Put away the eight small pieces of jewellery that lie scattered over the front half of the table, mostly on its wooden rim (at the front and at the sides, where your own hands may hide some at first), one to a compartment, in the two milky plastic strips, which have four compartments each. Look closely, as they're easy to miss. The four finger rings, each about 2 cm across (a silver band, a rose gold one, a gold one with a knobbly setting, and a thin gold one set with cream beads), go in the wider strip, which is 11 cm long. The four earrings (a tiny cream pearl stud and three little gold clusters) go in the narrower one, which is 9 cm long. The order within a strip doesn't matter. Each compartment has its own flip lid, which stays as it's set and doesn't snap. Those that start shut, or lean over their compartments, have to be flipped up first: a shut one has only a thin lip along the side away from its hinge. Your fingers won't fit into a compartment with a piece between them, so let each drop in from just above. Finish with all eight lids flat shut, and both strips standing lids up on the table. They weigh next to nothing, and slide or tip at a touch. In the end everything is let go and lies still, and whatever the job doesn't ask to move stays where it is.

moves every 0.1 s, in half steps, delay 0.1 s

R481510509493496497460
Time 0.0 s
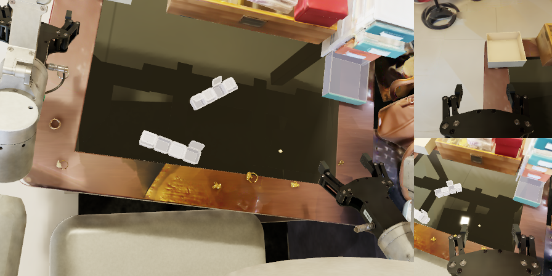C571 R607678280483560578598500521070e633605159 L488676329505558582600504491070e476635197

R465520518486492492460
R440526537486488492460
R425534546487488494461
R420538551487488494473
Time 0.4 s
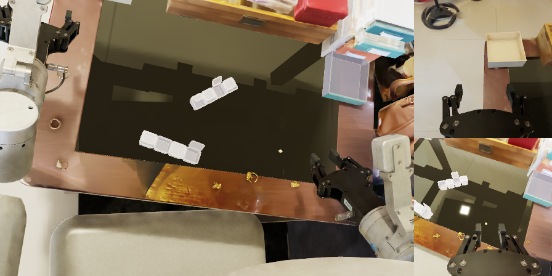C571 R597685284482571569596497528011e631614167 L488676329505558582600504491070e476635197

R418538551487488494489
R418538551487488494500
R419540549485488497500
R422542550485488497500
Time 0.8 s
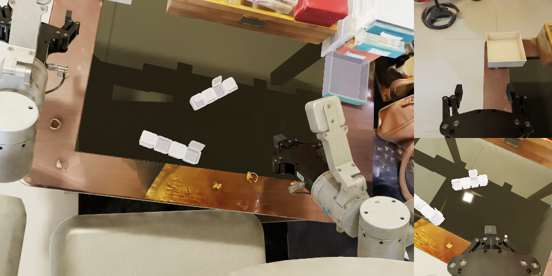C571 R581694293480579558593497537000e625628183 L488676329505558582600504491070e476635197

R422544550487486496500
R421546548487486496500
R424550544485486495500
R441546535485486497500
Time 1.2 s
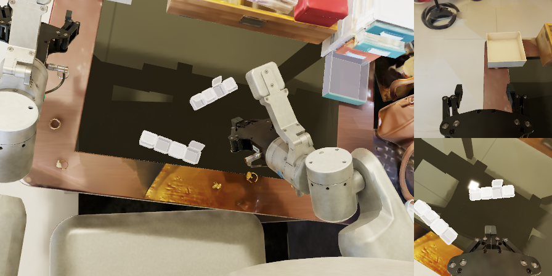C571 R568704300478585548590498544000e619636199 L488676329505558582600504491070e476635197

R460540525485486497500
R484522513491492497500e507504550
R491502508e510500521
R502502502
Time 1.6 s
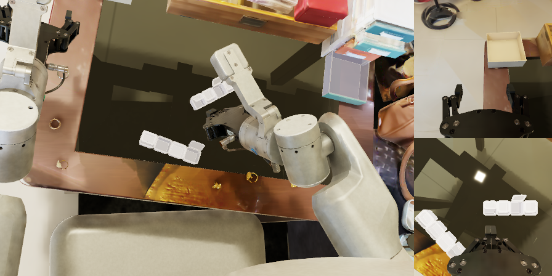C571 R561710304477589539586500551000e616638212 L488676329505558582600504491070e476635197

hold
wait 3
R496518511
R489534520
R482524524
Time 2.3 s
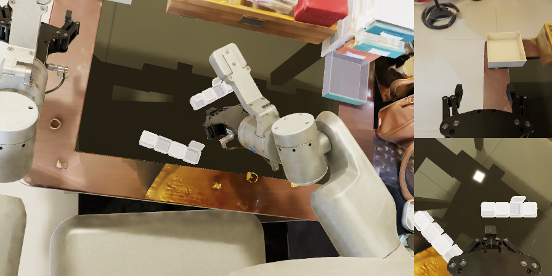C571 R561714306477589539586500551000e616638214 L488676329505558582600504491070e476635197

R480506526
R482492525
R485488521
R487488517e504498524
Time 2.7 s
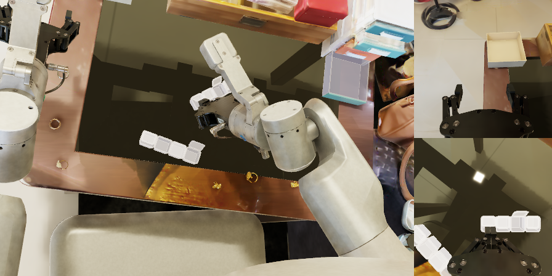C571 R558714310477589539586500551000e613638219 L488676329505558582600504491070e476635197

R486492515e508498525
R493498517
R491502516
R504498487
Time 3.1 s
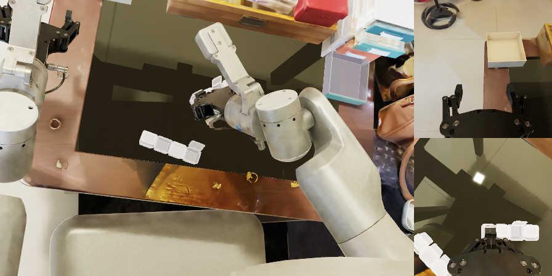C571 R556714314477589539586499551000e614638221 L488676329505558582600504491070e476635197

R517494460
R534510451
R539520459e546496472
R537526489e539496501
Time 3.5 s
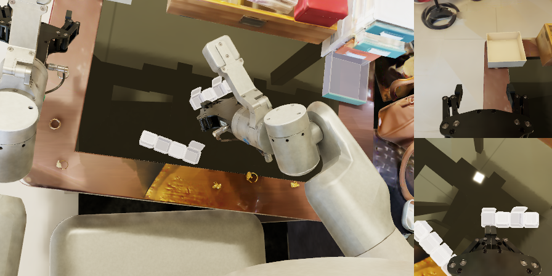C571 R561714307476589539586501551000e618638218 L488676329505558582600504491070e476635197

R533532516
R517518517
R507504505
hold
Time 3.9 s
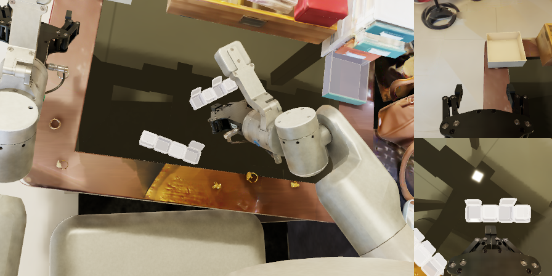C571 R565718309477589539586500551000e622637219 L488676329505558582600504491070e476635197

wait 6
R497506505500502500500
R494510509
R490504512
R492498514
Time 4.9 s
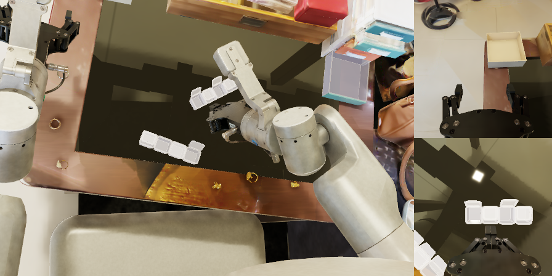C571 R565719309477589539586500550000e621637220 L488676329505558582600504491070e476635197

R492492512
R494488509
R493484507
R494480509
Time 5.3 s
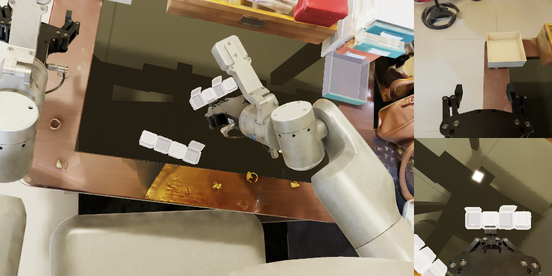C571 R564718311477589539586500551000e620637221 L488676329505558582600504491070e476635197

R492480512
R492480514
R489482516e503498520
R487484519e502498524
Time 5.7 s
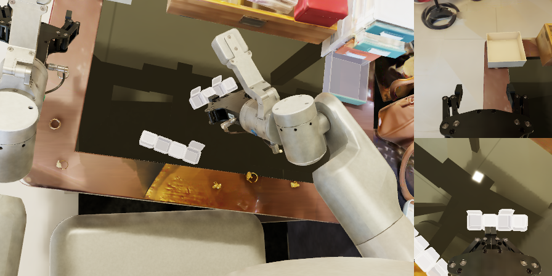C571 R563715312477589539586500550000e620637223 L488676329505558582600504491070e476635197

R492490522
R493496519
R487498517
R484500515
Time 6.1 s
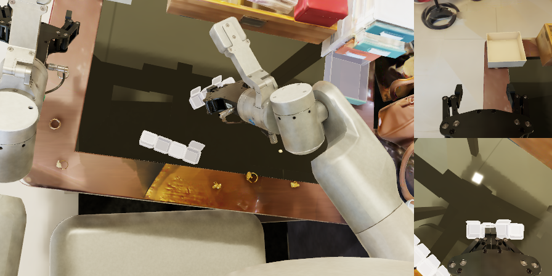C571 R561713316477589539587500550000e620637226 L488676329505558582600504491070e476635197

R503500485
R521496458
R541510456e547496465
R552520471e549494479
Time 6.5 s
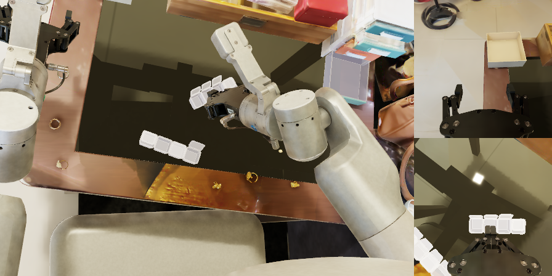C571 R564713311476589539586501550000e623637223 L488676329505558582600504491070e476635197

R555514499
R547506514
R537512528
R527526528
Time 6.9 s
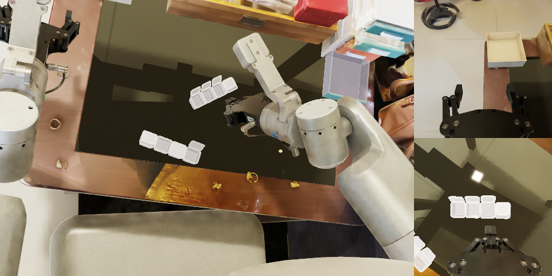C571 R572715312477589539586500551000e630636223 L488676329505558582600504491070e476635197

R513518516
R505506505
hold
hold
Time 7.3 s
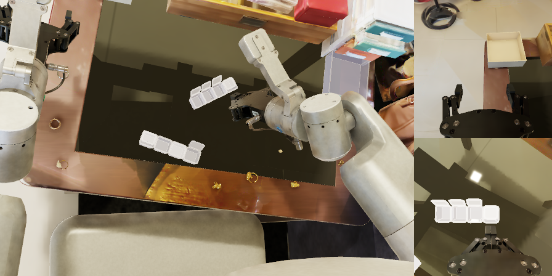C571 R575718314477589539586500550000e630635225 L488676329505558582600504491070e476635197

hold
R499504504500502500500
R495508509
R492504512
R492498512
R492492510
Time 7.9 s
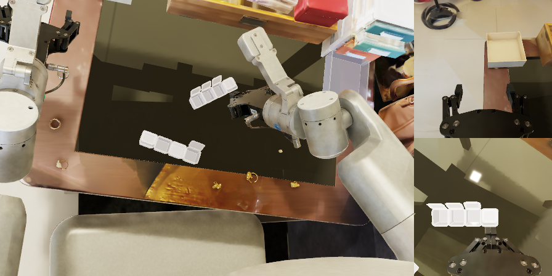C571 R575719316477589539587500549000e629635226 L488676329505558582600504491070e476635197

R493488507
R493484507
R493482507
R494480511
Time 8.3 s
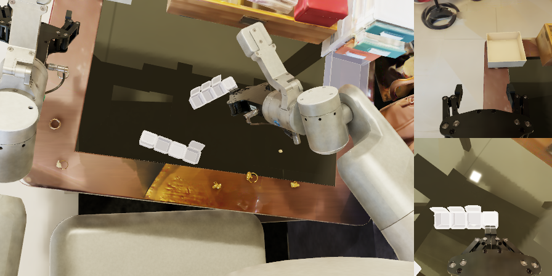C571 R574717317477589539587500550000e629635227 L488676329505558582600504491070e476635197

R492480512
R489482516
R487484519
R487488520
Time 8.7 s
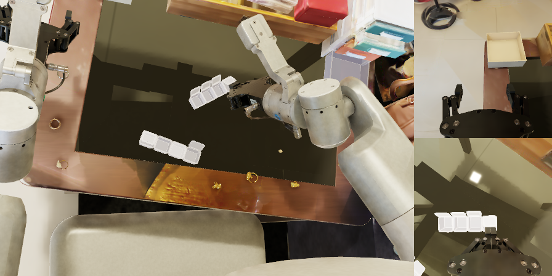C571 R572714320477589539587500550000e628635229 L488676329505558582600504491070e476635197

R487494520
R487498519
R486500515
R495490497
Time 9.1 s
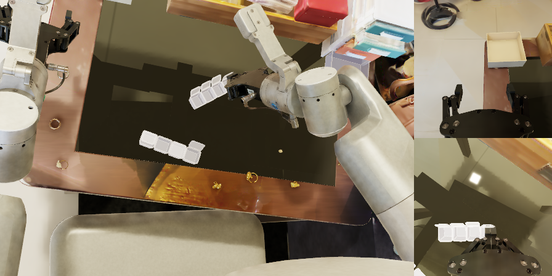C571 R571713323478589540587500549000e626635231 L488676329505558582600504491070e476635197

R505480481
R512474478
R513472481
R507482493
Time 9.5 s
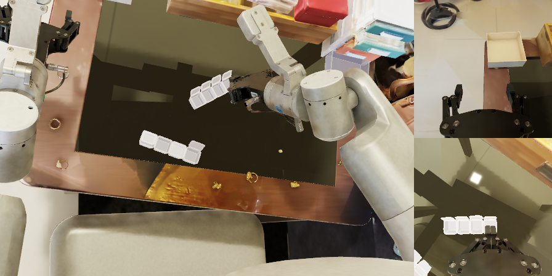C571 R572708320477589539587500550000e628635229 L488676329505558582600504491070e476635197

R504496497
hold
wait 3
R514492485491502494500
R527486469482502489500
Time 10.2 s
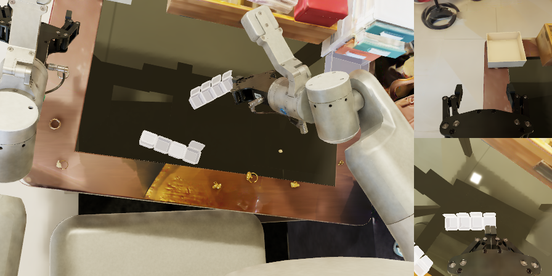C571 R574708317480591536587500549000e630635228 L488676329505558582600504491070e476635197

R541486454480500489520
R555492442480498489520
R567504433479498485515
R579508429478496481500e604444539
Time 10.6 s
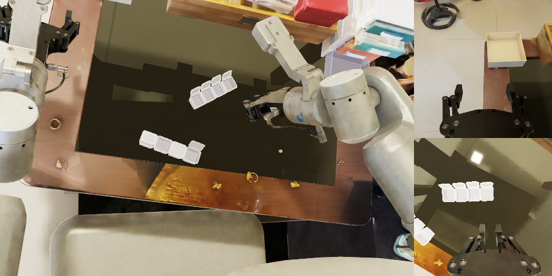C571 R582706306485596522587502548019e639631230 L488676329505558582600504491070e476635197

R583512429478496481500e584446528
R580516435481496483500
R554524452479496485500
R535530465479498485500e513472549
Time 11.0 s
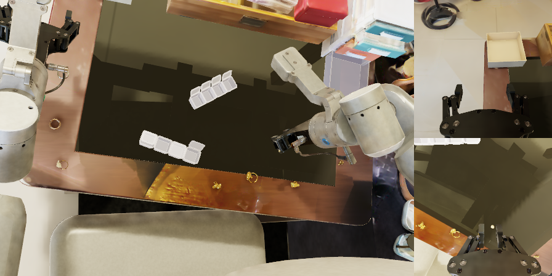C571 R596710291496600505587501550019e652623235 L488676329505558582600504491070e476635197

R519516493490498490500
R511502506
hold
hold
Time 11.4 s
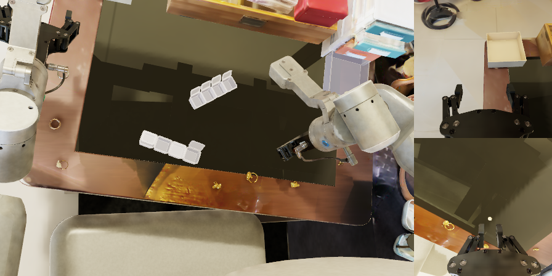C571 R599712290500600500586500551019e653620240 L488676329505558582600504491070e476635197

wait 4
R500518500
R500534502
R498536502
R496532503e499486529
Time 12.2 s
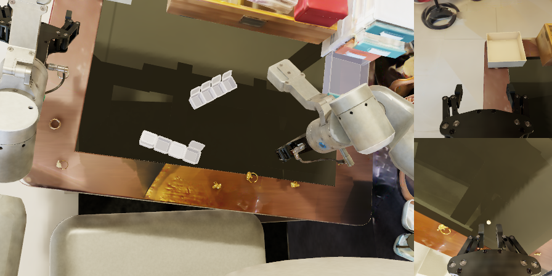C571 R599717290500600500586500551019e652620241 L488676329505558582600504491070e476635197

R496522501e504482532
R505512505
R503504504
hold
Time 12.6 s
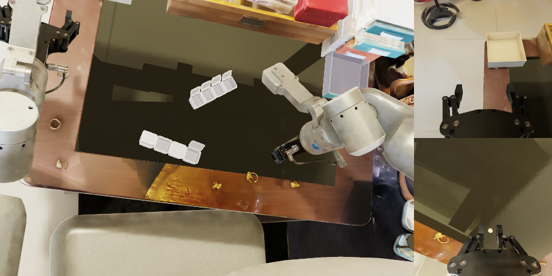C571 R599721290500600500586500551019e652618245 L488676329505558582600504491070e476635197

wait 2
R500504502500500500492
R500508502500500500492
R500506502500500500494
R502504502e503494508
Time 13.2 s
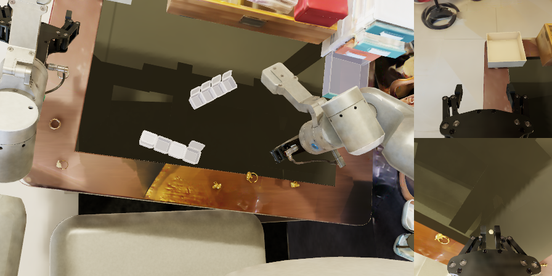C571 R598721290499600499586501551011e652618246 L488676329505558582600504491070e476635197

R504504501502500500489e503494508
R506504501502500498490
R506502499500500498495
R504502499500500498495
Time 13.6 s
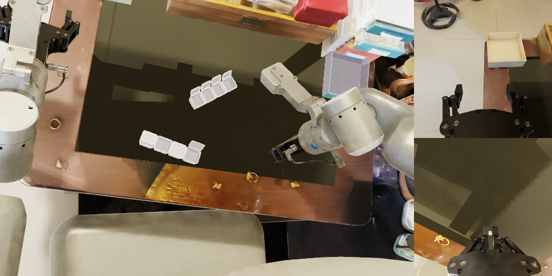C571 R598721290499600500586500551006e652618247 L488676329505558582600504491070e476635197

R504502497500500500495
R504492497
R502484498
R489468508507500505495
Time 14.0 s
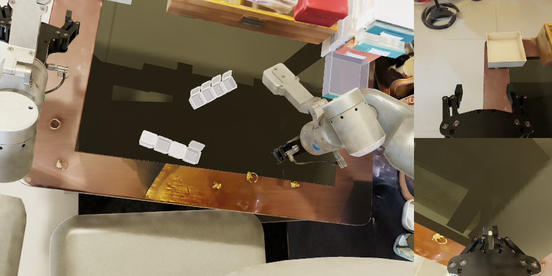C571 R599721290500600500586500551006e653617246 L488676329505558582600504491070e476635197

R479458520514500510495e527474505
R462456539516502511495e511478518
R450454562518500509495
R431462571518498511495
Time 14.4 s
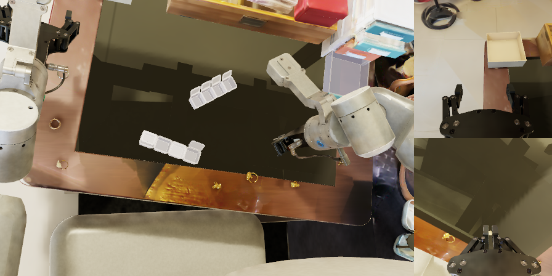C571 R594713297495599511586499550006e654614248 L488676329505558582600504491070e476635197

R423468572517498513495
R426476574516500511495
R428480576518500511495
R438486562518500511495
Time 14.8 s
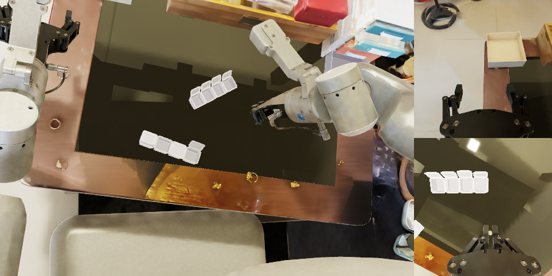C571 R580708312487597523586500551006e649616253 L488676329505558582600504491070e476635197

R453494547516500511495
R473498521507500507495
R489498506
R492496501
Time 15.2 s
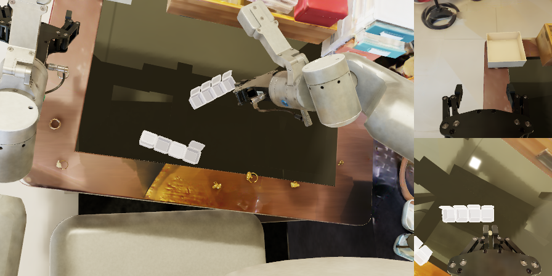C571 R574708317483594529586500550006e645617255 L488676329505558582600504491070e476635197

R494496501
R494496501
R492496501
R494496501
R496496501
hold
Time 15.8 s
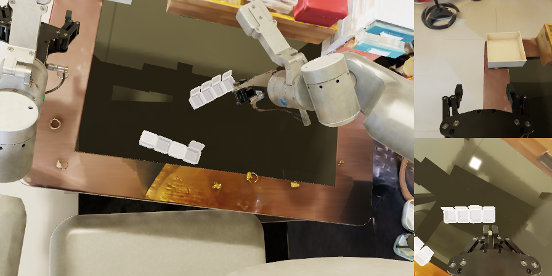C571 R574708317483594529586500551006e645617255 L488676329505558582600504491070e476635197

hold
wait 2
R494516509
R489530520
R489534516
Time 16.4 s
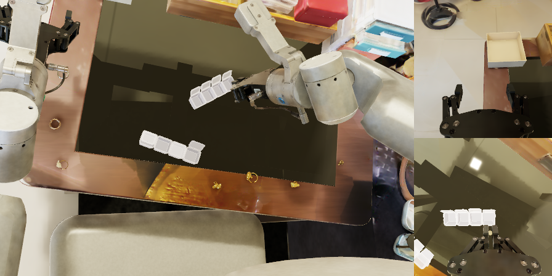C571 R573709319483594529586500550006e644617256 L488676329505558582600504491070e476635197

R494528509
R497520505
R498514502
R498508500
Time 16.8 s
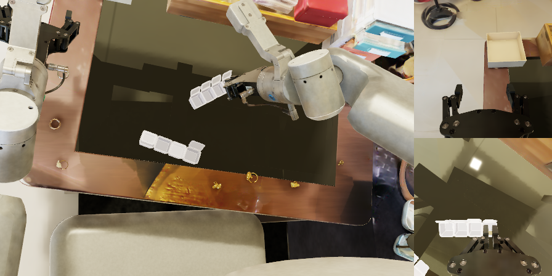C571 R572714321483594529586500550006e640618258 L488676329505558582600504491070e476635197

R500504500
R500502500502498500514
R500502500502498500506
hold
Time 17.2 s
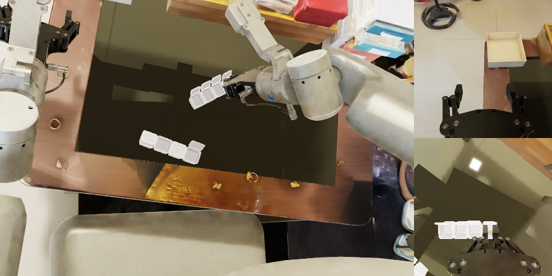C571 R571714321482594530586500551013e639618258 L488676329505558582600504491070e476635197

hold
hold
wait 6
R501490496
R505478491
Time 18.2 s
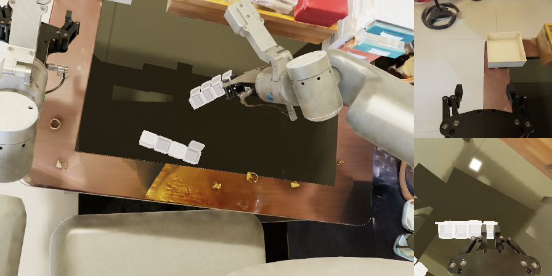C571 R572714321483594530586500551011e640618257 L488676329505558582600504491069e476635197

R506464489
R508456486
R523466480494502499500
R540480475489500496500
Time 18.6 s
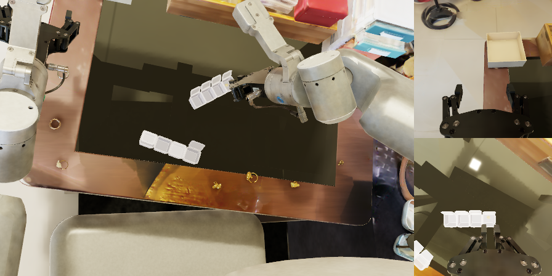C571 R574707317483594528586500551011e646616255 L488676329505558582600504491069e476635197

R569490464488500492515
R587492454489502494515
R596498447489502494510
R596502445488500492500
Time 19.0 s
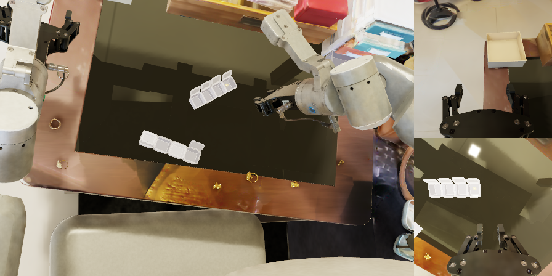C571 R590705309488597520586500551025e656611251 L488676329505558582600504491069e476635197

R594504445488500492500
R596506445488500492500
R596508443486500492500
R596510443486500492500
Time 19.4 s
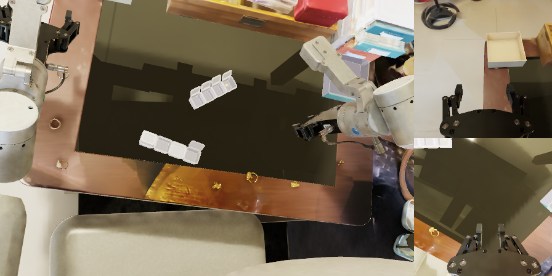C571 R609706298493599512586500551025e666604244 L488676329505558582600504491069e476635197

R596514445488500492500
R596518445488500492500
R573522455488500492500
R555526468488502492500
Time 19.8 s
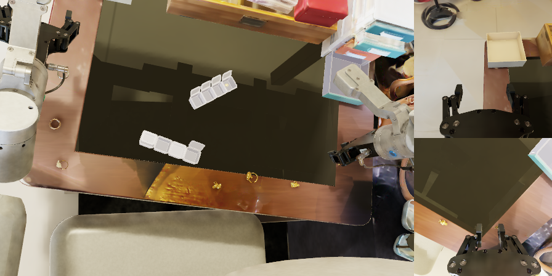C571 R626709288497600505586500551025e672598239 L488676329505558582600504491069e476635197

R525516483493500497500
R509506494
hold
hold
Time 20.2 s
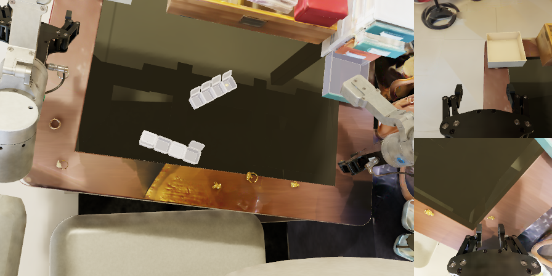C571 R631712285500600501586500551025e673598239 L488676329505558582600504491069e476635197

hold
R503516504
R505534505
R498536502
R494532501
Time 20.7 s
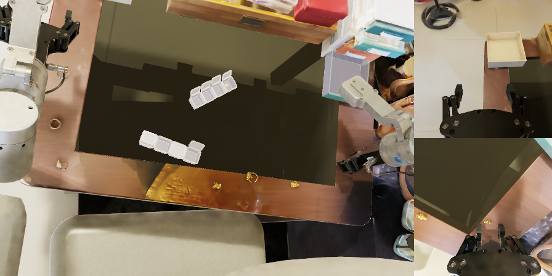C571 R632717286500600501586500551025e671599240 L488676329505558582600504491069e476635197

R494524499
R495516497
R495508497
R495504497
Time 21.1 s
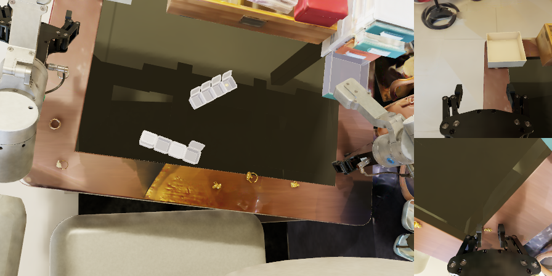C571 R632720286500600501586500551025e670601241 L488676329505558582600504491069e476635197

R496502499
R496502499
R496502499
hold
hold
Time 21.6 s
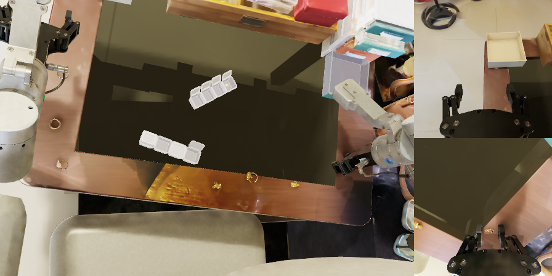C571 R631720286500600501586500551025e670602241 L488676329505558582600504491069e476635197

hold
R500502500500500500491
R500506500500500500491
R500504500498500500494
hold
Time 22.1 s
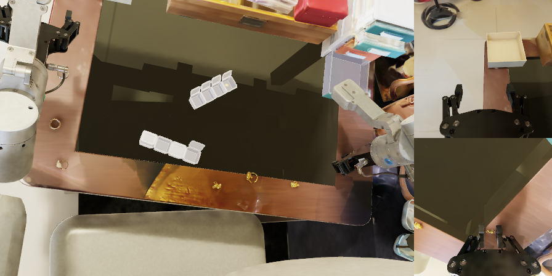C571 R631721286499600500586501551017e669602241 L488676329505558582600504491069e476635197

R502502502500500498483
R502502502502500498483
R502500502502500500488
R502500500500502500488
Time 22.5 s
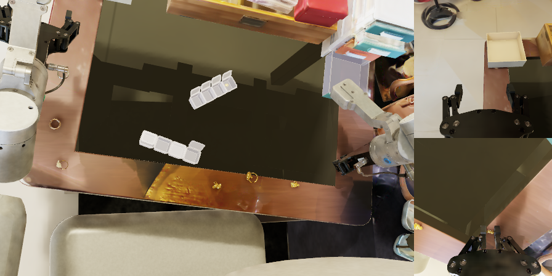C571 R631721286500600500586500551012e669602241 L488676329505558582600504491069e476635197

R502502500500502500488
R502492500
R502482500
R485468509507500503490
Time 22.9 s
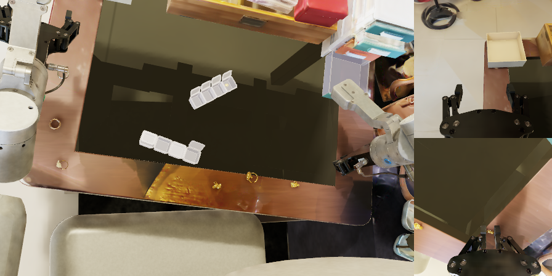C571 R631720285500600500586500551012e670601241 L488676329505558582600504491069e476635197

R469460518514500508490
R434460530514500510490
R414464540514500508490
R392470545514500512490
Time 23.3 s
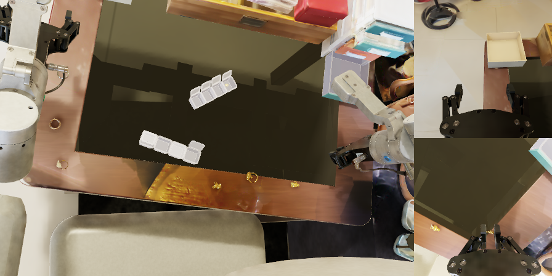C571 R620713291496599510586499551012e669602240 L488676329505558582600504491069e476635197

R390476546514500512490
R390482546514500512490
R388482546514498512490
R393484547514500510490
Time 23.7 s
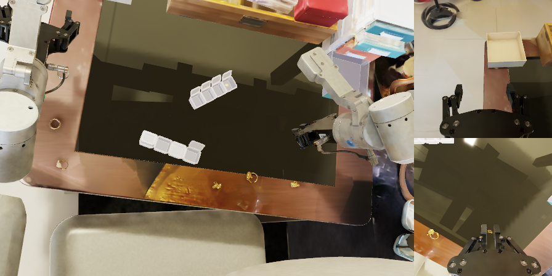C571 R599709300488597520586500551011e662609245 L488676329505558582600504491069e476635197

R393486549516500509490
R391488548514500512490
R393490549514500510490
R414492542516500509490e446536507
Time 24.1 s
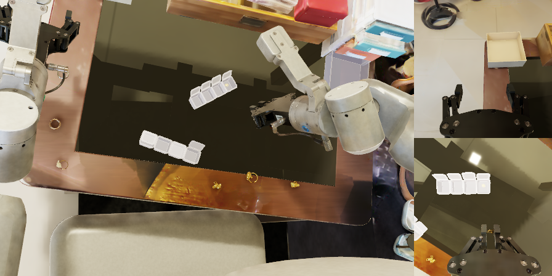C571 R577707310482594530586500551011e652616249 L488676329505558582600504491069e476635197

R431496533516500509490e461530497
R465502510505500507490
R486500500
hold
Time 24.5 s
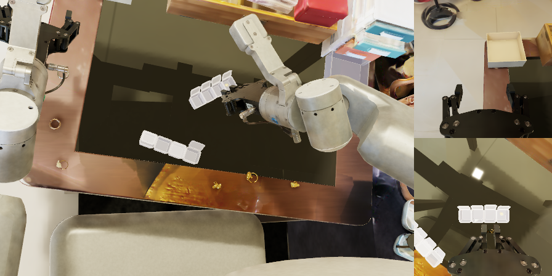C571 R568707314478591536586501551011e646620250 L488676329505558582600504491069e476635197

R503498504
R503498504
R503498504
R503498504
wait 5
R495514509
R489530518
R486534515
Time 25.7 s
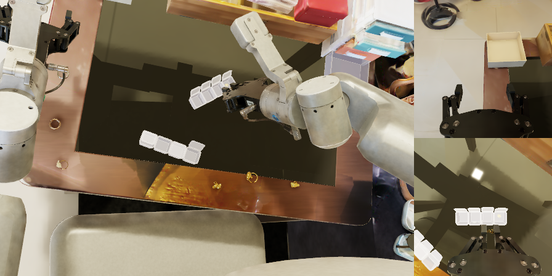C571 R569710316478590536586500551011e644620251 L488676329505558582600504491069e476635197

R487528508
R491520506
R492512501
R494506499
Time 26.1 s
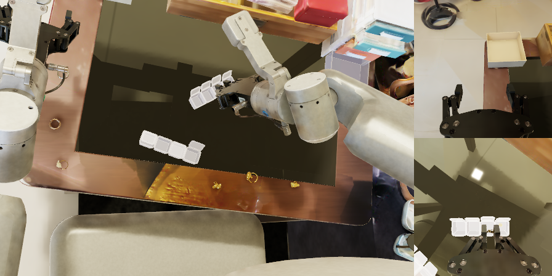C571 R567714318478591536586500551011e641621252 L488676329505558582600504491069e476635197

R493502497
R493500497500500500514
R495500497500500500506
R495502497
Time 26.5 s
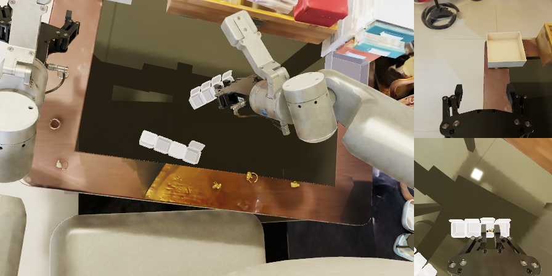C571 R567714318478591537586500551018e641621252 L488676329505558582600504491069e476635197

R495502497
R497502496
hold
hold
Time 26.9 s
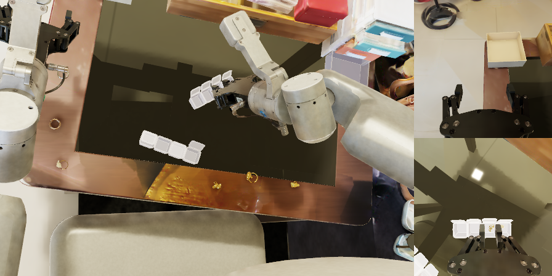C571 R567714318478590536586500551016e640621252 L488676329505558582600504491069e476635197

hold
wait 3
R503488495
R505478493
R510464488
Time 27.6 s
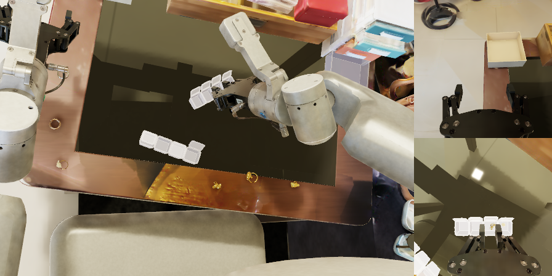C571 R567713317478591536586500551016e641621252 L488676329505558582600504491069e476635197

R514456485
R526466475493500495500
R537480465486500490500
R554488448484500491510
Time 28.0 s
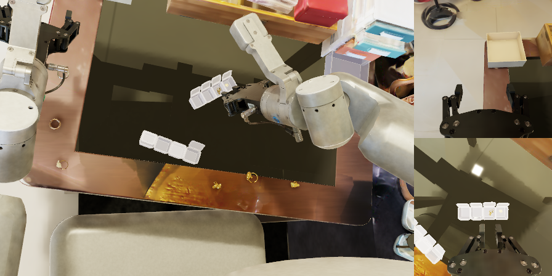C571 R571706311482593531586500551016e648619249 L488676329505558582600504491069e476635197

R569494433484500491510
R580502425484502489507
R578502423484502491500
R576506422484500491500
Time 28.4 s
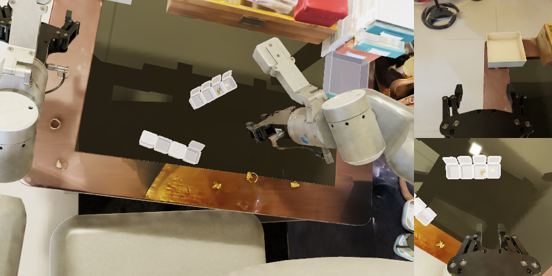C571 R585706296488597520586501551026e656616243 L488676329505558582600504491069e476635197

R578510423484500489500
R576514422484500489500
R576516422484500489500
R560524437482500489500
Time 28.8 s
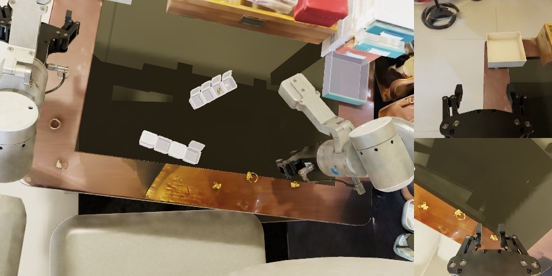C571 R598708282494599510586500550026e663612238 L488676329505558582600504491069e476635197

R545528456482500489500
R523516482491500494500
R505504495e501494508
Re501494508
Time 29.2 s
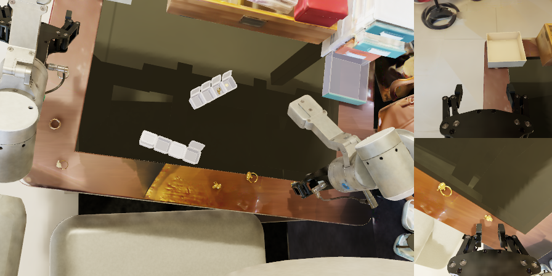C571 R606712274500600500586500550026e665610236 L488676329505558582600504491069e476635197

R503498504
R503498504
R503500504
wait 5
R500516500
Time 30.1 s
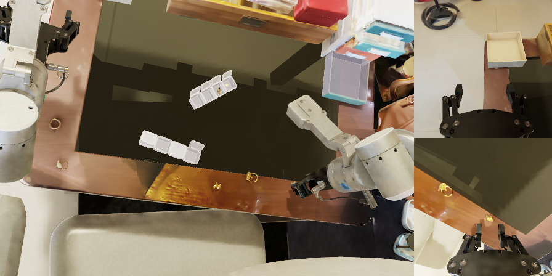C571 R606712274500600500586500551026e665610237 L488676329505558582600504491069e476635197

R500534500
R495536497
R493532497
R495524497
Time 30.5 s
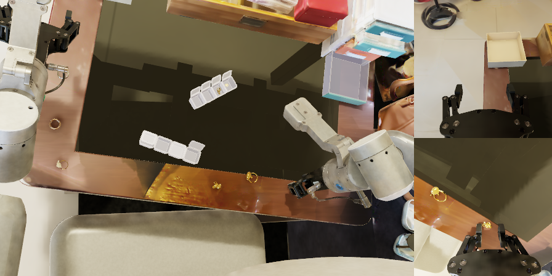C571 R607718275500600501586499551026e663611238 L488676329505558582600504491069e476635197

R495516497e497498515
R496506499e498494513
R496500503
R496500499
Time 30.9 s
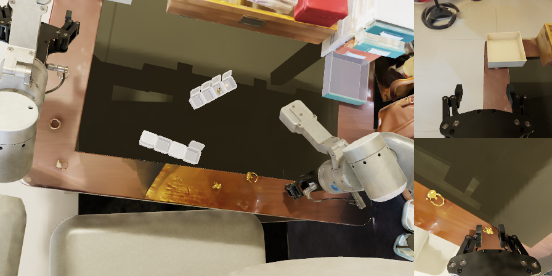C571 R606720274500600501586499551026e663612239 L488676329505558582600504491069e476635197

R496500499
R496500499
R496500499
R496500499
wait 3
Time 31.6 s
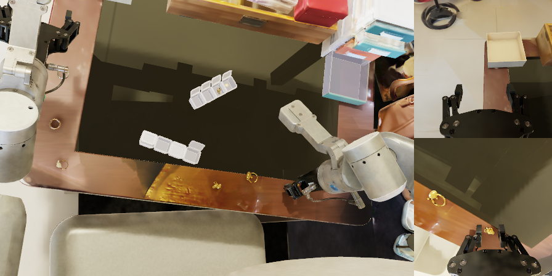C571 R606720274500600500586500551026e662612239 L488676329505558582600504491069e476635197

hold
R500504500500500500491
R500506500500500500491
R502506500500500500494
R507504503
R507502503502500500483
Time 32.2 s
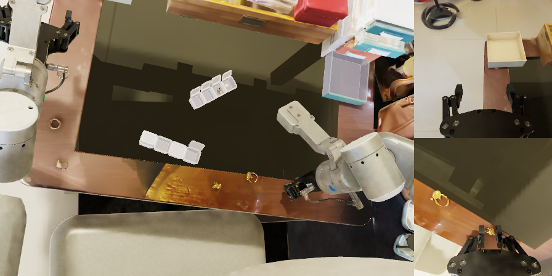C571 R605721274499600500586501551017e662612239 L488676329505558582600504491069e476635197

R507502503502500498483
R506502501500500498486
R504502501500500500486
R504502501500500500486
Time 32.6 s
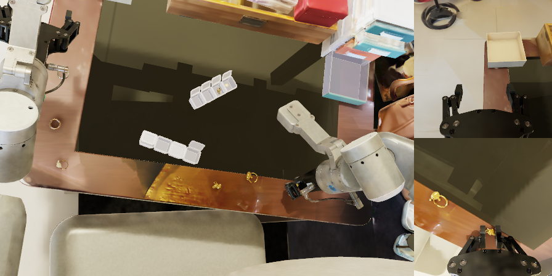C571 R605721274499600500586500551014e662612239 L488676329505558582600504491069e476635197

R504494499
R504484499
R490468510507500505490
R476458525514500510490
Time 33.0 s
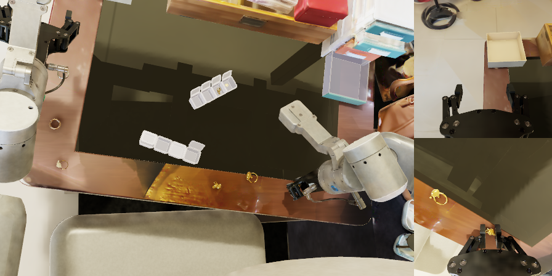C571 R605718275499600502586500551014e663611240 L488676329505558582600504491069e476635197

R451458545518500509490
R430462563518500509490
R409468573517500513490
R410474577519500513490
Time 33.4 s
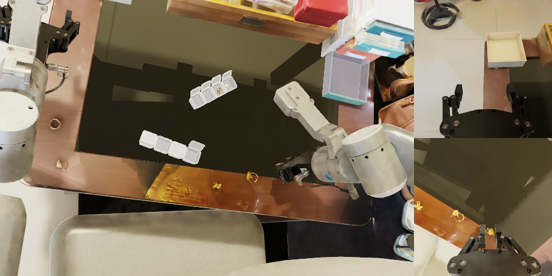C571 R595711284493599512586500551014e661612241 L488676329505558582600504491069e476635197

R414480578518500511490
R412482576518500511490
R412484578518500511490
R412486576517500513490
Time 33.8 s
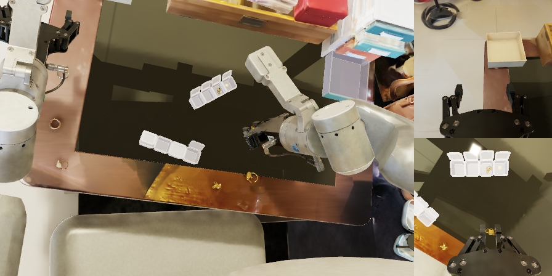C571 R575708301485595527586499551014e651618247 L488676329505558582600504491069e476635197

R428492561516500511490
R443496547518500511490
R469500520509498506490
R490500504
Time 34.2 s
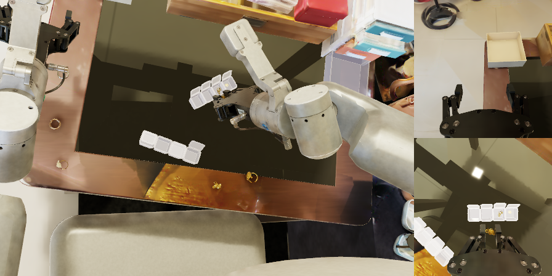C571 R564707311479591537586500550014e644620251 L488676329505558582600504491069e476635197

hold
hold
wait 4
R492514510
R485530519
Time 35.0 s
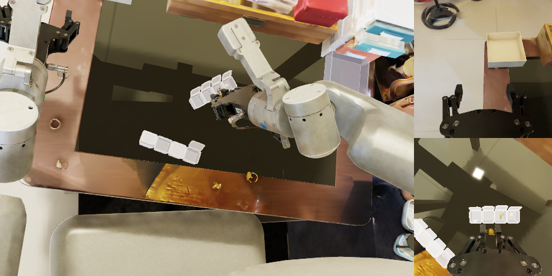C571 R563708312478591536586500551014e643621252 L488676329505558582600504491069e476635197

R489532516
R494528511
R497520509
R497512505
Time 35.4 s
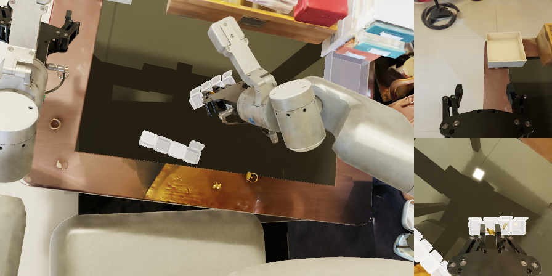C571 R562713314478591536586500551014e639622253 L488676329505558582600504491069e476635197

R498504502
hold
R502500502500500500514
R500500502500500500506
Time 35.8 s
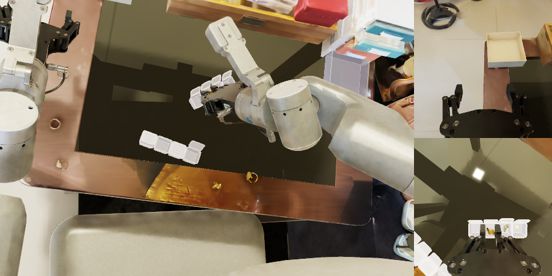C571 R561714315478591536586500551016e638622254 L488676329505558582600504491069e476635197

hold
hold
hold
hold
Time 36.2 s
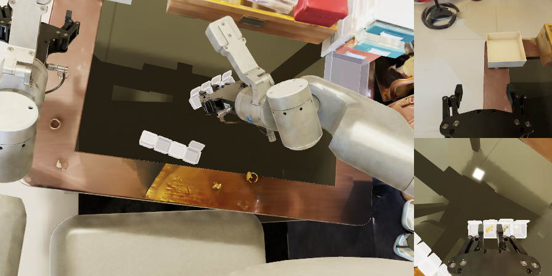C571 R561714315478591536586500551020e638622254 L488676329505558582600504491069e476635197

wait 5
R503490495
R506478491
R512466486
R515458483
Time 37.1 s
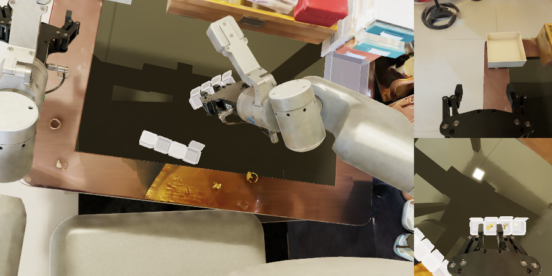C571 R562710313478591536586500551020e640621253 L488676329505558582600504491069e476635197

R513468467491500495500
R508480456484500491500
R504490432482500489506
R503496412480500489506
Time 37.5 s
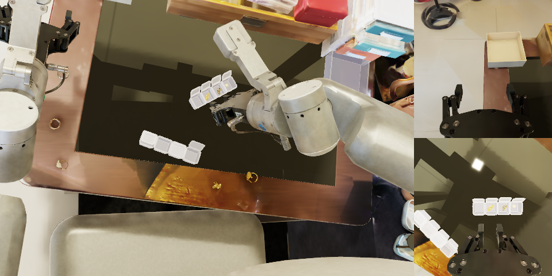C571 R565705304485595528586499551021e642621251 L488676329505558582600504491069e476635197

R502504398478500490505
R503508402480500491500e496522464
R503516400480500491500
R505522400478500490500
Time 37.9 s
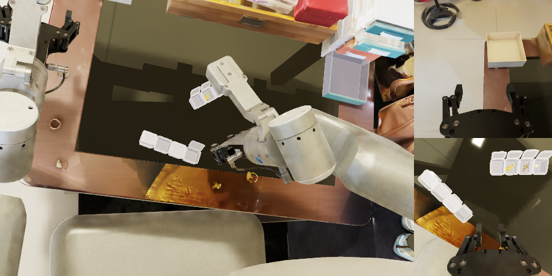C571 R566707284493599514586499551026e641625245 L488676329505558582600504491069e476635197

R503526422478500490500
R501530447478500490500
R500518476489500494500e486496523
R499506492e500490520
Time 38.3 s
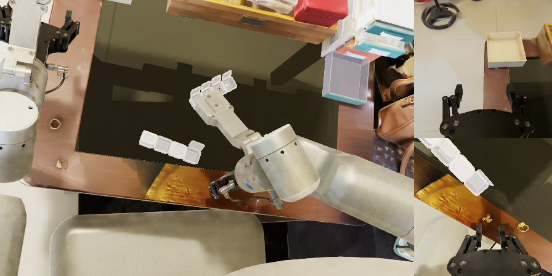C571 R566712272499600500586501551026e638627243 L488676329505558582600504491069e476635197

R505498505
hold
hold
hold
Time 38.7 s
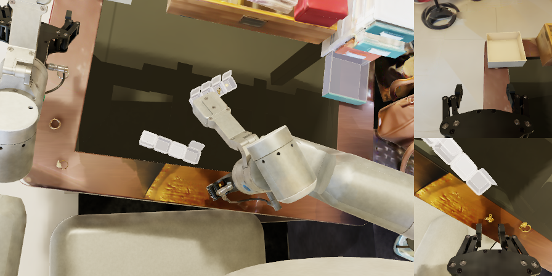C571 R567712273499600501586500551026e638626245 L488676329505558582600504491069e476635197

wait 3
R500518500
R498534500
R500538498
R497534496e489496516
R500524498e493494517
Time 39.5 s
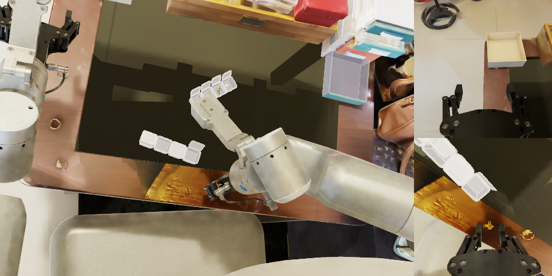C571 R567719272499600500586501551026e637627246 L488676329505558582600504491069e476635197

R501512504
R496506503
R496502501
hold
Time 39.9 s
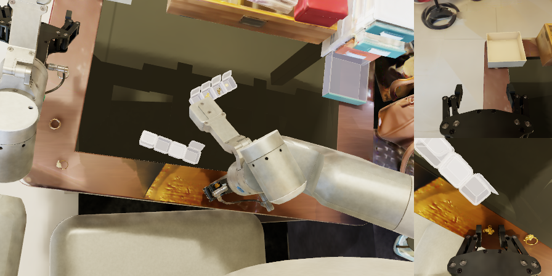C571 R567720273499600500586500551026e637626247 L488676329505558582600504491069e476635197

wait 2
R498504498500500500491
R498508498500500500491
R500506500500500498494
R504504501
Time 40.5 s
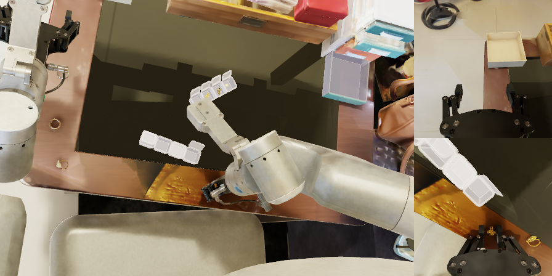C571 R566721272499600500586501551017e636626248 L488676329505558582600504491069e476635197

R506504501500500498482
R506504501500500498482
R506504501500500498484
R506504501500500498484
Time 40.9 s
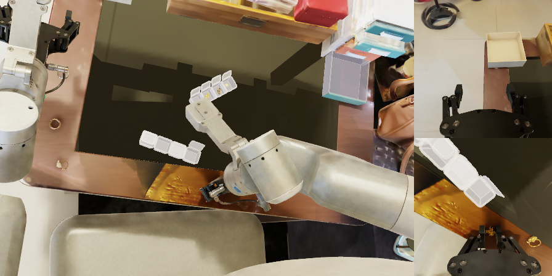C571 R566721272499600500586501551016e636626248 L488676329505558582600504491069e476635197

R506504501500502500484
R506494501
R506486501
R500470510509500505490
R494458521518500509490
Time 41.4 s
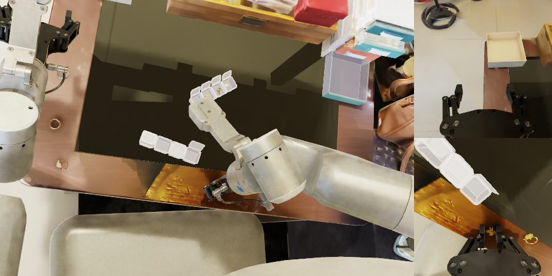C571 R566718274498600503586500551016e638625248 L488676329505558582600504491069e476635197

R490456548520500513490e528482509
R484458570519500513490e517482517
R483464588520500511490
R479470591520500513490
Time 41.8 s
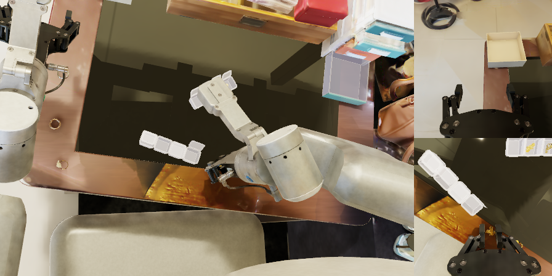C571 R563710286490598517586500551016e641623250 L488676329505558582600504491069e476635197

R482478595520500513490
R484484596520500513490
R487490577520500511490
R488496557520500511490e499504496
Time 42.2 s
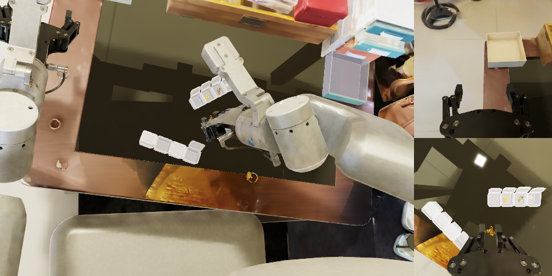C571 R560707305481593532586500551016e641621253 L488676329505558582600504491069e476635197

R490500526511500506490e500506490
R496502503
R496498499
R498498498
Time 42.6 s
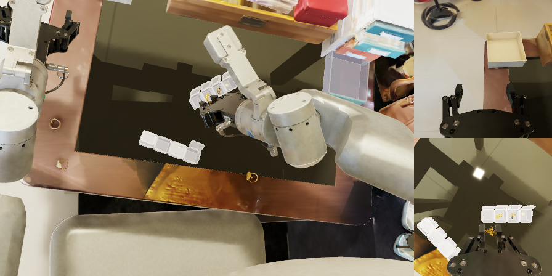C571 R559707308479591536586500551016e641621253 L488676329505558582600504491069e476635197

R498498498
R498498500
R498498500
R491514508
R487528517
R489532518
R494528513
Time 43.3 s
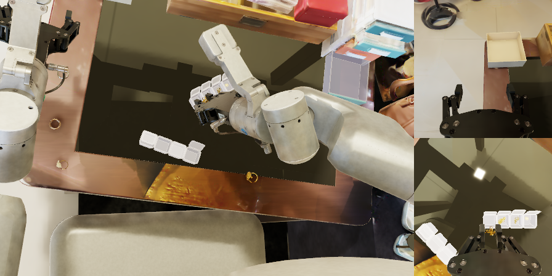C571 R557711310478591536586500551016e638622254 L488676329505558582600504491069e476635197

R497518509
R499512504
R499504504
hold
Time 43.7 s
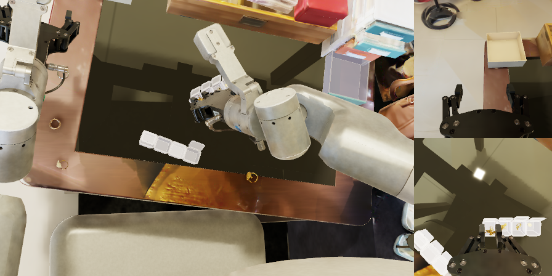C571 R557714311478591536586500551016e636622254 L488676329505558582600504491069e476635197

R500500500500498500514
R500502500500498500506
hold
hold
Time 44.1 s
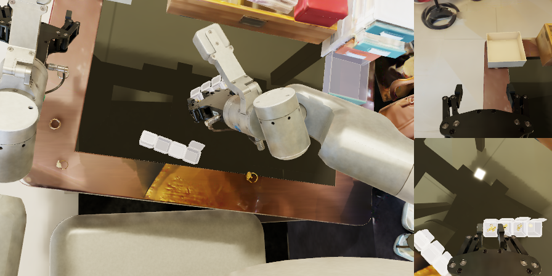C571 R556714311478591536586500551022e636622255 L488676329505558582600504491069e476635197

hold
hold
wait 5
R503488495
R505478491
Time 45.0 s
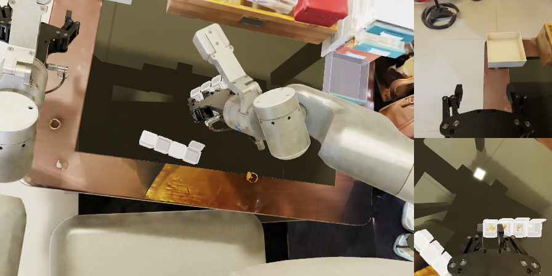C571 R556714311478591536586500552022e636622254 L488676329505558582600504491069e476635197

R508464486
R511456482
R502474502489502496478
R494496523478502488478
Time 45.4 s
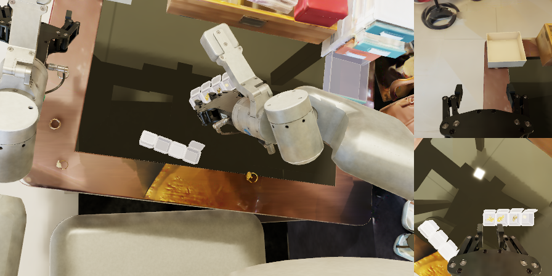C571 R559708308480593532586500552012e637620256 L488676329505558582600504491069e476635197

R481498552477502486489
R473498566478500488500
R476498557478500488500
R482494546477502486500
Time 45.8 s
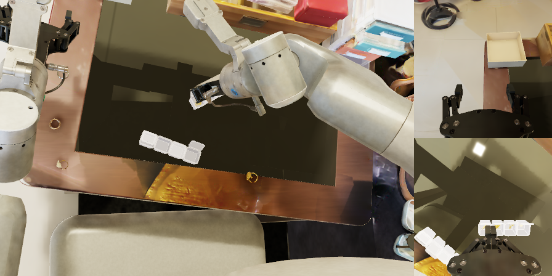C571 R556709318491599515585500552000e624618264 L488676329505558582600504491069e476635197

R484510527488502492500
R487524519
R503522493e497490509
R509506482e519492507
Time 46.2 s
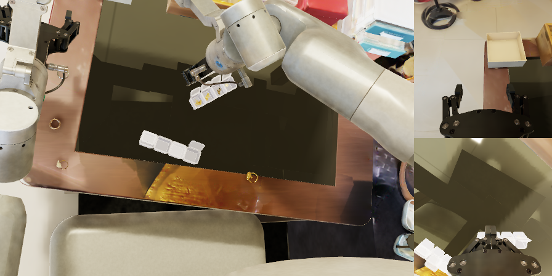C571 R554712320494599509586501551000e615615269 L488676329505558582600504491069e476635197

R515498483
R515498481
R510502478
R509504480
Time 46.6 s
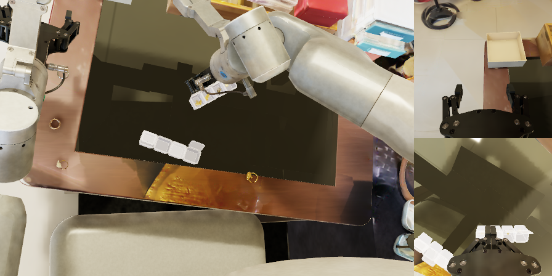C571 R557712317495599510586499552000e619614269 L488676329505558582600504491069e476635197

R509506482e517494503
R507510484e513492506
R511512492
R505512491
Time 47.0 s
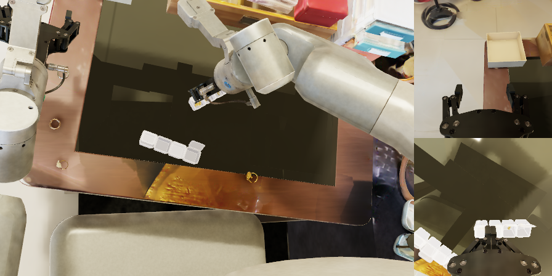C571 R558714314495599510586500551000e621614269 L488676329505558582600504491069e476635197

R501512494
R501512496
R500510498
R497508496
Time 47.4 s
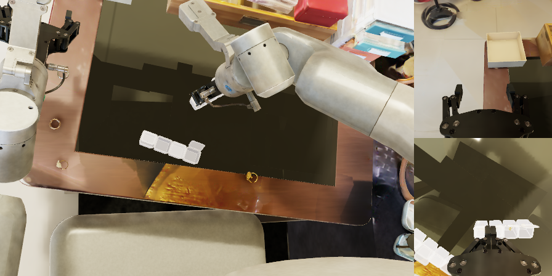C571 R559715314495599510586500551000e621614269 L488676329505558582600504491069e476635197

R497504496e497492509
R497502496e497492509
R499490496
R499478496
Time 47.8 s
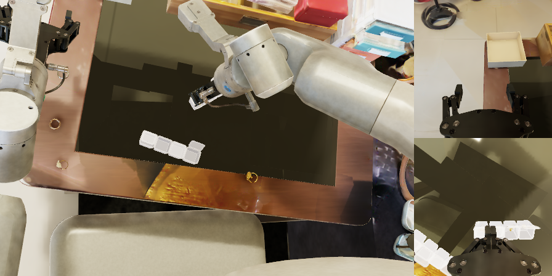C571 R559715313495599510586499551000e622613270 L488676329505558582600504491069e476635197

R498462502
R497452507
R497470505
R496490503
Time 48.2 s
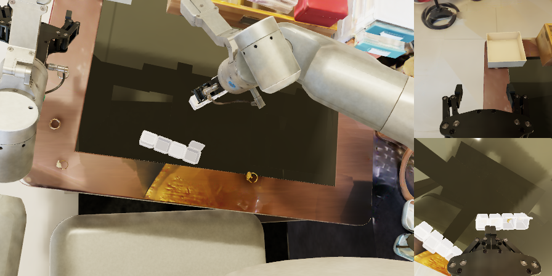C571 R558708314495599510586500551000e624612270 L488676329505558582600504491069e476635197

hold
hold
R506498513
R511498527498498500500
R521498549
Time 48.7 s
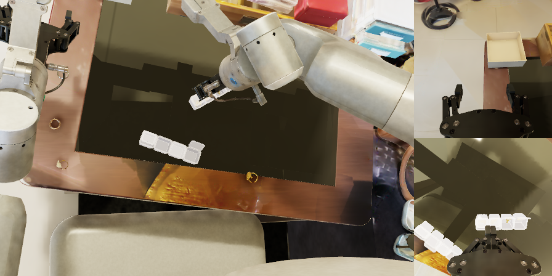C571 R559708315494599509586500552000e624611271 L488676329505558582600504491069e476635197

R523498559
R520498553502498500500
R513498540
R504514522e478482516
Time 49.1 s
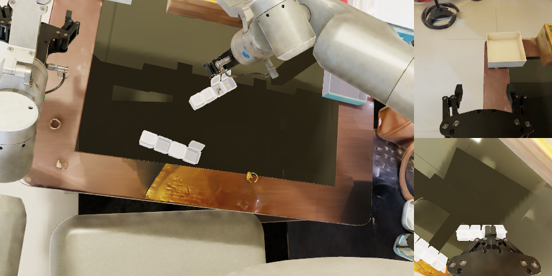C571 R563708325494599509585501553000e621608274 L488676329505558582600504491069e476635197

R498528511e469490509
R503520495
R509506484
R514502477
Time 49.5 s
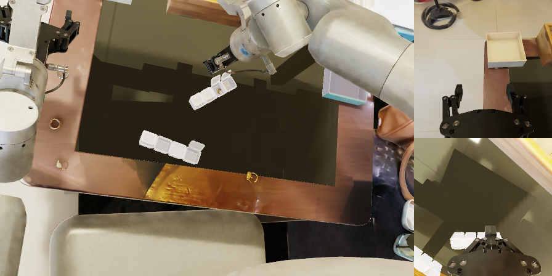C571 R564712327494599509585500553000e619606276 L488676329505558582600504491069e476635197

R513500480
R511502480
R509504480
R509508482
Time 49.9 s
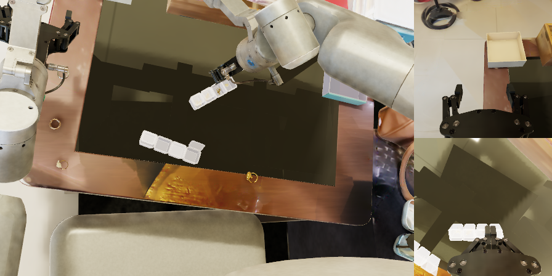C571 R567712322494599509585500553000e624607274 L488676329505558582600504491069e476635197

R507510484
R506512487e505496503
R504516489e501494504
R504512497
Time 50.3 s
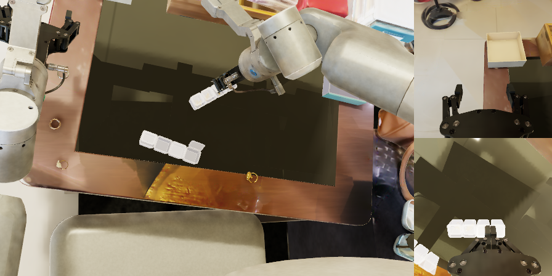C571 R568715320494599509585500553000e626607274 L488676329505558582600504491069e476635197

R502508500
R498506498
R498508498
R495506497
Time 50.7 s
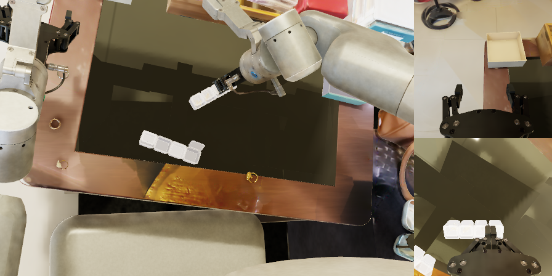C571 R569716320494599509585500553000e626607274 L488676329505558582600504491069e476635197

R497502496
R497490496
R497478496
R498462502
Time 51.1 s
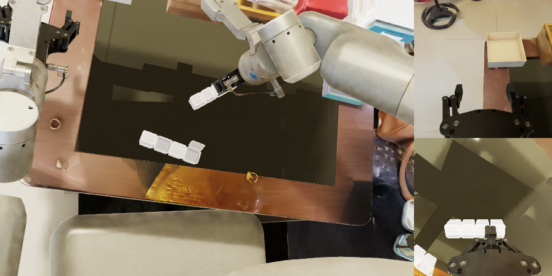C571 R569714319494599509585500553000e626606274 L488676329505558582600504491069e476635197

R497452507
R497470507
R496490503
hold
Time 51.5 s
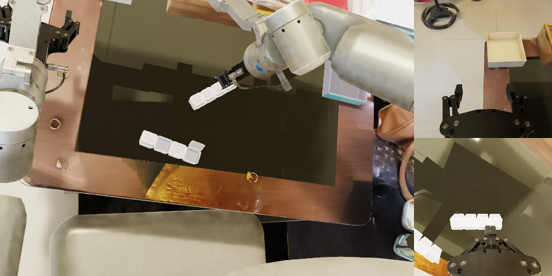C571 R568708320494599509585500553000e629605274 L488676329505558582600504491069e476635197

hold
R505492485498514500500
R511486472496528501500
R517492448494532501534
R520496431494534501534
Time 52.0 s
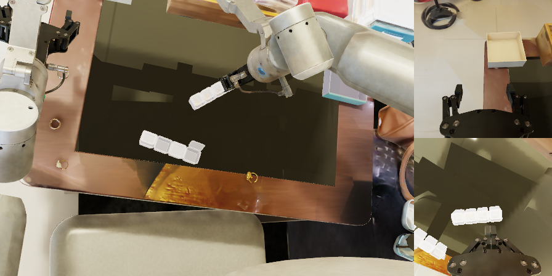C571 R571706315496600508592501539008e634606271 L488676329505558582600504491069e476635197

R523500423494534501525
R525502424494532501507
R525504424494532501500
R525506424494532501500
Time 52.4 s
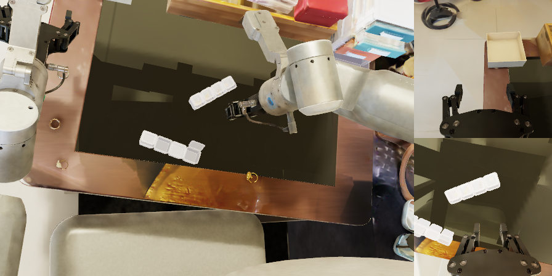C571 R576706300497600506599502514032e643610264 L488676329505558582600504491069e476635197

R525508423494532501500
R527510424494532499500
R525514424494534499500
R523516425494534499500
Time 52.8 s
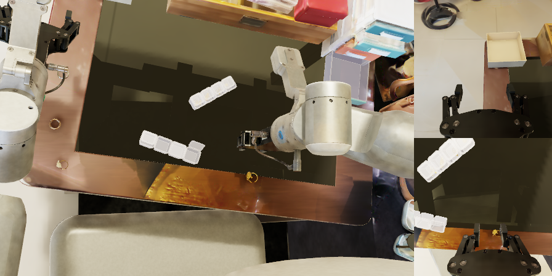C571 R581708286499600503599502489032e650612256 L488676329505558582600504491069e476635197

R520522440494532499500
R515526457496532499500
R506516479498520498500
R500506488
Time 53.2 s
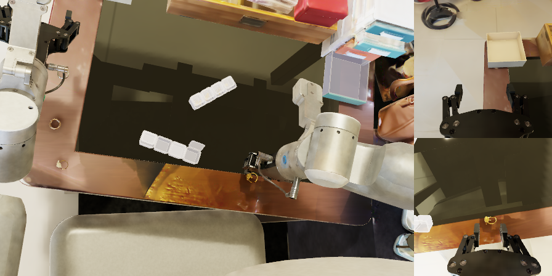C571 R584712277500600501595500470032e653614251 L488676329505558582600504491069e476635197

hold
hold
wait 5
R500516498
R500532498
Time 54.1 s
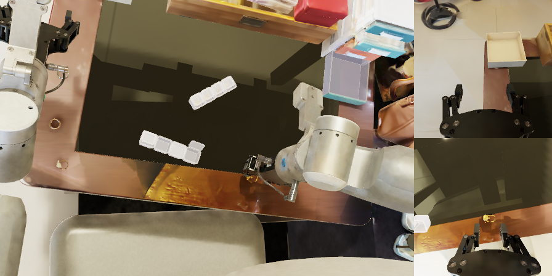C571 R584713277500600501595500469032e652615250 L488676329505558582600504491069e476635197

R501538496
R501534496
R499524496
R500516498
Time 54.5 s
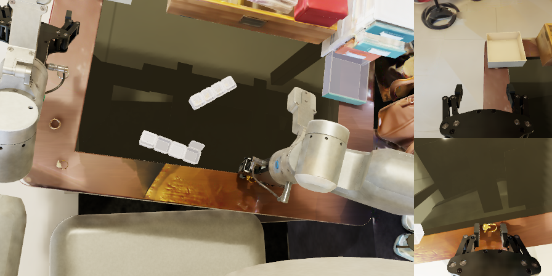C571 R584719277500600500595500468032e650617250 L488676329505558582600504491069e476635197

R500508498
hold
hold
hold
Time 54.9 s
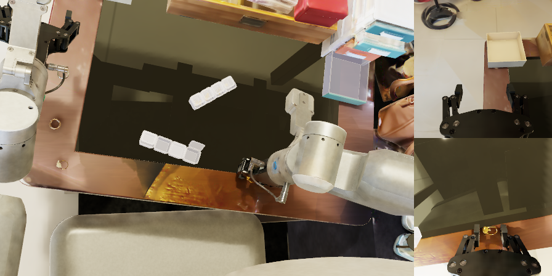C571 R584720277500600500595500468032e650618250 L488676329505558582600504491069e476635197

R500502498500498500491
R500504498500498500491
R500504498500498500494
hold
R502502500500500500485
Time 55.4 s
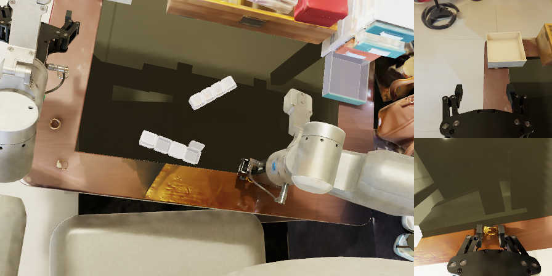C571 R583720277500600501595500469024e649618250 L488676329505558582600504491069e476635197

R504502499500500500486
R504502499500500500489
R502502500500500500489
R502502500500500500489
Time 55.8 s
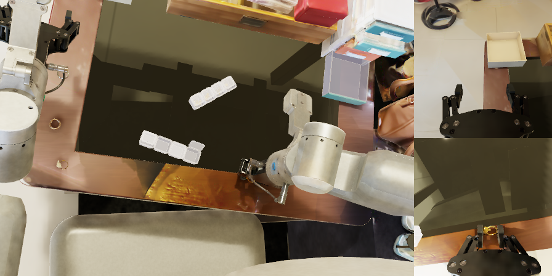C571 R583720277500600501595501470022e650617250 L488676329505558582600504491069e476635197

R502492500
R502484500
R494470503513500496490
R485460509527502491490
R454456502529500493490
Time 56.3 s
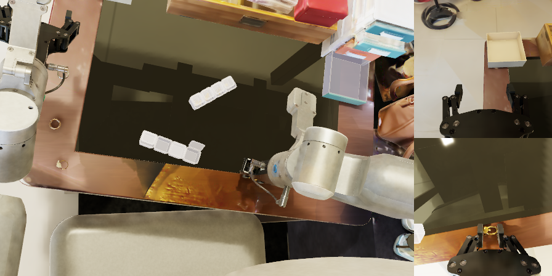C571 R583715278504599511595499469022e648618250 L488676329505558582600504491069e476635197

R429458502529498493490e451518523
R409464504529498493490e428524531
R408470510531498492490
R408478508529498493490
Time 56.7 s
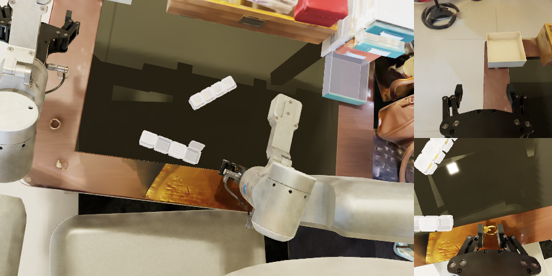C571 R571709278511595529595499468022e638619255 L488676329505558582600504491069e476635197

R412478521533494490490
R425478537539492489490
R441488525537494489490e339452532
R466492514521496494490
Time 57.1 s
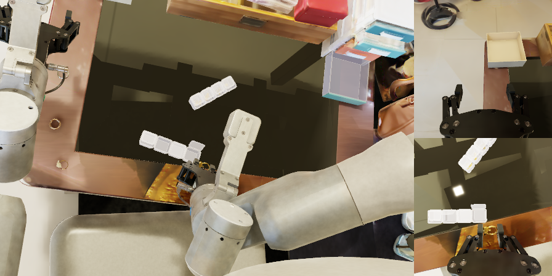C571 R555707280518584552595500468022e608610273 L488676329505558582600504491069e476635197

R483494507508496499490
R501498504
hold
hold
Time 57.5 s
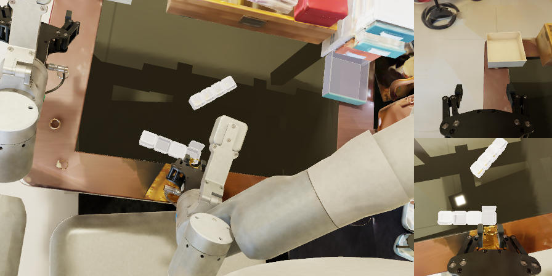C571 R553707281517582555595500470022e599607274 L488676329505558582600504491069e476635197

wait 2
R501514508
R505530517
R509534519
R511530516e525528481
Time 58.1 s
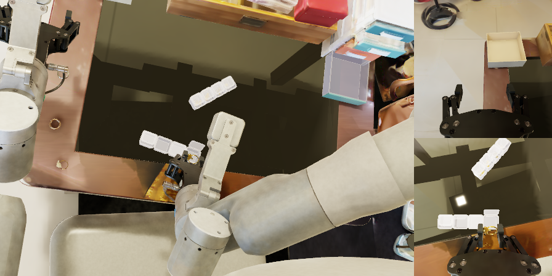C571 R553711284517582555595501470022e601610273 L488676329505558582600504491069e476635197

R508520511e524524484
R511516504
R503506504
R503502504
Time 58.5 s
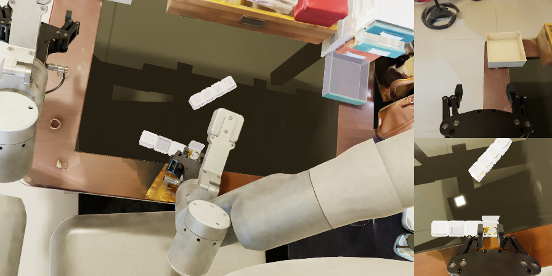C571 R554713286517582555595500470022e603613271 L488676329505558582600504491069e476635197

R502502502500500500514
R502502502500500500506
hold
hold
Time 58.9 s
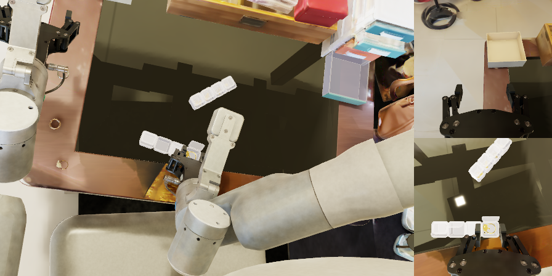C571 R554713286517582555595500470028e603613271 L488676329505558582600504491069e476635197

hold
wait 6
R499490492
R495478485
R490464477
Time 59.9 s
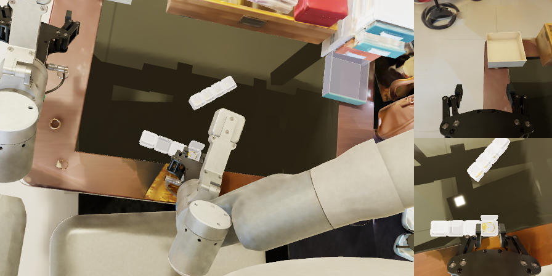C571 R555712284518582555595500469027e602611272 L488676329505558582600504491069e476635197

R485454472
R500454486498488500500 L504516479494502501460
R516454507496476501500 L507532460488504502460
R556456517494476499540e583458534 L521548437484506503460
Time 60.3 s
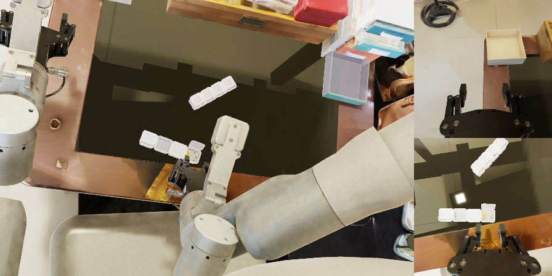C571 R554703281513583554597500477027e605603277 L489679326505561579599504490038e476634194

R579454521496478499540e605450530 L534556425484506503462
R589458521496480501530 L545558421484506503474
R589460521496478501511 L554556424484506503490
R593462522496478499500 L564550428484506501500
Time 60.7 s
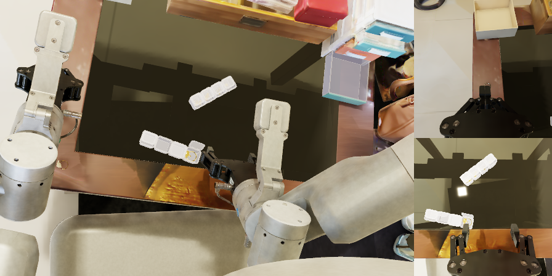C571 R571695284504585552600500494068e625593281 L497690311507569572599506485000e478632187

R591462523498478498500 L571548431484506501500
R594464524498478498500e633440462 L576542438486506500500
R595466522498478500500e646446440 L579540439486508500500
R599468519498482500500 L583540443484508501500
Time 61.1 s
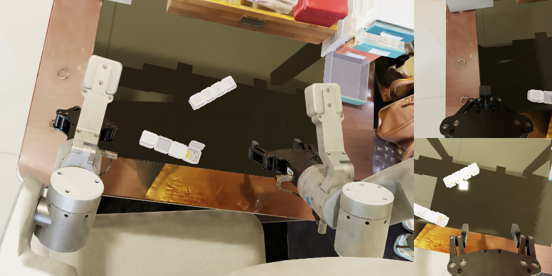C571 R588689288494586550599500513068e648580276 L511699298509576564598505480000e482632182

R597468520500480500500 L584540445484506501500
R558478518502490500500e578468434 L553522468491504497500e514502500
R526492508e529494470 L518508489e489500506
R517490505500490502500 L533516480494502501500
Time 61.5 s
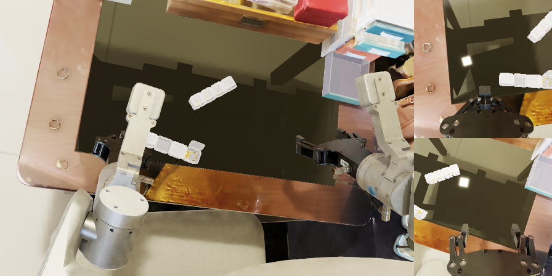C571 R601685291490586549598499521068e666572264 L522704291511581558597503477000e486632182

R519492503500490502500e534490462 L535514482494502503500e505504507
R515494503e517498479 L523506490e492502510
R517492503500490500500 L535514482494504501500
R517492503500488500500e528492461 L533514482494504501500e506504509
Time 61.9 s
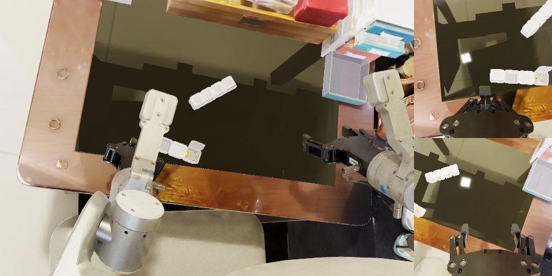C571 R604684291486586548596500528068e670571259 L527706288511583555597503476000e485633183

R515494505e516498477 L521506492e492502510
Re503500495 Le480502512
L536516484494504501500
Re503506493 L534516484494504501500e508506511
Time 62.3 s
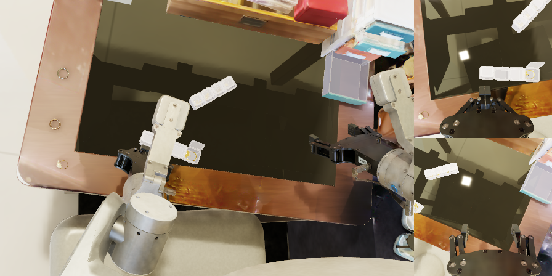C571 R606683292485586548595500530068e673570255 L532709285511585552597503474000e485634185

Re503506493 L521506492e494504511
L536514486494504501500
Re503506493 L536516484494504501500e510506512
Re503506493 L521504492e496504513
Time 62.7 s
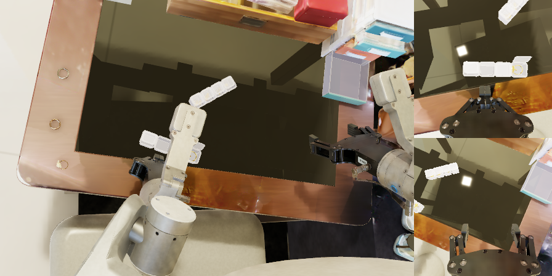C571 R606683292485586548595500530068e673571254 L540711282513587548596501472000e486635188

L519512495494502501500
Re505508491 L519512495494504501500e503506518
Re505508491 L514502498e491504516
L521512494494504501500
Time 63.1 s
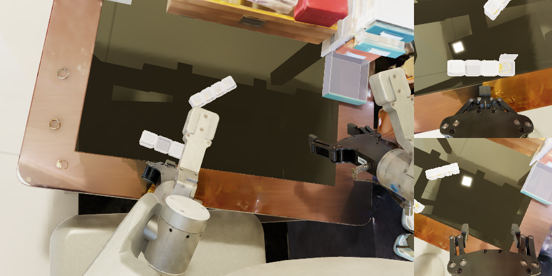C571 R606683292485586548595500530068e674571253 L543713281513588545596501471000e487636191

L519512495
L512504498
hold
hold
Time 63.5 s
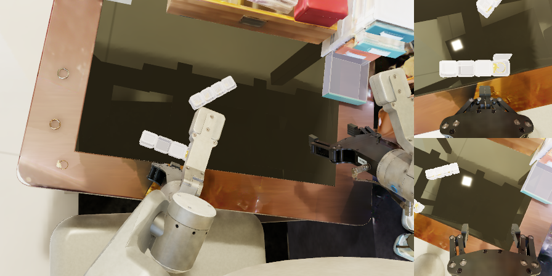C571 R606683292485586548595500530068e674571252 L545714280513589543595500469000e487636192

L495500507504500497500
L491498516506498497500
L480498526508500499500
L476496535508500499500
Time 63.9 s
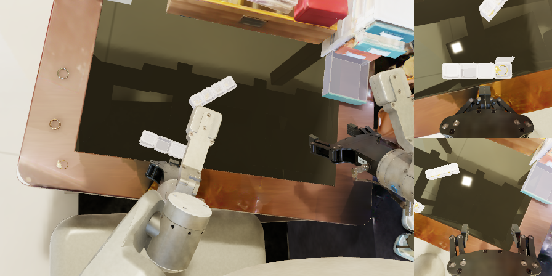C571 R606683292485586548595500530068e674572252 L544714283516587546595499470000e485636193

L473498531508500499500
L480496526508500499500
L491500528
L505498538
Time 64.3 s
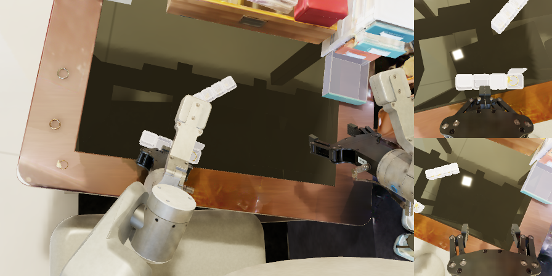C571 R606683292485586548595500530068e674572252 L540713288516585550595500469000e483636196

L508498535
L509500527
L496500487
L486498456
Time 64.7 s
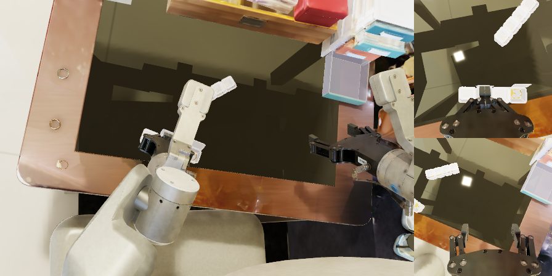C571 R606683292485586548595500530068e674572252 L542713293516585551595500470000e484637198

L472508446494500501500
L466518455490500504500
L461524489489498504500
L459528511489500504500
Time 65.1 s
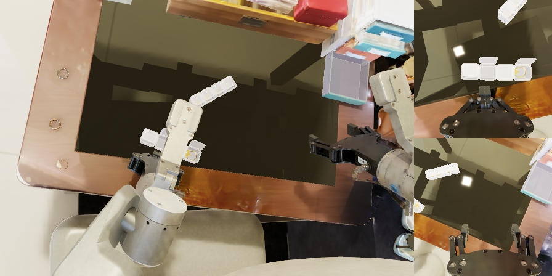C571 R606683292485586548595500530068e674572252 L537715284515587547595500470000e481635194

L471516519
L485504509
hold
hold
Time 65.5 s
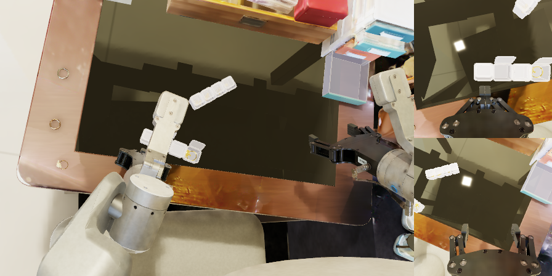C571 R606683292485586548595500530068e674572252 L532718286513589543595500470000e479636197

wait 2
L501504508500502500500
L503508518500506500500
L503506518
L500500514
L503494508
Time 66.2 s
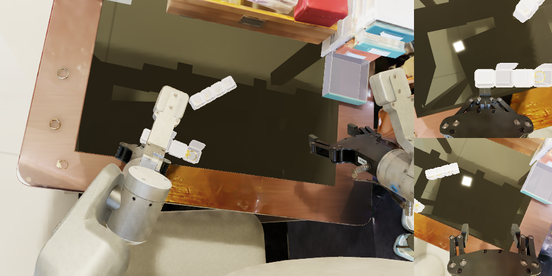C571 R606683292485586548595500530068e674572252 L532719289514589543595500467000e479636199

L505490507
L506484509
L504480510
L504480511
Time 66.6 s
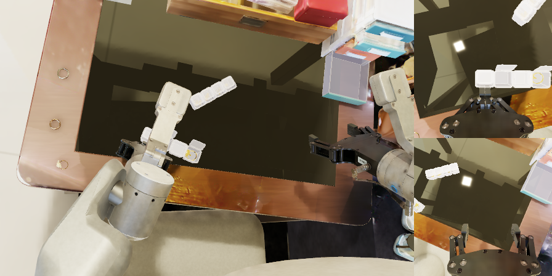C571 R606683292485586548595500530068e674572252 L533717290515589543594500467000e480636200

L506482513
L507484517
L508484521
L508488523
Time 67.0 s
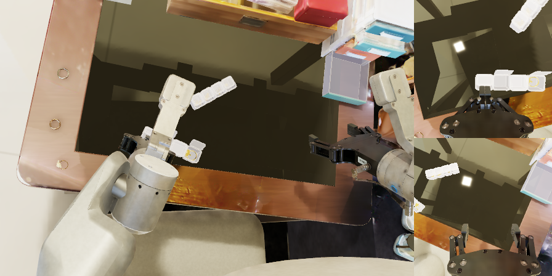C571 R606683292485586548595500530068e674572252 L534714292515589542594500467000e480637201

L508492523
L507498519
L507502519
L500492498
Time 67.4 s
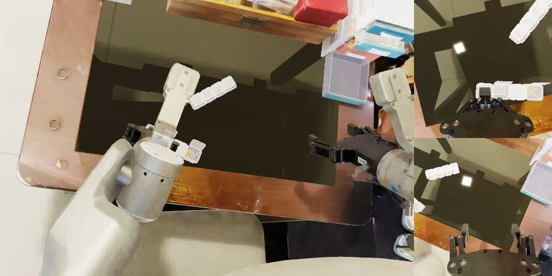C571 R606683292485586548595500530068e674572252 L535713296514589543594501467000e481637203

L494482477
L491474473e476492480
L492472479e479492485
L497482492
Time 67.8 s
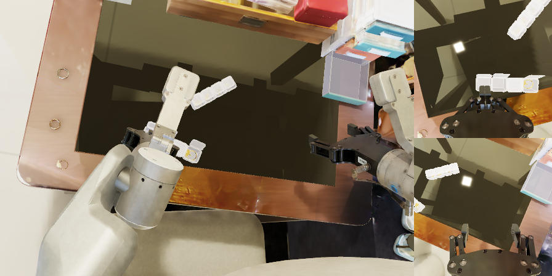C571 R606683292485586548595500530068e674572252 L534709292515589543595500467000e480637201

L499496496
hold
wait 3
L484492513492500503500
L470486524483500505500
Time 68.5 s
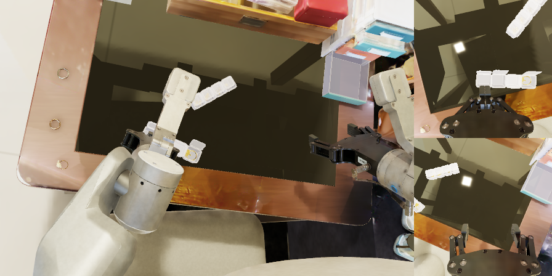C571 R606683292485586548595500530068e674572252 L532708291514591540594500466000e478636203

L448484552483500507532
L434490562483500507532
L425494568483500507524
L417498571484502511507
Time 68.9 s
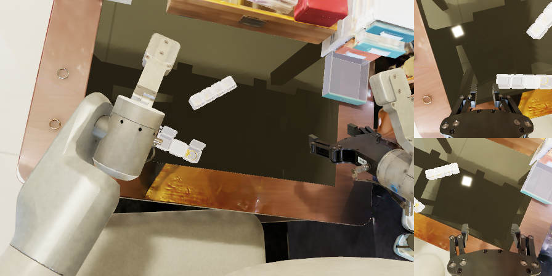C571 R606683292485586548595500530068e674572252 L522706300512596525594497467030e474634217

L409500573484504515500
L412500574486502513500
L413506572484502513500
L418512567482502511500e483428609
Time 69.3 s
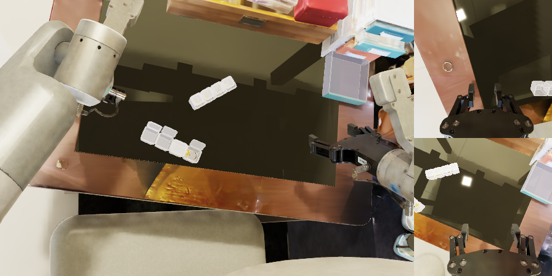C571 R606683292485586548595500530068e674572252 L506709312506599511594498465032e464624240

L433514556484502511500
L447516546484500511500
L480510524491502506500
L491498516
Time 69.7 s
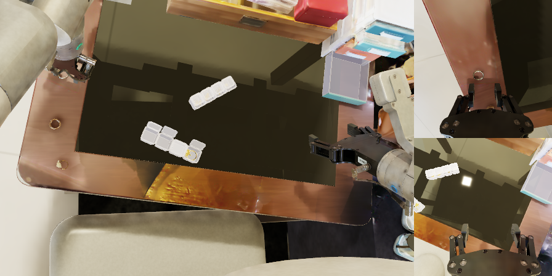C571 R606683292485586548595500530068e674572252 L496712320501600500593499464032e465614255

hold
hold
hold
L496518503
L495536505
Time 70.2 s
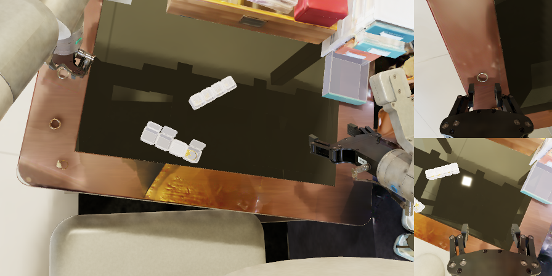C571 R606683292485586548595500530068e674572252 L496713320501600501593500464032e466613257

L496538501
L500530500
L502522500e513490516
L502514502e509488517
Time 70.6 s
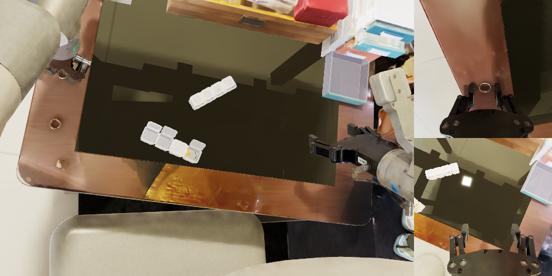C571 R606683292485586548595500530068e674572252 L496720320501600500593499464032e469613258

L495504505
hold
hold
hold
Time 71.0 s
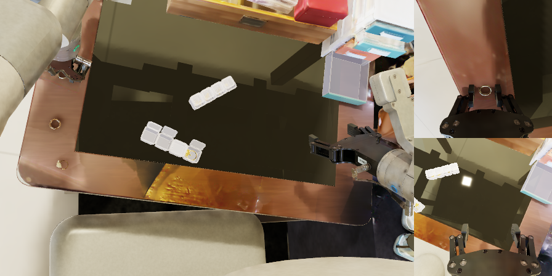C571 R606683292485586548595500530068e674572252 L496720321500600500593500464032e469612260

L502502500500500500491
L502504500500500500491
L500504498500500500494
hold
L500502498498500500488
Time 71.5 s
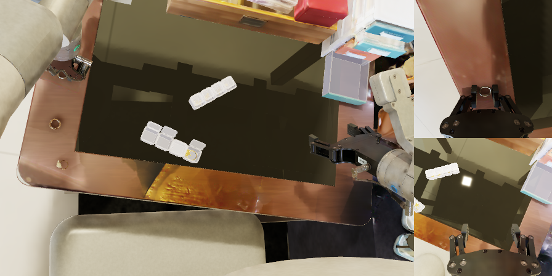C571 R606683292485586548595500530068e674572252 L496721321500600501593500464023e469612260

L500502498498500500488
L502502498500500500492
L502502498500500500493
L502502498500500500493
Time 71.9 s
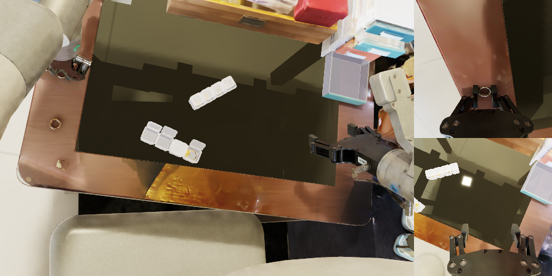C571 R606683292485586548595500530068e674572252 L496721321500600500593500464019e470612260

L502492498
L502484498
L507468495513500494490
L516458489527498489490e417492445
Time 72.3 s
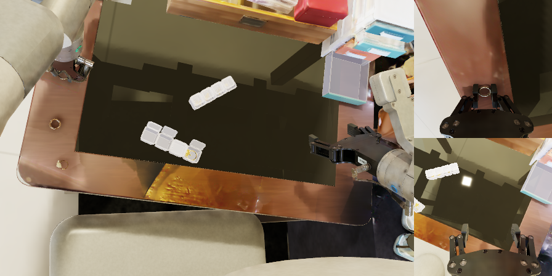C571 R606683292485586548595500530068e674572252 L497717321501600504593500463019e465612256

L535462459530498489490e414496428
L552466438531502491490
L568474425528502487490
L568478425528500487490
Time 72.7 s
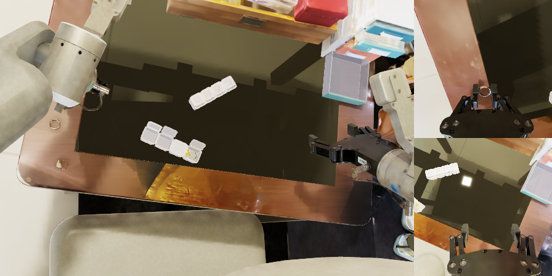C571 R606683292485586548595500530068e674572252 L506711313509596525593501464019e453613244

L568484427530500487490
L570488425528502487490
L569494421527502489490
L572494422529500489490
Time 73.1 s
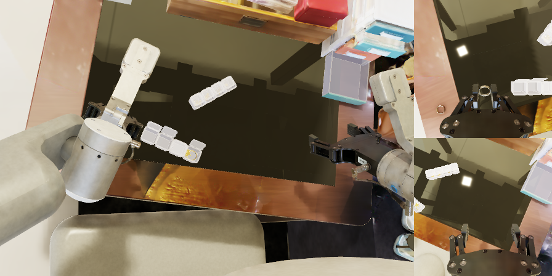C571 R606683292485586548595500530068e674572252 L523706298518585550593501464019e448617230

L559500433528500487490e510526443
L549504445526502487490e511524447
L523508468513500494490
L503508485
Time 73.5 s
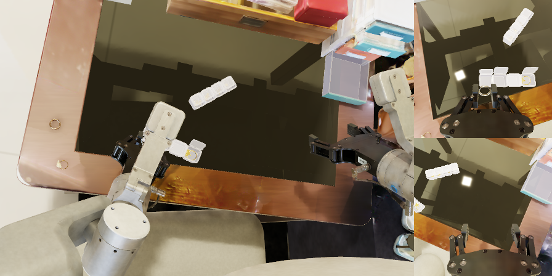C571 R606683292485586548595500530068e674572252 L533706287525573563593500464019e450620222

L497500505
L497498507
L497498507
L497498505
L497498505
L499500504
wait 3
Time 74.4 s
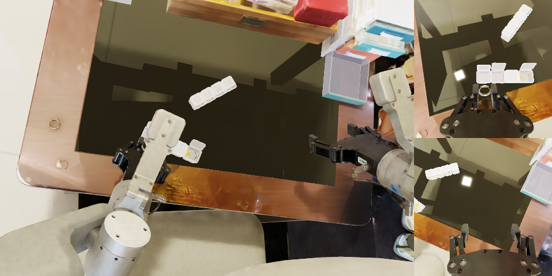C571 R606683292485586548595500530068e674572252 L532706288524573564593500464019e451621221

hold
L504514513
L511530529
L511530530
L510526525
L507520515
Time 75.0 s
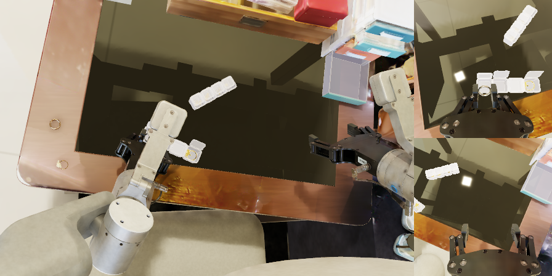C571 R606683292485586548595500530068e674572252 L534711293524573564593501464019e454623223

L506512509
L503506504
hold
hold
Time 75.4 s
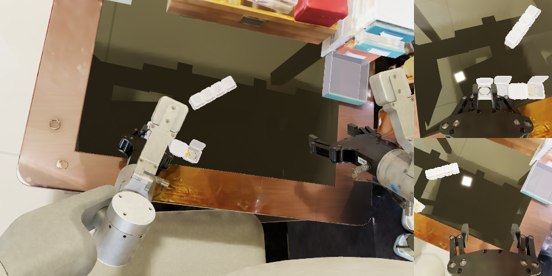C571 R606683292485586548595500530068e674572252 L534713295524573564593501464019e456625225

hold
L502500500500500498514
L500500500500500498506
hold
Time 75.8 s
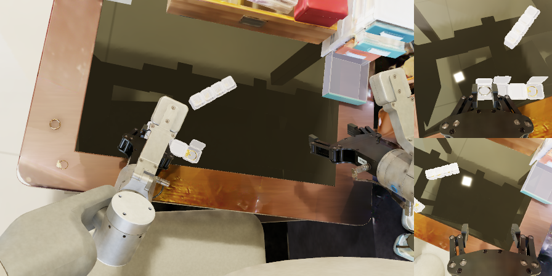C571 R606683292485586548595500530068e674572252 L535713295525573564593500464027e456625225

hold
hold
hold
hold
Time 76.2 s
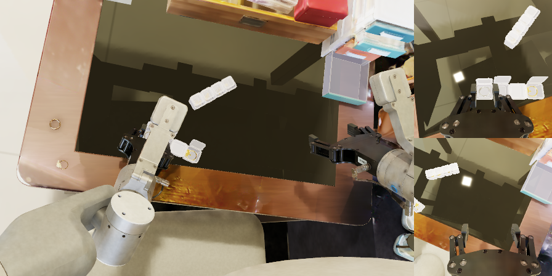C571 R606683292485586548595500530068e674572252 L535713295525573564593500464025e455624224

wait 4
L498490490
L495478481
L490466467
L486458458
L477470474485502507500
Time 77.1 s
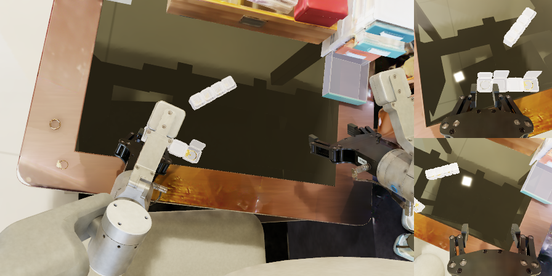C571 R606683292485586548595500530068e674572252 L532707290524573564594500465025e451621223

L469482495471502511500
L448480525473500511507
L432486530474500513507
L424496530474500513500
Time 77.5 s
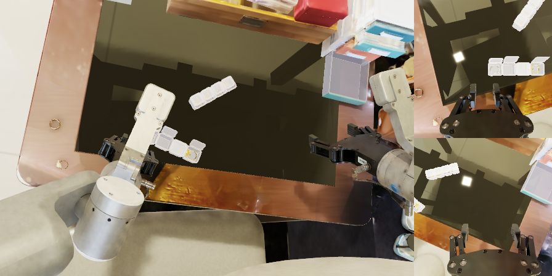C571 R606683292485586548595500530068e674572252 L522706289518588545593499464030e446616226

L427498533473500511500
L420504532472500513500
L423504534474500513500e503492526
L424510532472500513500e509498531
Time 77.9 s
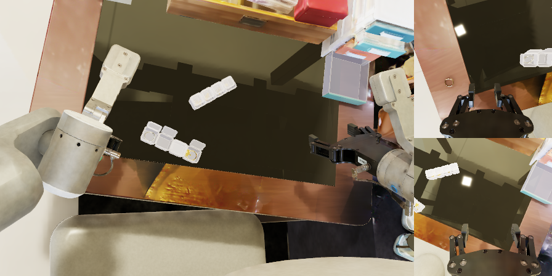C571 R606683292485586548595500530068e674572252 L508707293511596527593499463031e444612231

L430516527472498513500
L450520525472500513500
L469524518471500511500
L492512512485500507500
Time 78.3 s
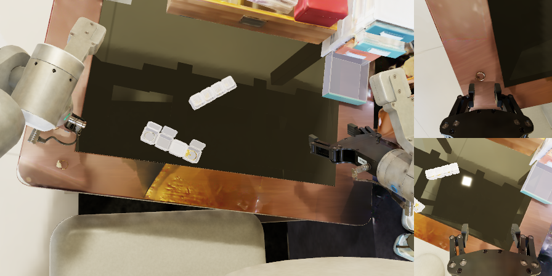C571 R606683292485586548595500530068e674572252 L494712297501600502593500464031e448612238

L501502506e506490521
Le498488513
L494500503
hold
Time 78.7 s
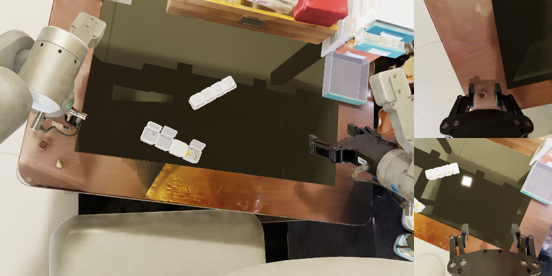C571 R606683292485586548595500530068e674572252 L494712298500600500593500464031e450612243

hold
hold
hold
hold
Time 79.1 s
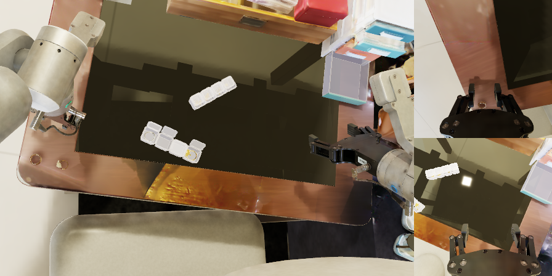C571 R606683292485586548595500530068e674572252 L494712298500600500593500464031e449611241

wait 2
L493488485
L487476470
L474480444
L466490425e448458460
L470512434e463466474
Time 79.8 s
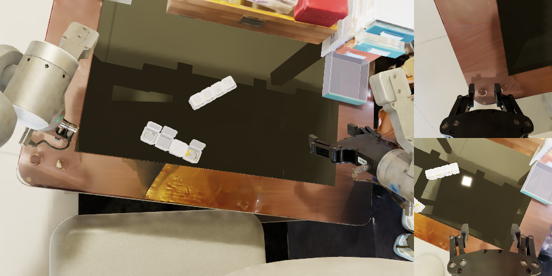C571 R606683292485586548595500530068e674572252 L490709288500600501593500464031e444608237

L476526457
L491518481
L496506489
L500500500
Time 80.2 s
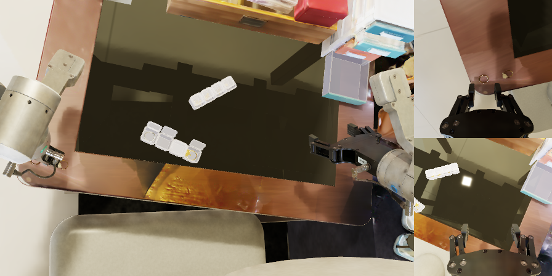C571 R606683292485586548595500530068e674572252 L487712282500600500593500464031e440605234

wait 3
L500518498
L499534496
L499538492
L501534496
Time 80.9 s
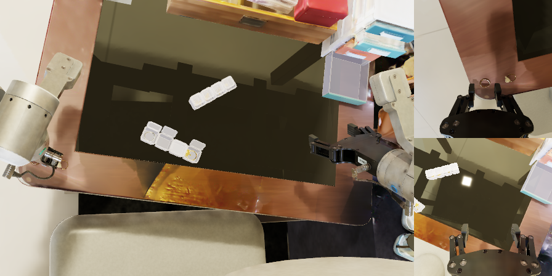C571 R606683292485586548595500530068e674572252 L487717282500600501593500464031e442607235

L502524498
L502516498
L502508498
Le500494510
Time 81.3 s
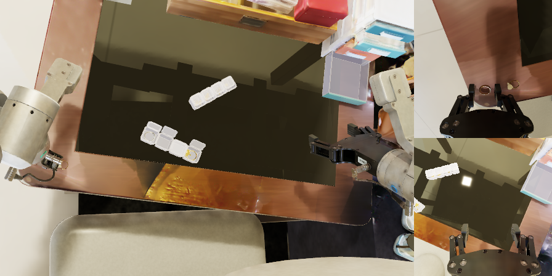C571 R606683292485586548595500530068e674572252 L487720282500600501593500464031e443608235

Le499494508
hold
hold
hold
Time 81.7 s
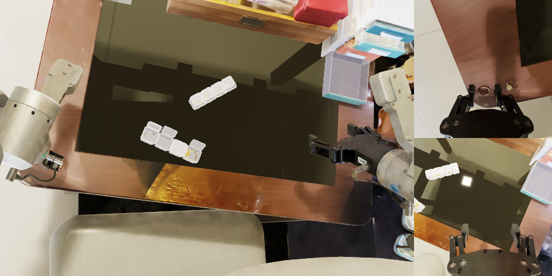C571 R606683292485586548595500530068e674572252 L487720282500600501593500464031e443607236

L498502500500500500490
L498504500500500500490
L498504500500500500494
hold
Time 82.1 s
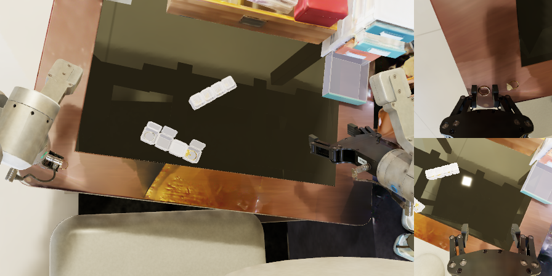C571 R606683292485586548595500530068e674572252 L487721282500600500593500464022e443608236

L498502500500500500488
L500502500500500500488
L500502500500500500492
L500502500500500500493
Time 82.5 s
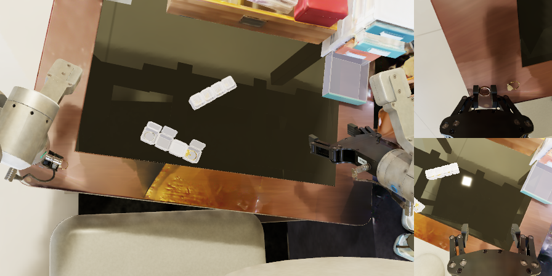C571 R606683292485586548595500530068e674572252 L487721282500600500593500464018e443607236

L500502500500500500493
L500492500
L500484500
L516468501511500494490
L532456507525500490490
L562458503529500489490
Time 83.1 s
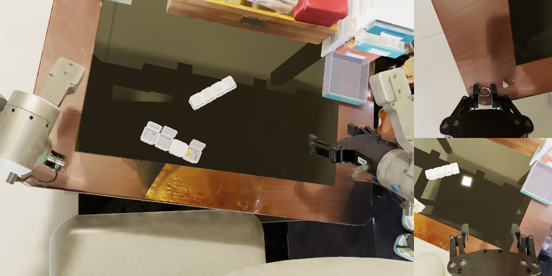C571 R606683292485586548595500530068e674572252 L490715283503599509593500464018e441606234

L586462503529500489490
L604468502528502487490
L608476501528502485490
L611482499526502485490
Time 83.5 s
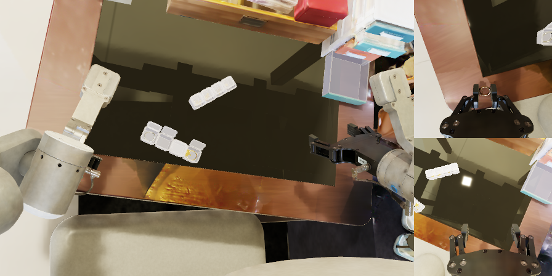C571 R606683292485586548595500530068e674572252 L508709285511594532593501464018e442609230

L611484499526502487490
L615488498526502487490
L613490496526502485490
L591496498526502485490e545548478
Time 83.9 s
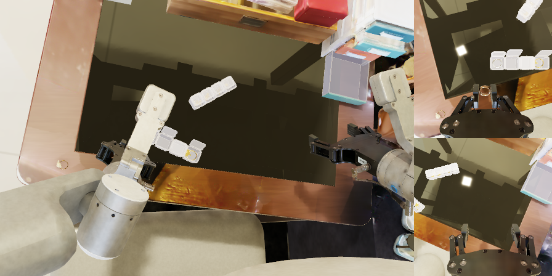C571 R606683292485586548595500530068e674572252 L530706287519584551593501464018e448617229

L569502498526500487490e538542473
L535506492513498494490
L512504490
hold
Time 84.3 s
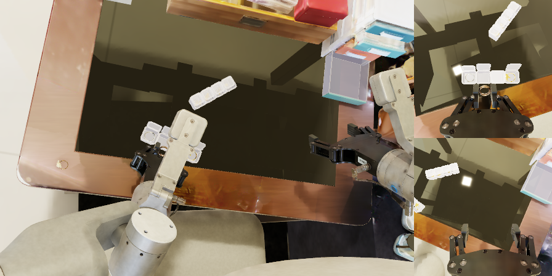C571 R606683292485586548595500530068e674572252 L539706286523577560593500464018e454623226

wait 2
L505514515
L511530527
L511530530
L511524527
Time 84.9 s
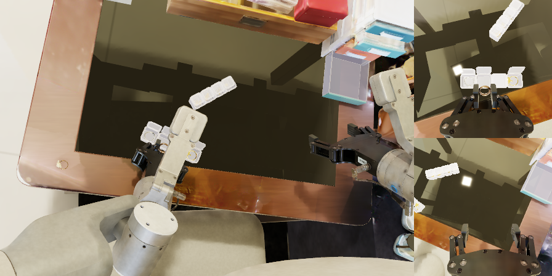C571 R606683292485586548595500530068e674572252 L540711289523577559593500464018e457625228

L505516519
L504508513
L501502508
L501500504
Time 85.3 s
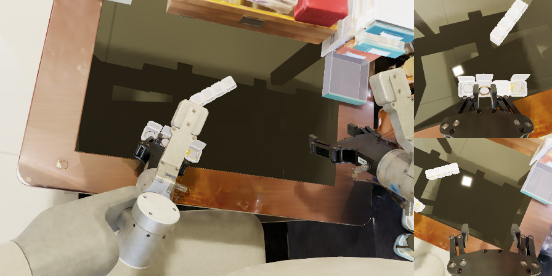C571 R606683292485586548595500530068e674572252 L541714291523577560593500464018e459626229

hold
hold
L500500502500500500514
L500500502500500500506
hold
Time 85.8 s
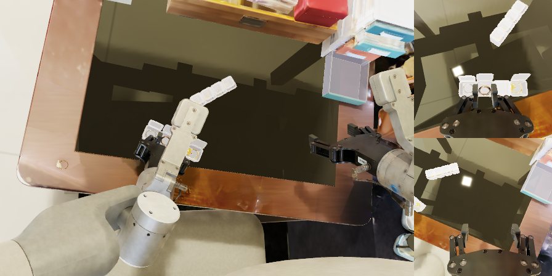C571 R606683292485586548595500530068e674572252 L541713292523577560593500464025e459626229

hold
hold
hold
hold
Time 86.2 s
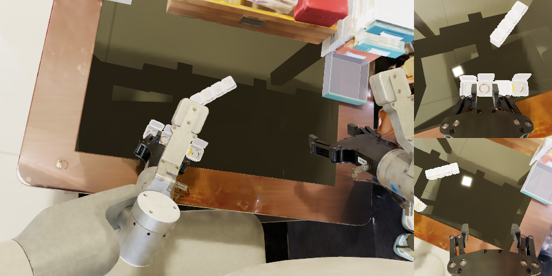C571 R606683292485586548595500530068e674572252 L541713292523577560593500464024e459626229

hold
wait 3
L496490490
L493478481
L507492468489500504476
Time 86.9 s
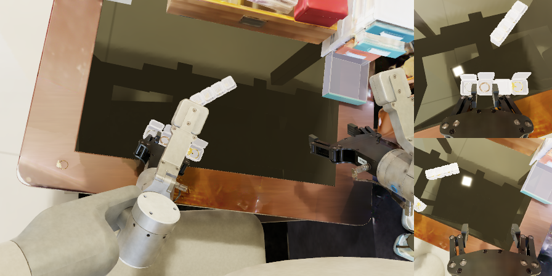C571 R606683292485586548595500530068e674572252 L540712290523577560593500464023e460626229

L521512460475500508476
L531512470473500507488
L529510481475500506500
L518514499489500504500
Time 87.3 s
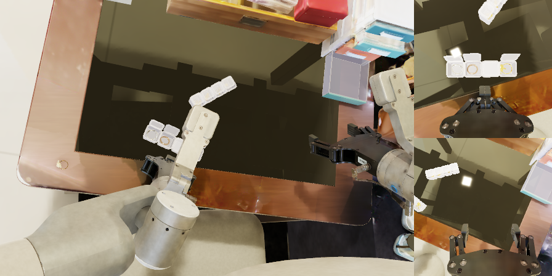C571 R606683292485586548595500530068e674572252 L544715283518588545593500463000e462627230

L516516511
L508512509
L505504505
L503500506
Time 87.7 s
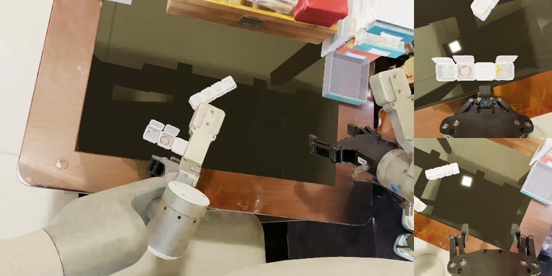C571 R606683292485586548595500530068e674572252 L546718283517589542593500463000e466629231

L503498506
L503496504
L503496504
L503496504
L502498502
hold
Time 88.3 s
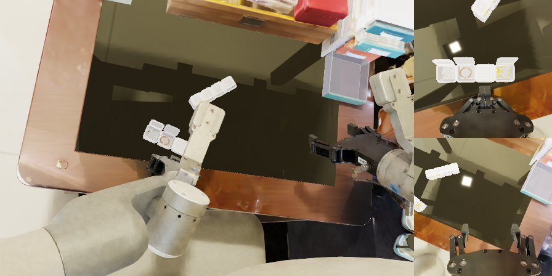C571 R606683292485586548595500530068e674572252 L546718284517589542593500464000e466629232

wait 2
L503502506
L506506511
L504506513
L502502512
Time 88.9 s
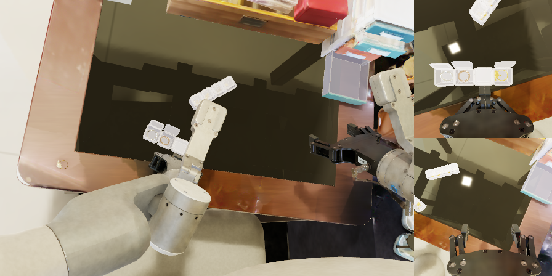C571 R606683292485586548595500530068e674572252 L547719285517589542593499463000e467629232

L500494510
L500490510
L501486508
L501484508
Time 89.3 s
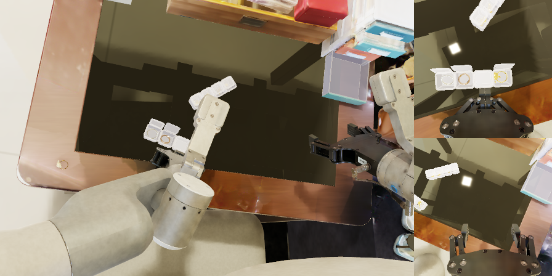C571 R606683292485586548595500530068e674572252 L548718286517589542593500463000e467629233

L501484508
L500484510
L501486516
L501488520
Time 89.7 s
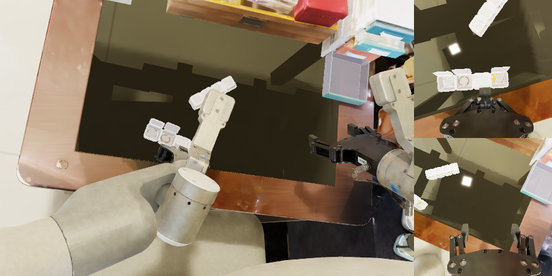C571 R606683292485586548595500530068e674572252 L548714288517589542593500463000e467629234

L504492522
L506496521
L503500520
L505502517
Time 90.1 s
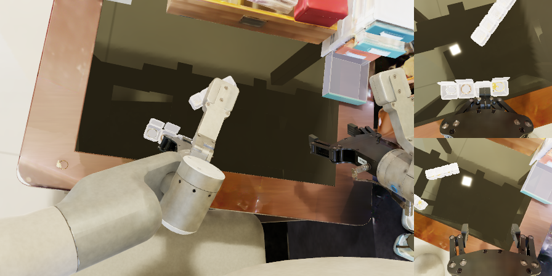C571 R606683292485586548595500530068e674572252 L550713292517589543593500463000e468629236

L496494499
L488482480
L485476474
L488474478
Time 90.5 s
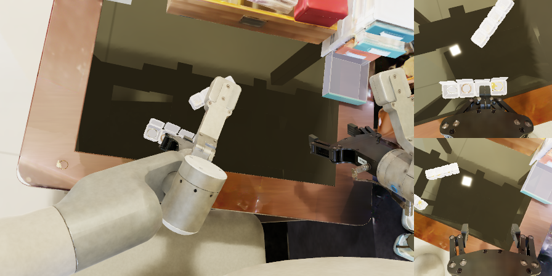C571 R606683292485586548595500530068e674572252 L549710291517589543593500463000e468628235

L494484491e493502485
L495496497e500504490
hold
hold
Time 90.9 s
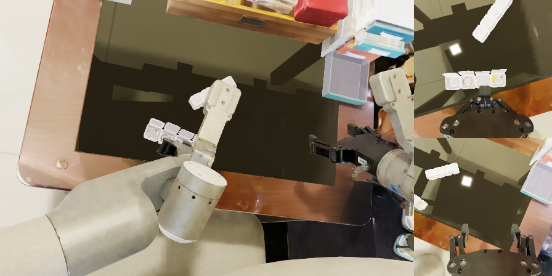C571 R606683292485586548595500530068e674572252 L548707289517589543593500463000e465628233

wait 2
L477496496490498504500
L456488493483498507500
L426486497483498507529
L408492494483498507529
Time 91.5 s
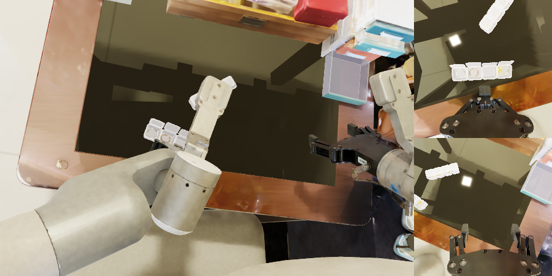C571 R606683292485586548595500530068e674572252 L541706286514593533593499464006e461625233

L395500490481496509522
L397500490481496509506
L397504492481498507500
L397506492481498507500e460470483
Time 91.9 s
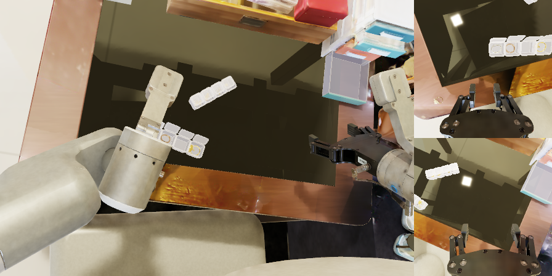C571 R606683292485586548595500530068e674572252 L520707283509598518594498465029e451619231

L395512492483496509500e467472484
L398518485481494509500
L417524488479496510500
L441526498481496509500
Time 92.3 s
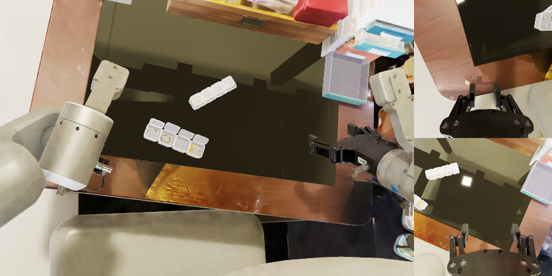C571 R606683292485586548595500530068e674572252 L501710280502600504594499467029e445614229

L474516501491498506500
L494504503
hold
hold
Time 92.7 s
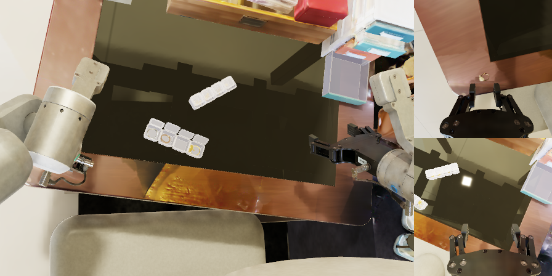C571 R606683292485586548595500530068e674572252 L497712280500600500595500468029e446614231

L500518502
L502536502
L502538500
L502534498
L500524498e505496517
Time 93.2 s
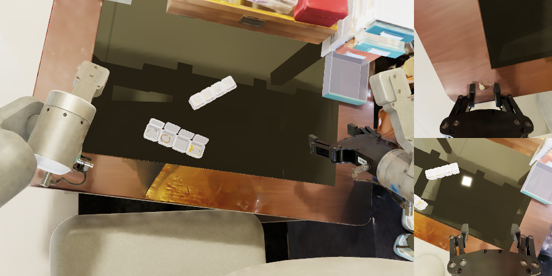C571 R606683292485586548595500530068e674572252 L498718281500600501595500468029e448615232

L502516498e501492518
L496506503
hold
hold
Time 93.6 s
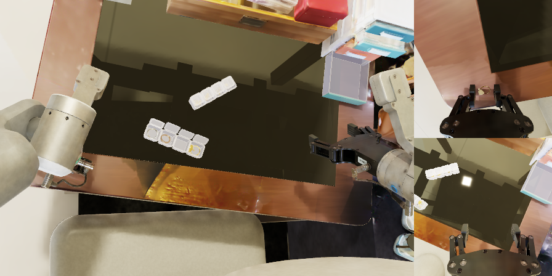C571 R606683292485586548595500530068e674572252 L498720280500600500595500468029e448615234

hold
L498504500500500500492
L498506500500500500492
L498504498500500500495
L500504498
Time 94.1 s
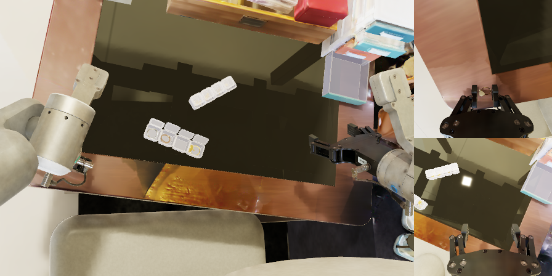C571 R606683292485586548595500530068e674572252 L498721281500600501595500468021e448615234

L499504496498500500485
L499504496498500500485
L499502496498500500489
L499502496500500500489
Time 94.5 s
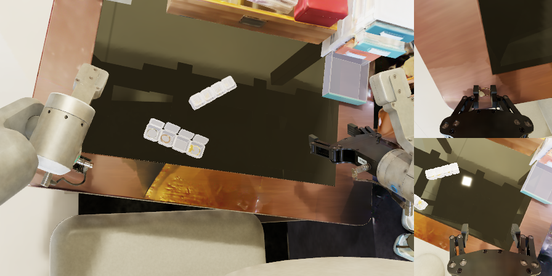C571 R606683292485586548595500530068e674572252 L498721281500600501595500468017e448615234

L499502496500500500490
L501494496
L499484496
L514470502508500497490
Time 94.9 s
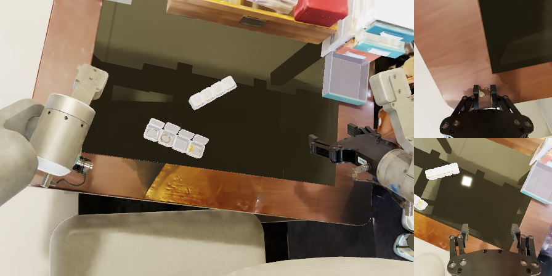C571 R606683292485586548595500530068e674572252 L498720280500600500595500468017e447614233

L528460507519500493490e477482486
L560458506523500492490e492496487
L580462506521500494490
L603470506521502490490
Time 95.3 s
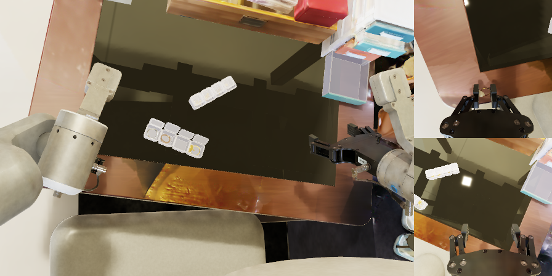C571 R606683292485586548595500530068e674572252 L508712282504599515595501469017e447614232

L605474510523502490490
L605480506521502490490
L608484503521502490490
L607488506521502490490
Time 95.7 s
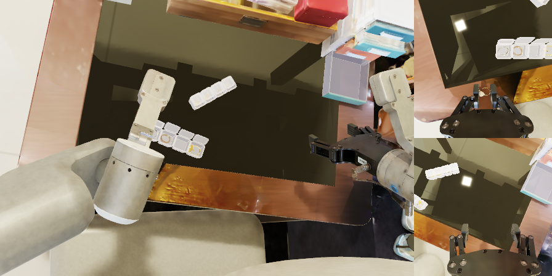C571 R606683292485586548595500530068e674572252 L528708285509594532595501469017e454621231

L608490503521502490490e561546489
L586496505521500492490e552538483
L569502498519500491490
L534504496509500494490
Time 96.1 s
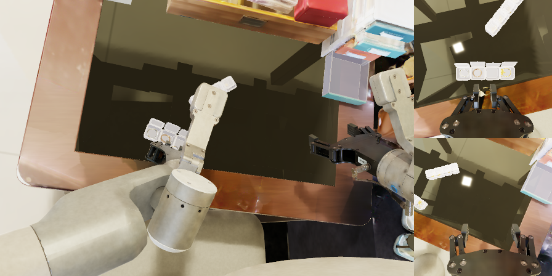C571 R606683292485586548595500530068e674572252 L546706287515587547595501468017e463628230

L511502494
hold
hold
L507514515
L511530529
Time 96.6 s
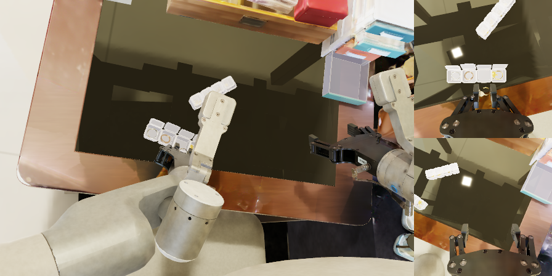C571 R606683292485586548595500530068e674572252 L548708287516587547595500468017e465629230

L507530529
L506524521
L504516513
L503510508
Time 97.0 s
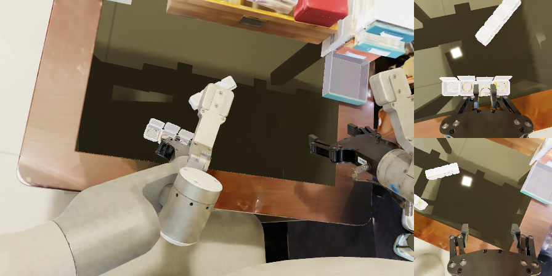C571 R606683292485586548595500530068e674572252 L549713291516587547595500468017e468630232

L501502506
L500500502
L502498502500500500514
L502498502500500500506
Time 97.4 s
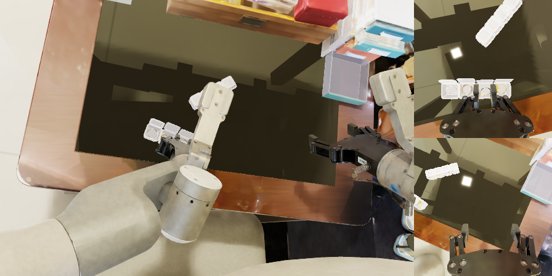C571 R606683292485586548595500530068e674572252 L549714292516587547595500468019e469630232

hold
hold
hold
hold
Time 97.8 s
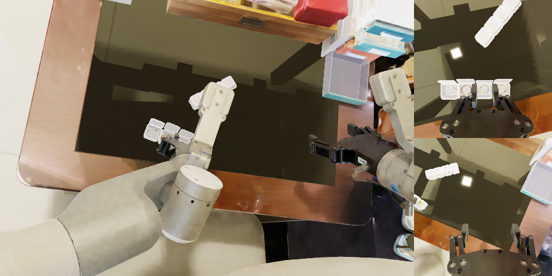C571 R606683292485586548595500530068e674572252 L549714292516587547595500468023e469630232

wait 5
L497490494
L496478487
L492466479
L491458473
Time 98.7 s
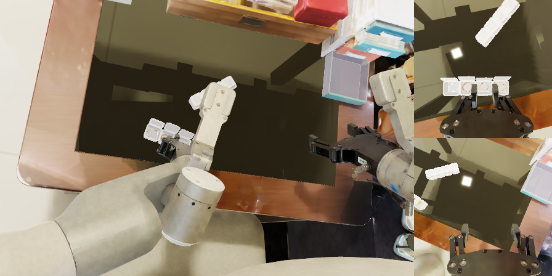C571 R606683292485586548595500530068e674572252 L548710290516587547595500468023e469630232

L503476495485500505477
L515498516469502509477
L529498552469500509488
L535500563470498511500
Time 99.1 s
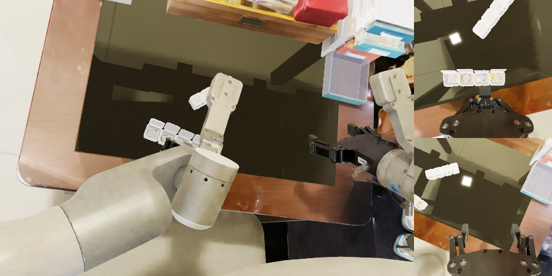C571 R606683292485586548595500530068e674572252 L549708289511594532595500468000e472630236

L532498555470498511500e592496561
L528498544469500509500e586484562
L517514527483500505500
L508524523
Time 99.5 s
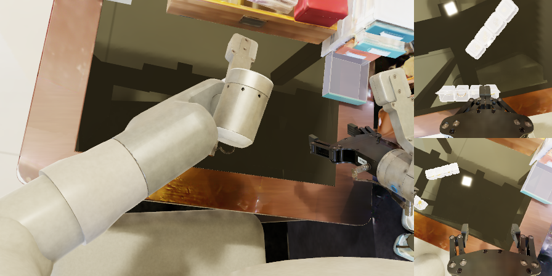C571 R606683292485586548595500530068e674572252 L555709299504599510595499468000e488629247

L495522495
L492508479
L490502475e476496500
L492502475e476494504
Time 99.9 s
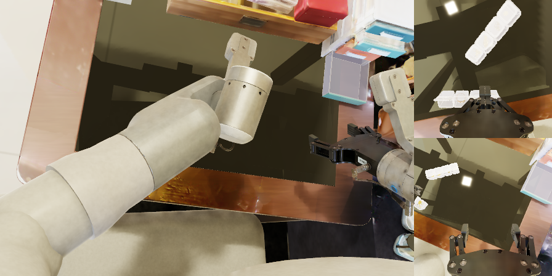C571 R606683292485586548595500530068e674572252 L555712296504599509595499468000e488628248

L487502484
L491504481
L492508479
L493512481
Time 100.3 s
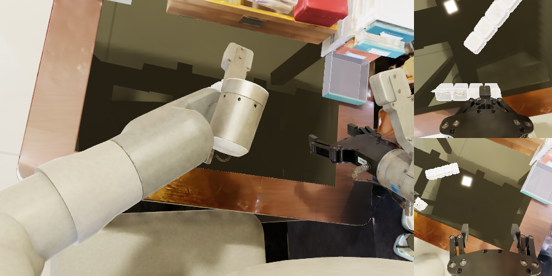C571 R606683292485586548595500530068e674572252 L553712293504599510595500468000e485628248

L493514485
L494516487
L497514492
L497512494e497494509
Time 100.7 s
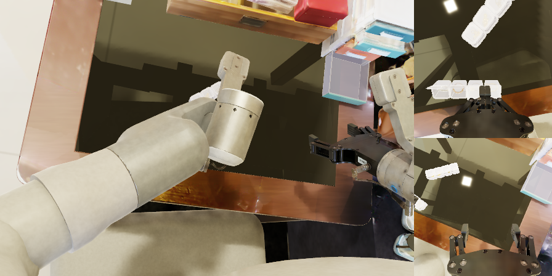C571 R606683292485586548595500530068e674572252 L553715291504599510595500468000e484629247

L497510496e497494509
L494508501
L494506501
L494504501
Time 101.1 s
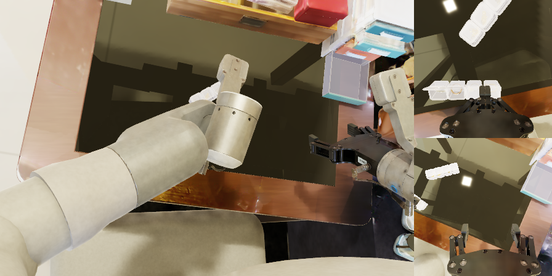C571 R606683292485586548595500530068e674572252 L553716290504599510595499468000e484628247

L494492499
L494480499
L502464502
L505454505
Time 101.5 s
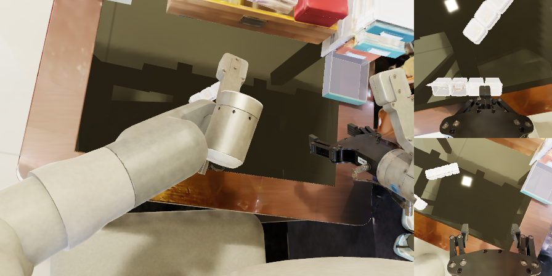C571 R606683292485586548595500530068e674572252 L552712290503599510595500468000e483628247

L503470506
L501490504
hold
hold
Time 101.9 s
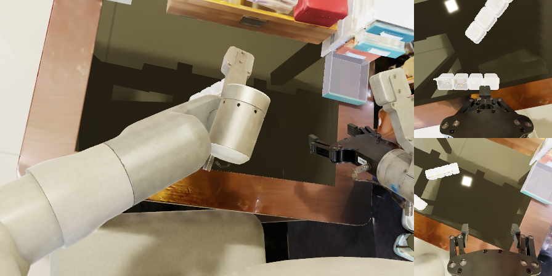C571 R606683292485586548595500530068e674572252 L552709291503599510595500468000e482627248

hold
L490498514
L478498526
L461500545
L453500555
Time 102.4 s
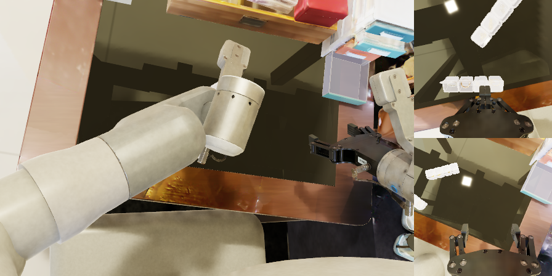C571 R606683292485586548595500530068e674572252 L549708295504599509594499467000e480626250

L465500541e484476527
L475500531500500502500e486478525
L475500529
L480514524
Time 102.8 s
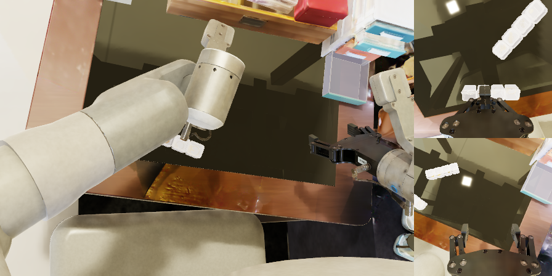C571 R606683292485586548595500530068e674572252 L543708302504599509594499467000e478622253

L492530514
L497524492
L495508481
L492502475
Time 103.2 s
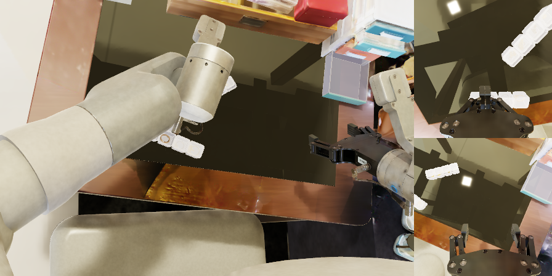C571 R606683292485586548595500530068e674572252 L542712303504599510594500467000e478622254

L492502475
L494504477e481496495
L494506477e483496497
L491506483
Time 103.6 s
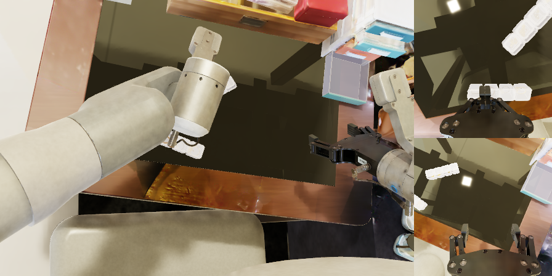C571 R606683292485586548595500530068e674572252 L540712298504599510595500467000e475622252

L493510485
L496514487
L498516488
L497514492
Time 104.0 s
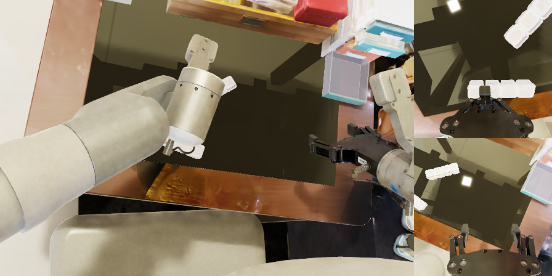C571 R606683292485586548595500530068e674572252 L540714296504599510594500467000e474622251

L495514495
L498510498
L498510498
L502506498
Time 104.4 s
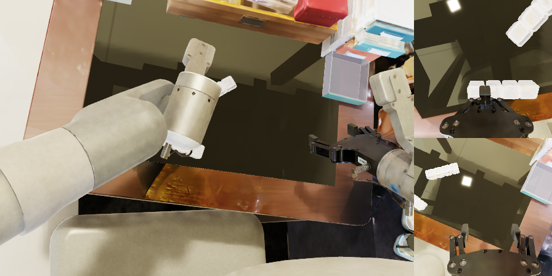C571 R606683292485586548595500530068e674572252 L539716295504599510595500467000e474623250

L502504498
L500492498
L499480496
L502462502
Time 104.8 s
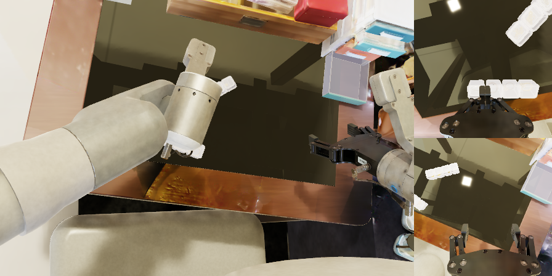C571 R606683292485586548595500530068e674572252 L539714295503600509595500467000e473622251

L501454506
L501470508
L501492504
hold
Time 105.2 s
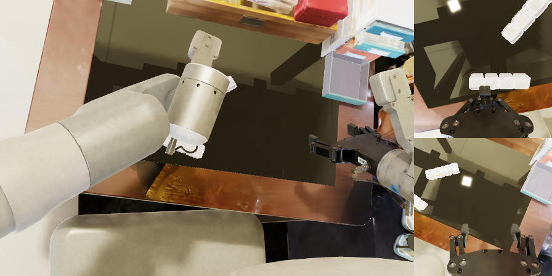C571 R606683292485586548595500530068e674572252 L539708296503599510594500467000e471621251

hold
L487478498510502496540
L477456498519504493540
L444444494521504492540
L421438490521502492540
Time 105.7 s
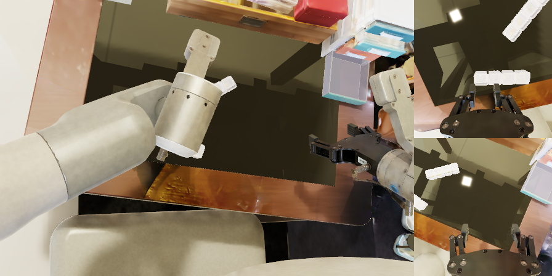C571 R606683292485586548595500530068e674572252 L536702296507598518594500465035e463619247

L403442489521500492528
L400448487519502493514
L394452486519502495500
L394454488521502494500
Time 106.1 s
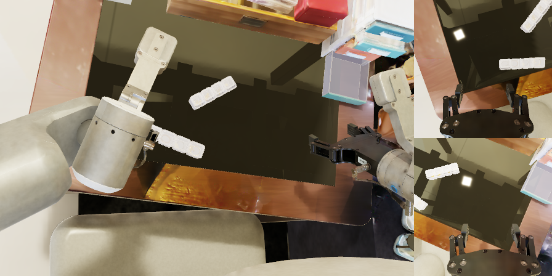C571 R606683292485586548595500530068e674572252 L515689294515592535593499463068e441605233

L410466487519502495500
L427476488519500495500
L461490489510500496500
L484502489
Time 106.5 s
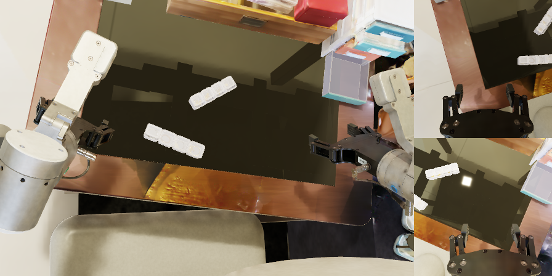C571 R606683292485586548595500530068e674572252 L501683293519587546593500462068e431593222

hold
hold
hold
hold
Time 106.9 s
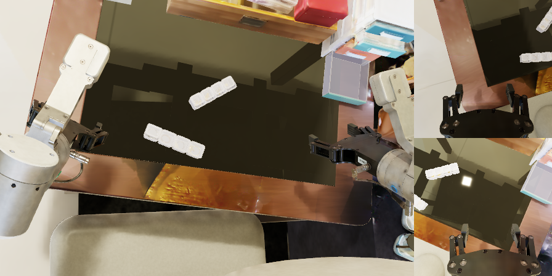C571 R606683292485586548595500530068e674572252 L501683292519587546593500462068e430591221

hold
hold
hold
hold
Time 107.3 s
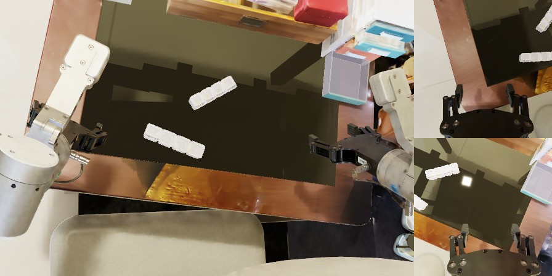C571 R606683292485586548595500530068e674572252 L501683292519587546593500462068e430591221

hold
hold
hold
hold
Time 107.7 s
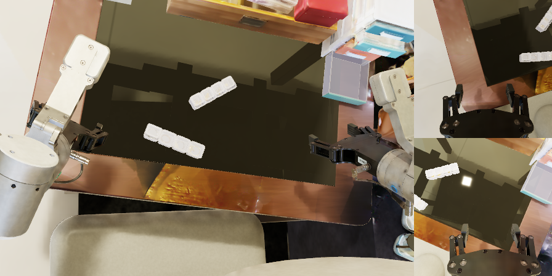C571 R606683292485586548595500530068e674572252 L501683292519587546593500462068e430591221

hold
hold
hold
hold
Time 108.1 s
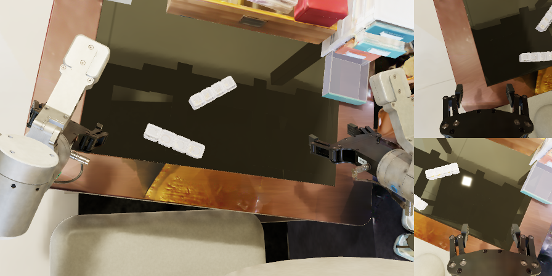C571 R606683292485586548595500530068e674572252 L501683292519587546593500462068e430591221

done
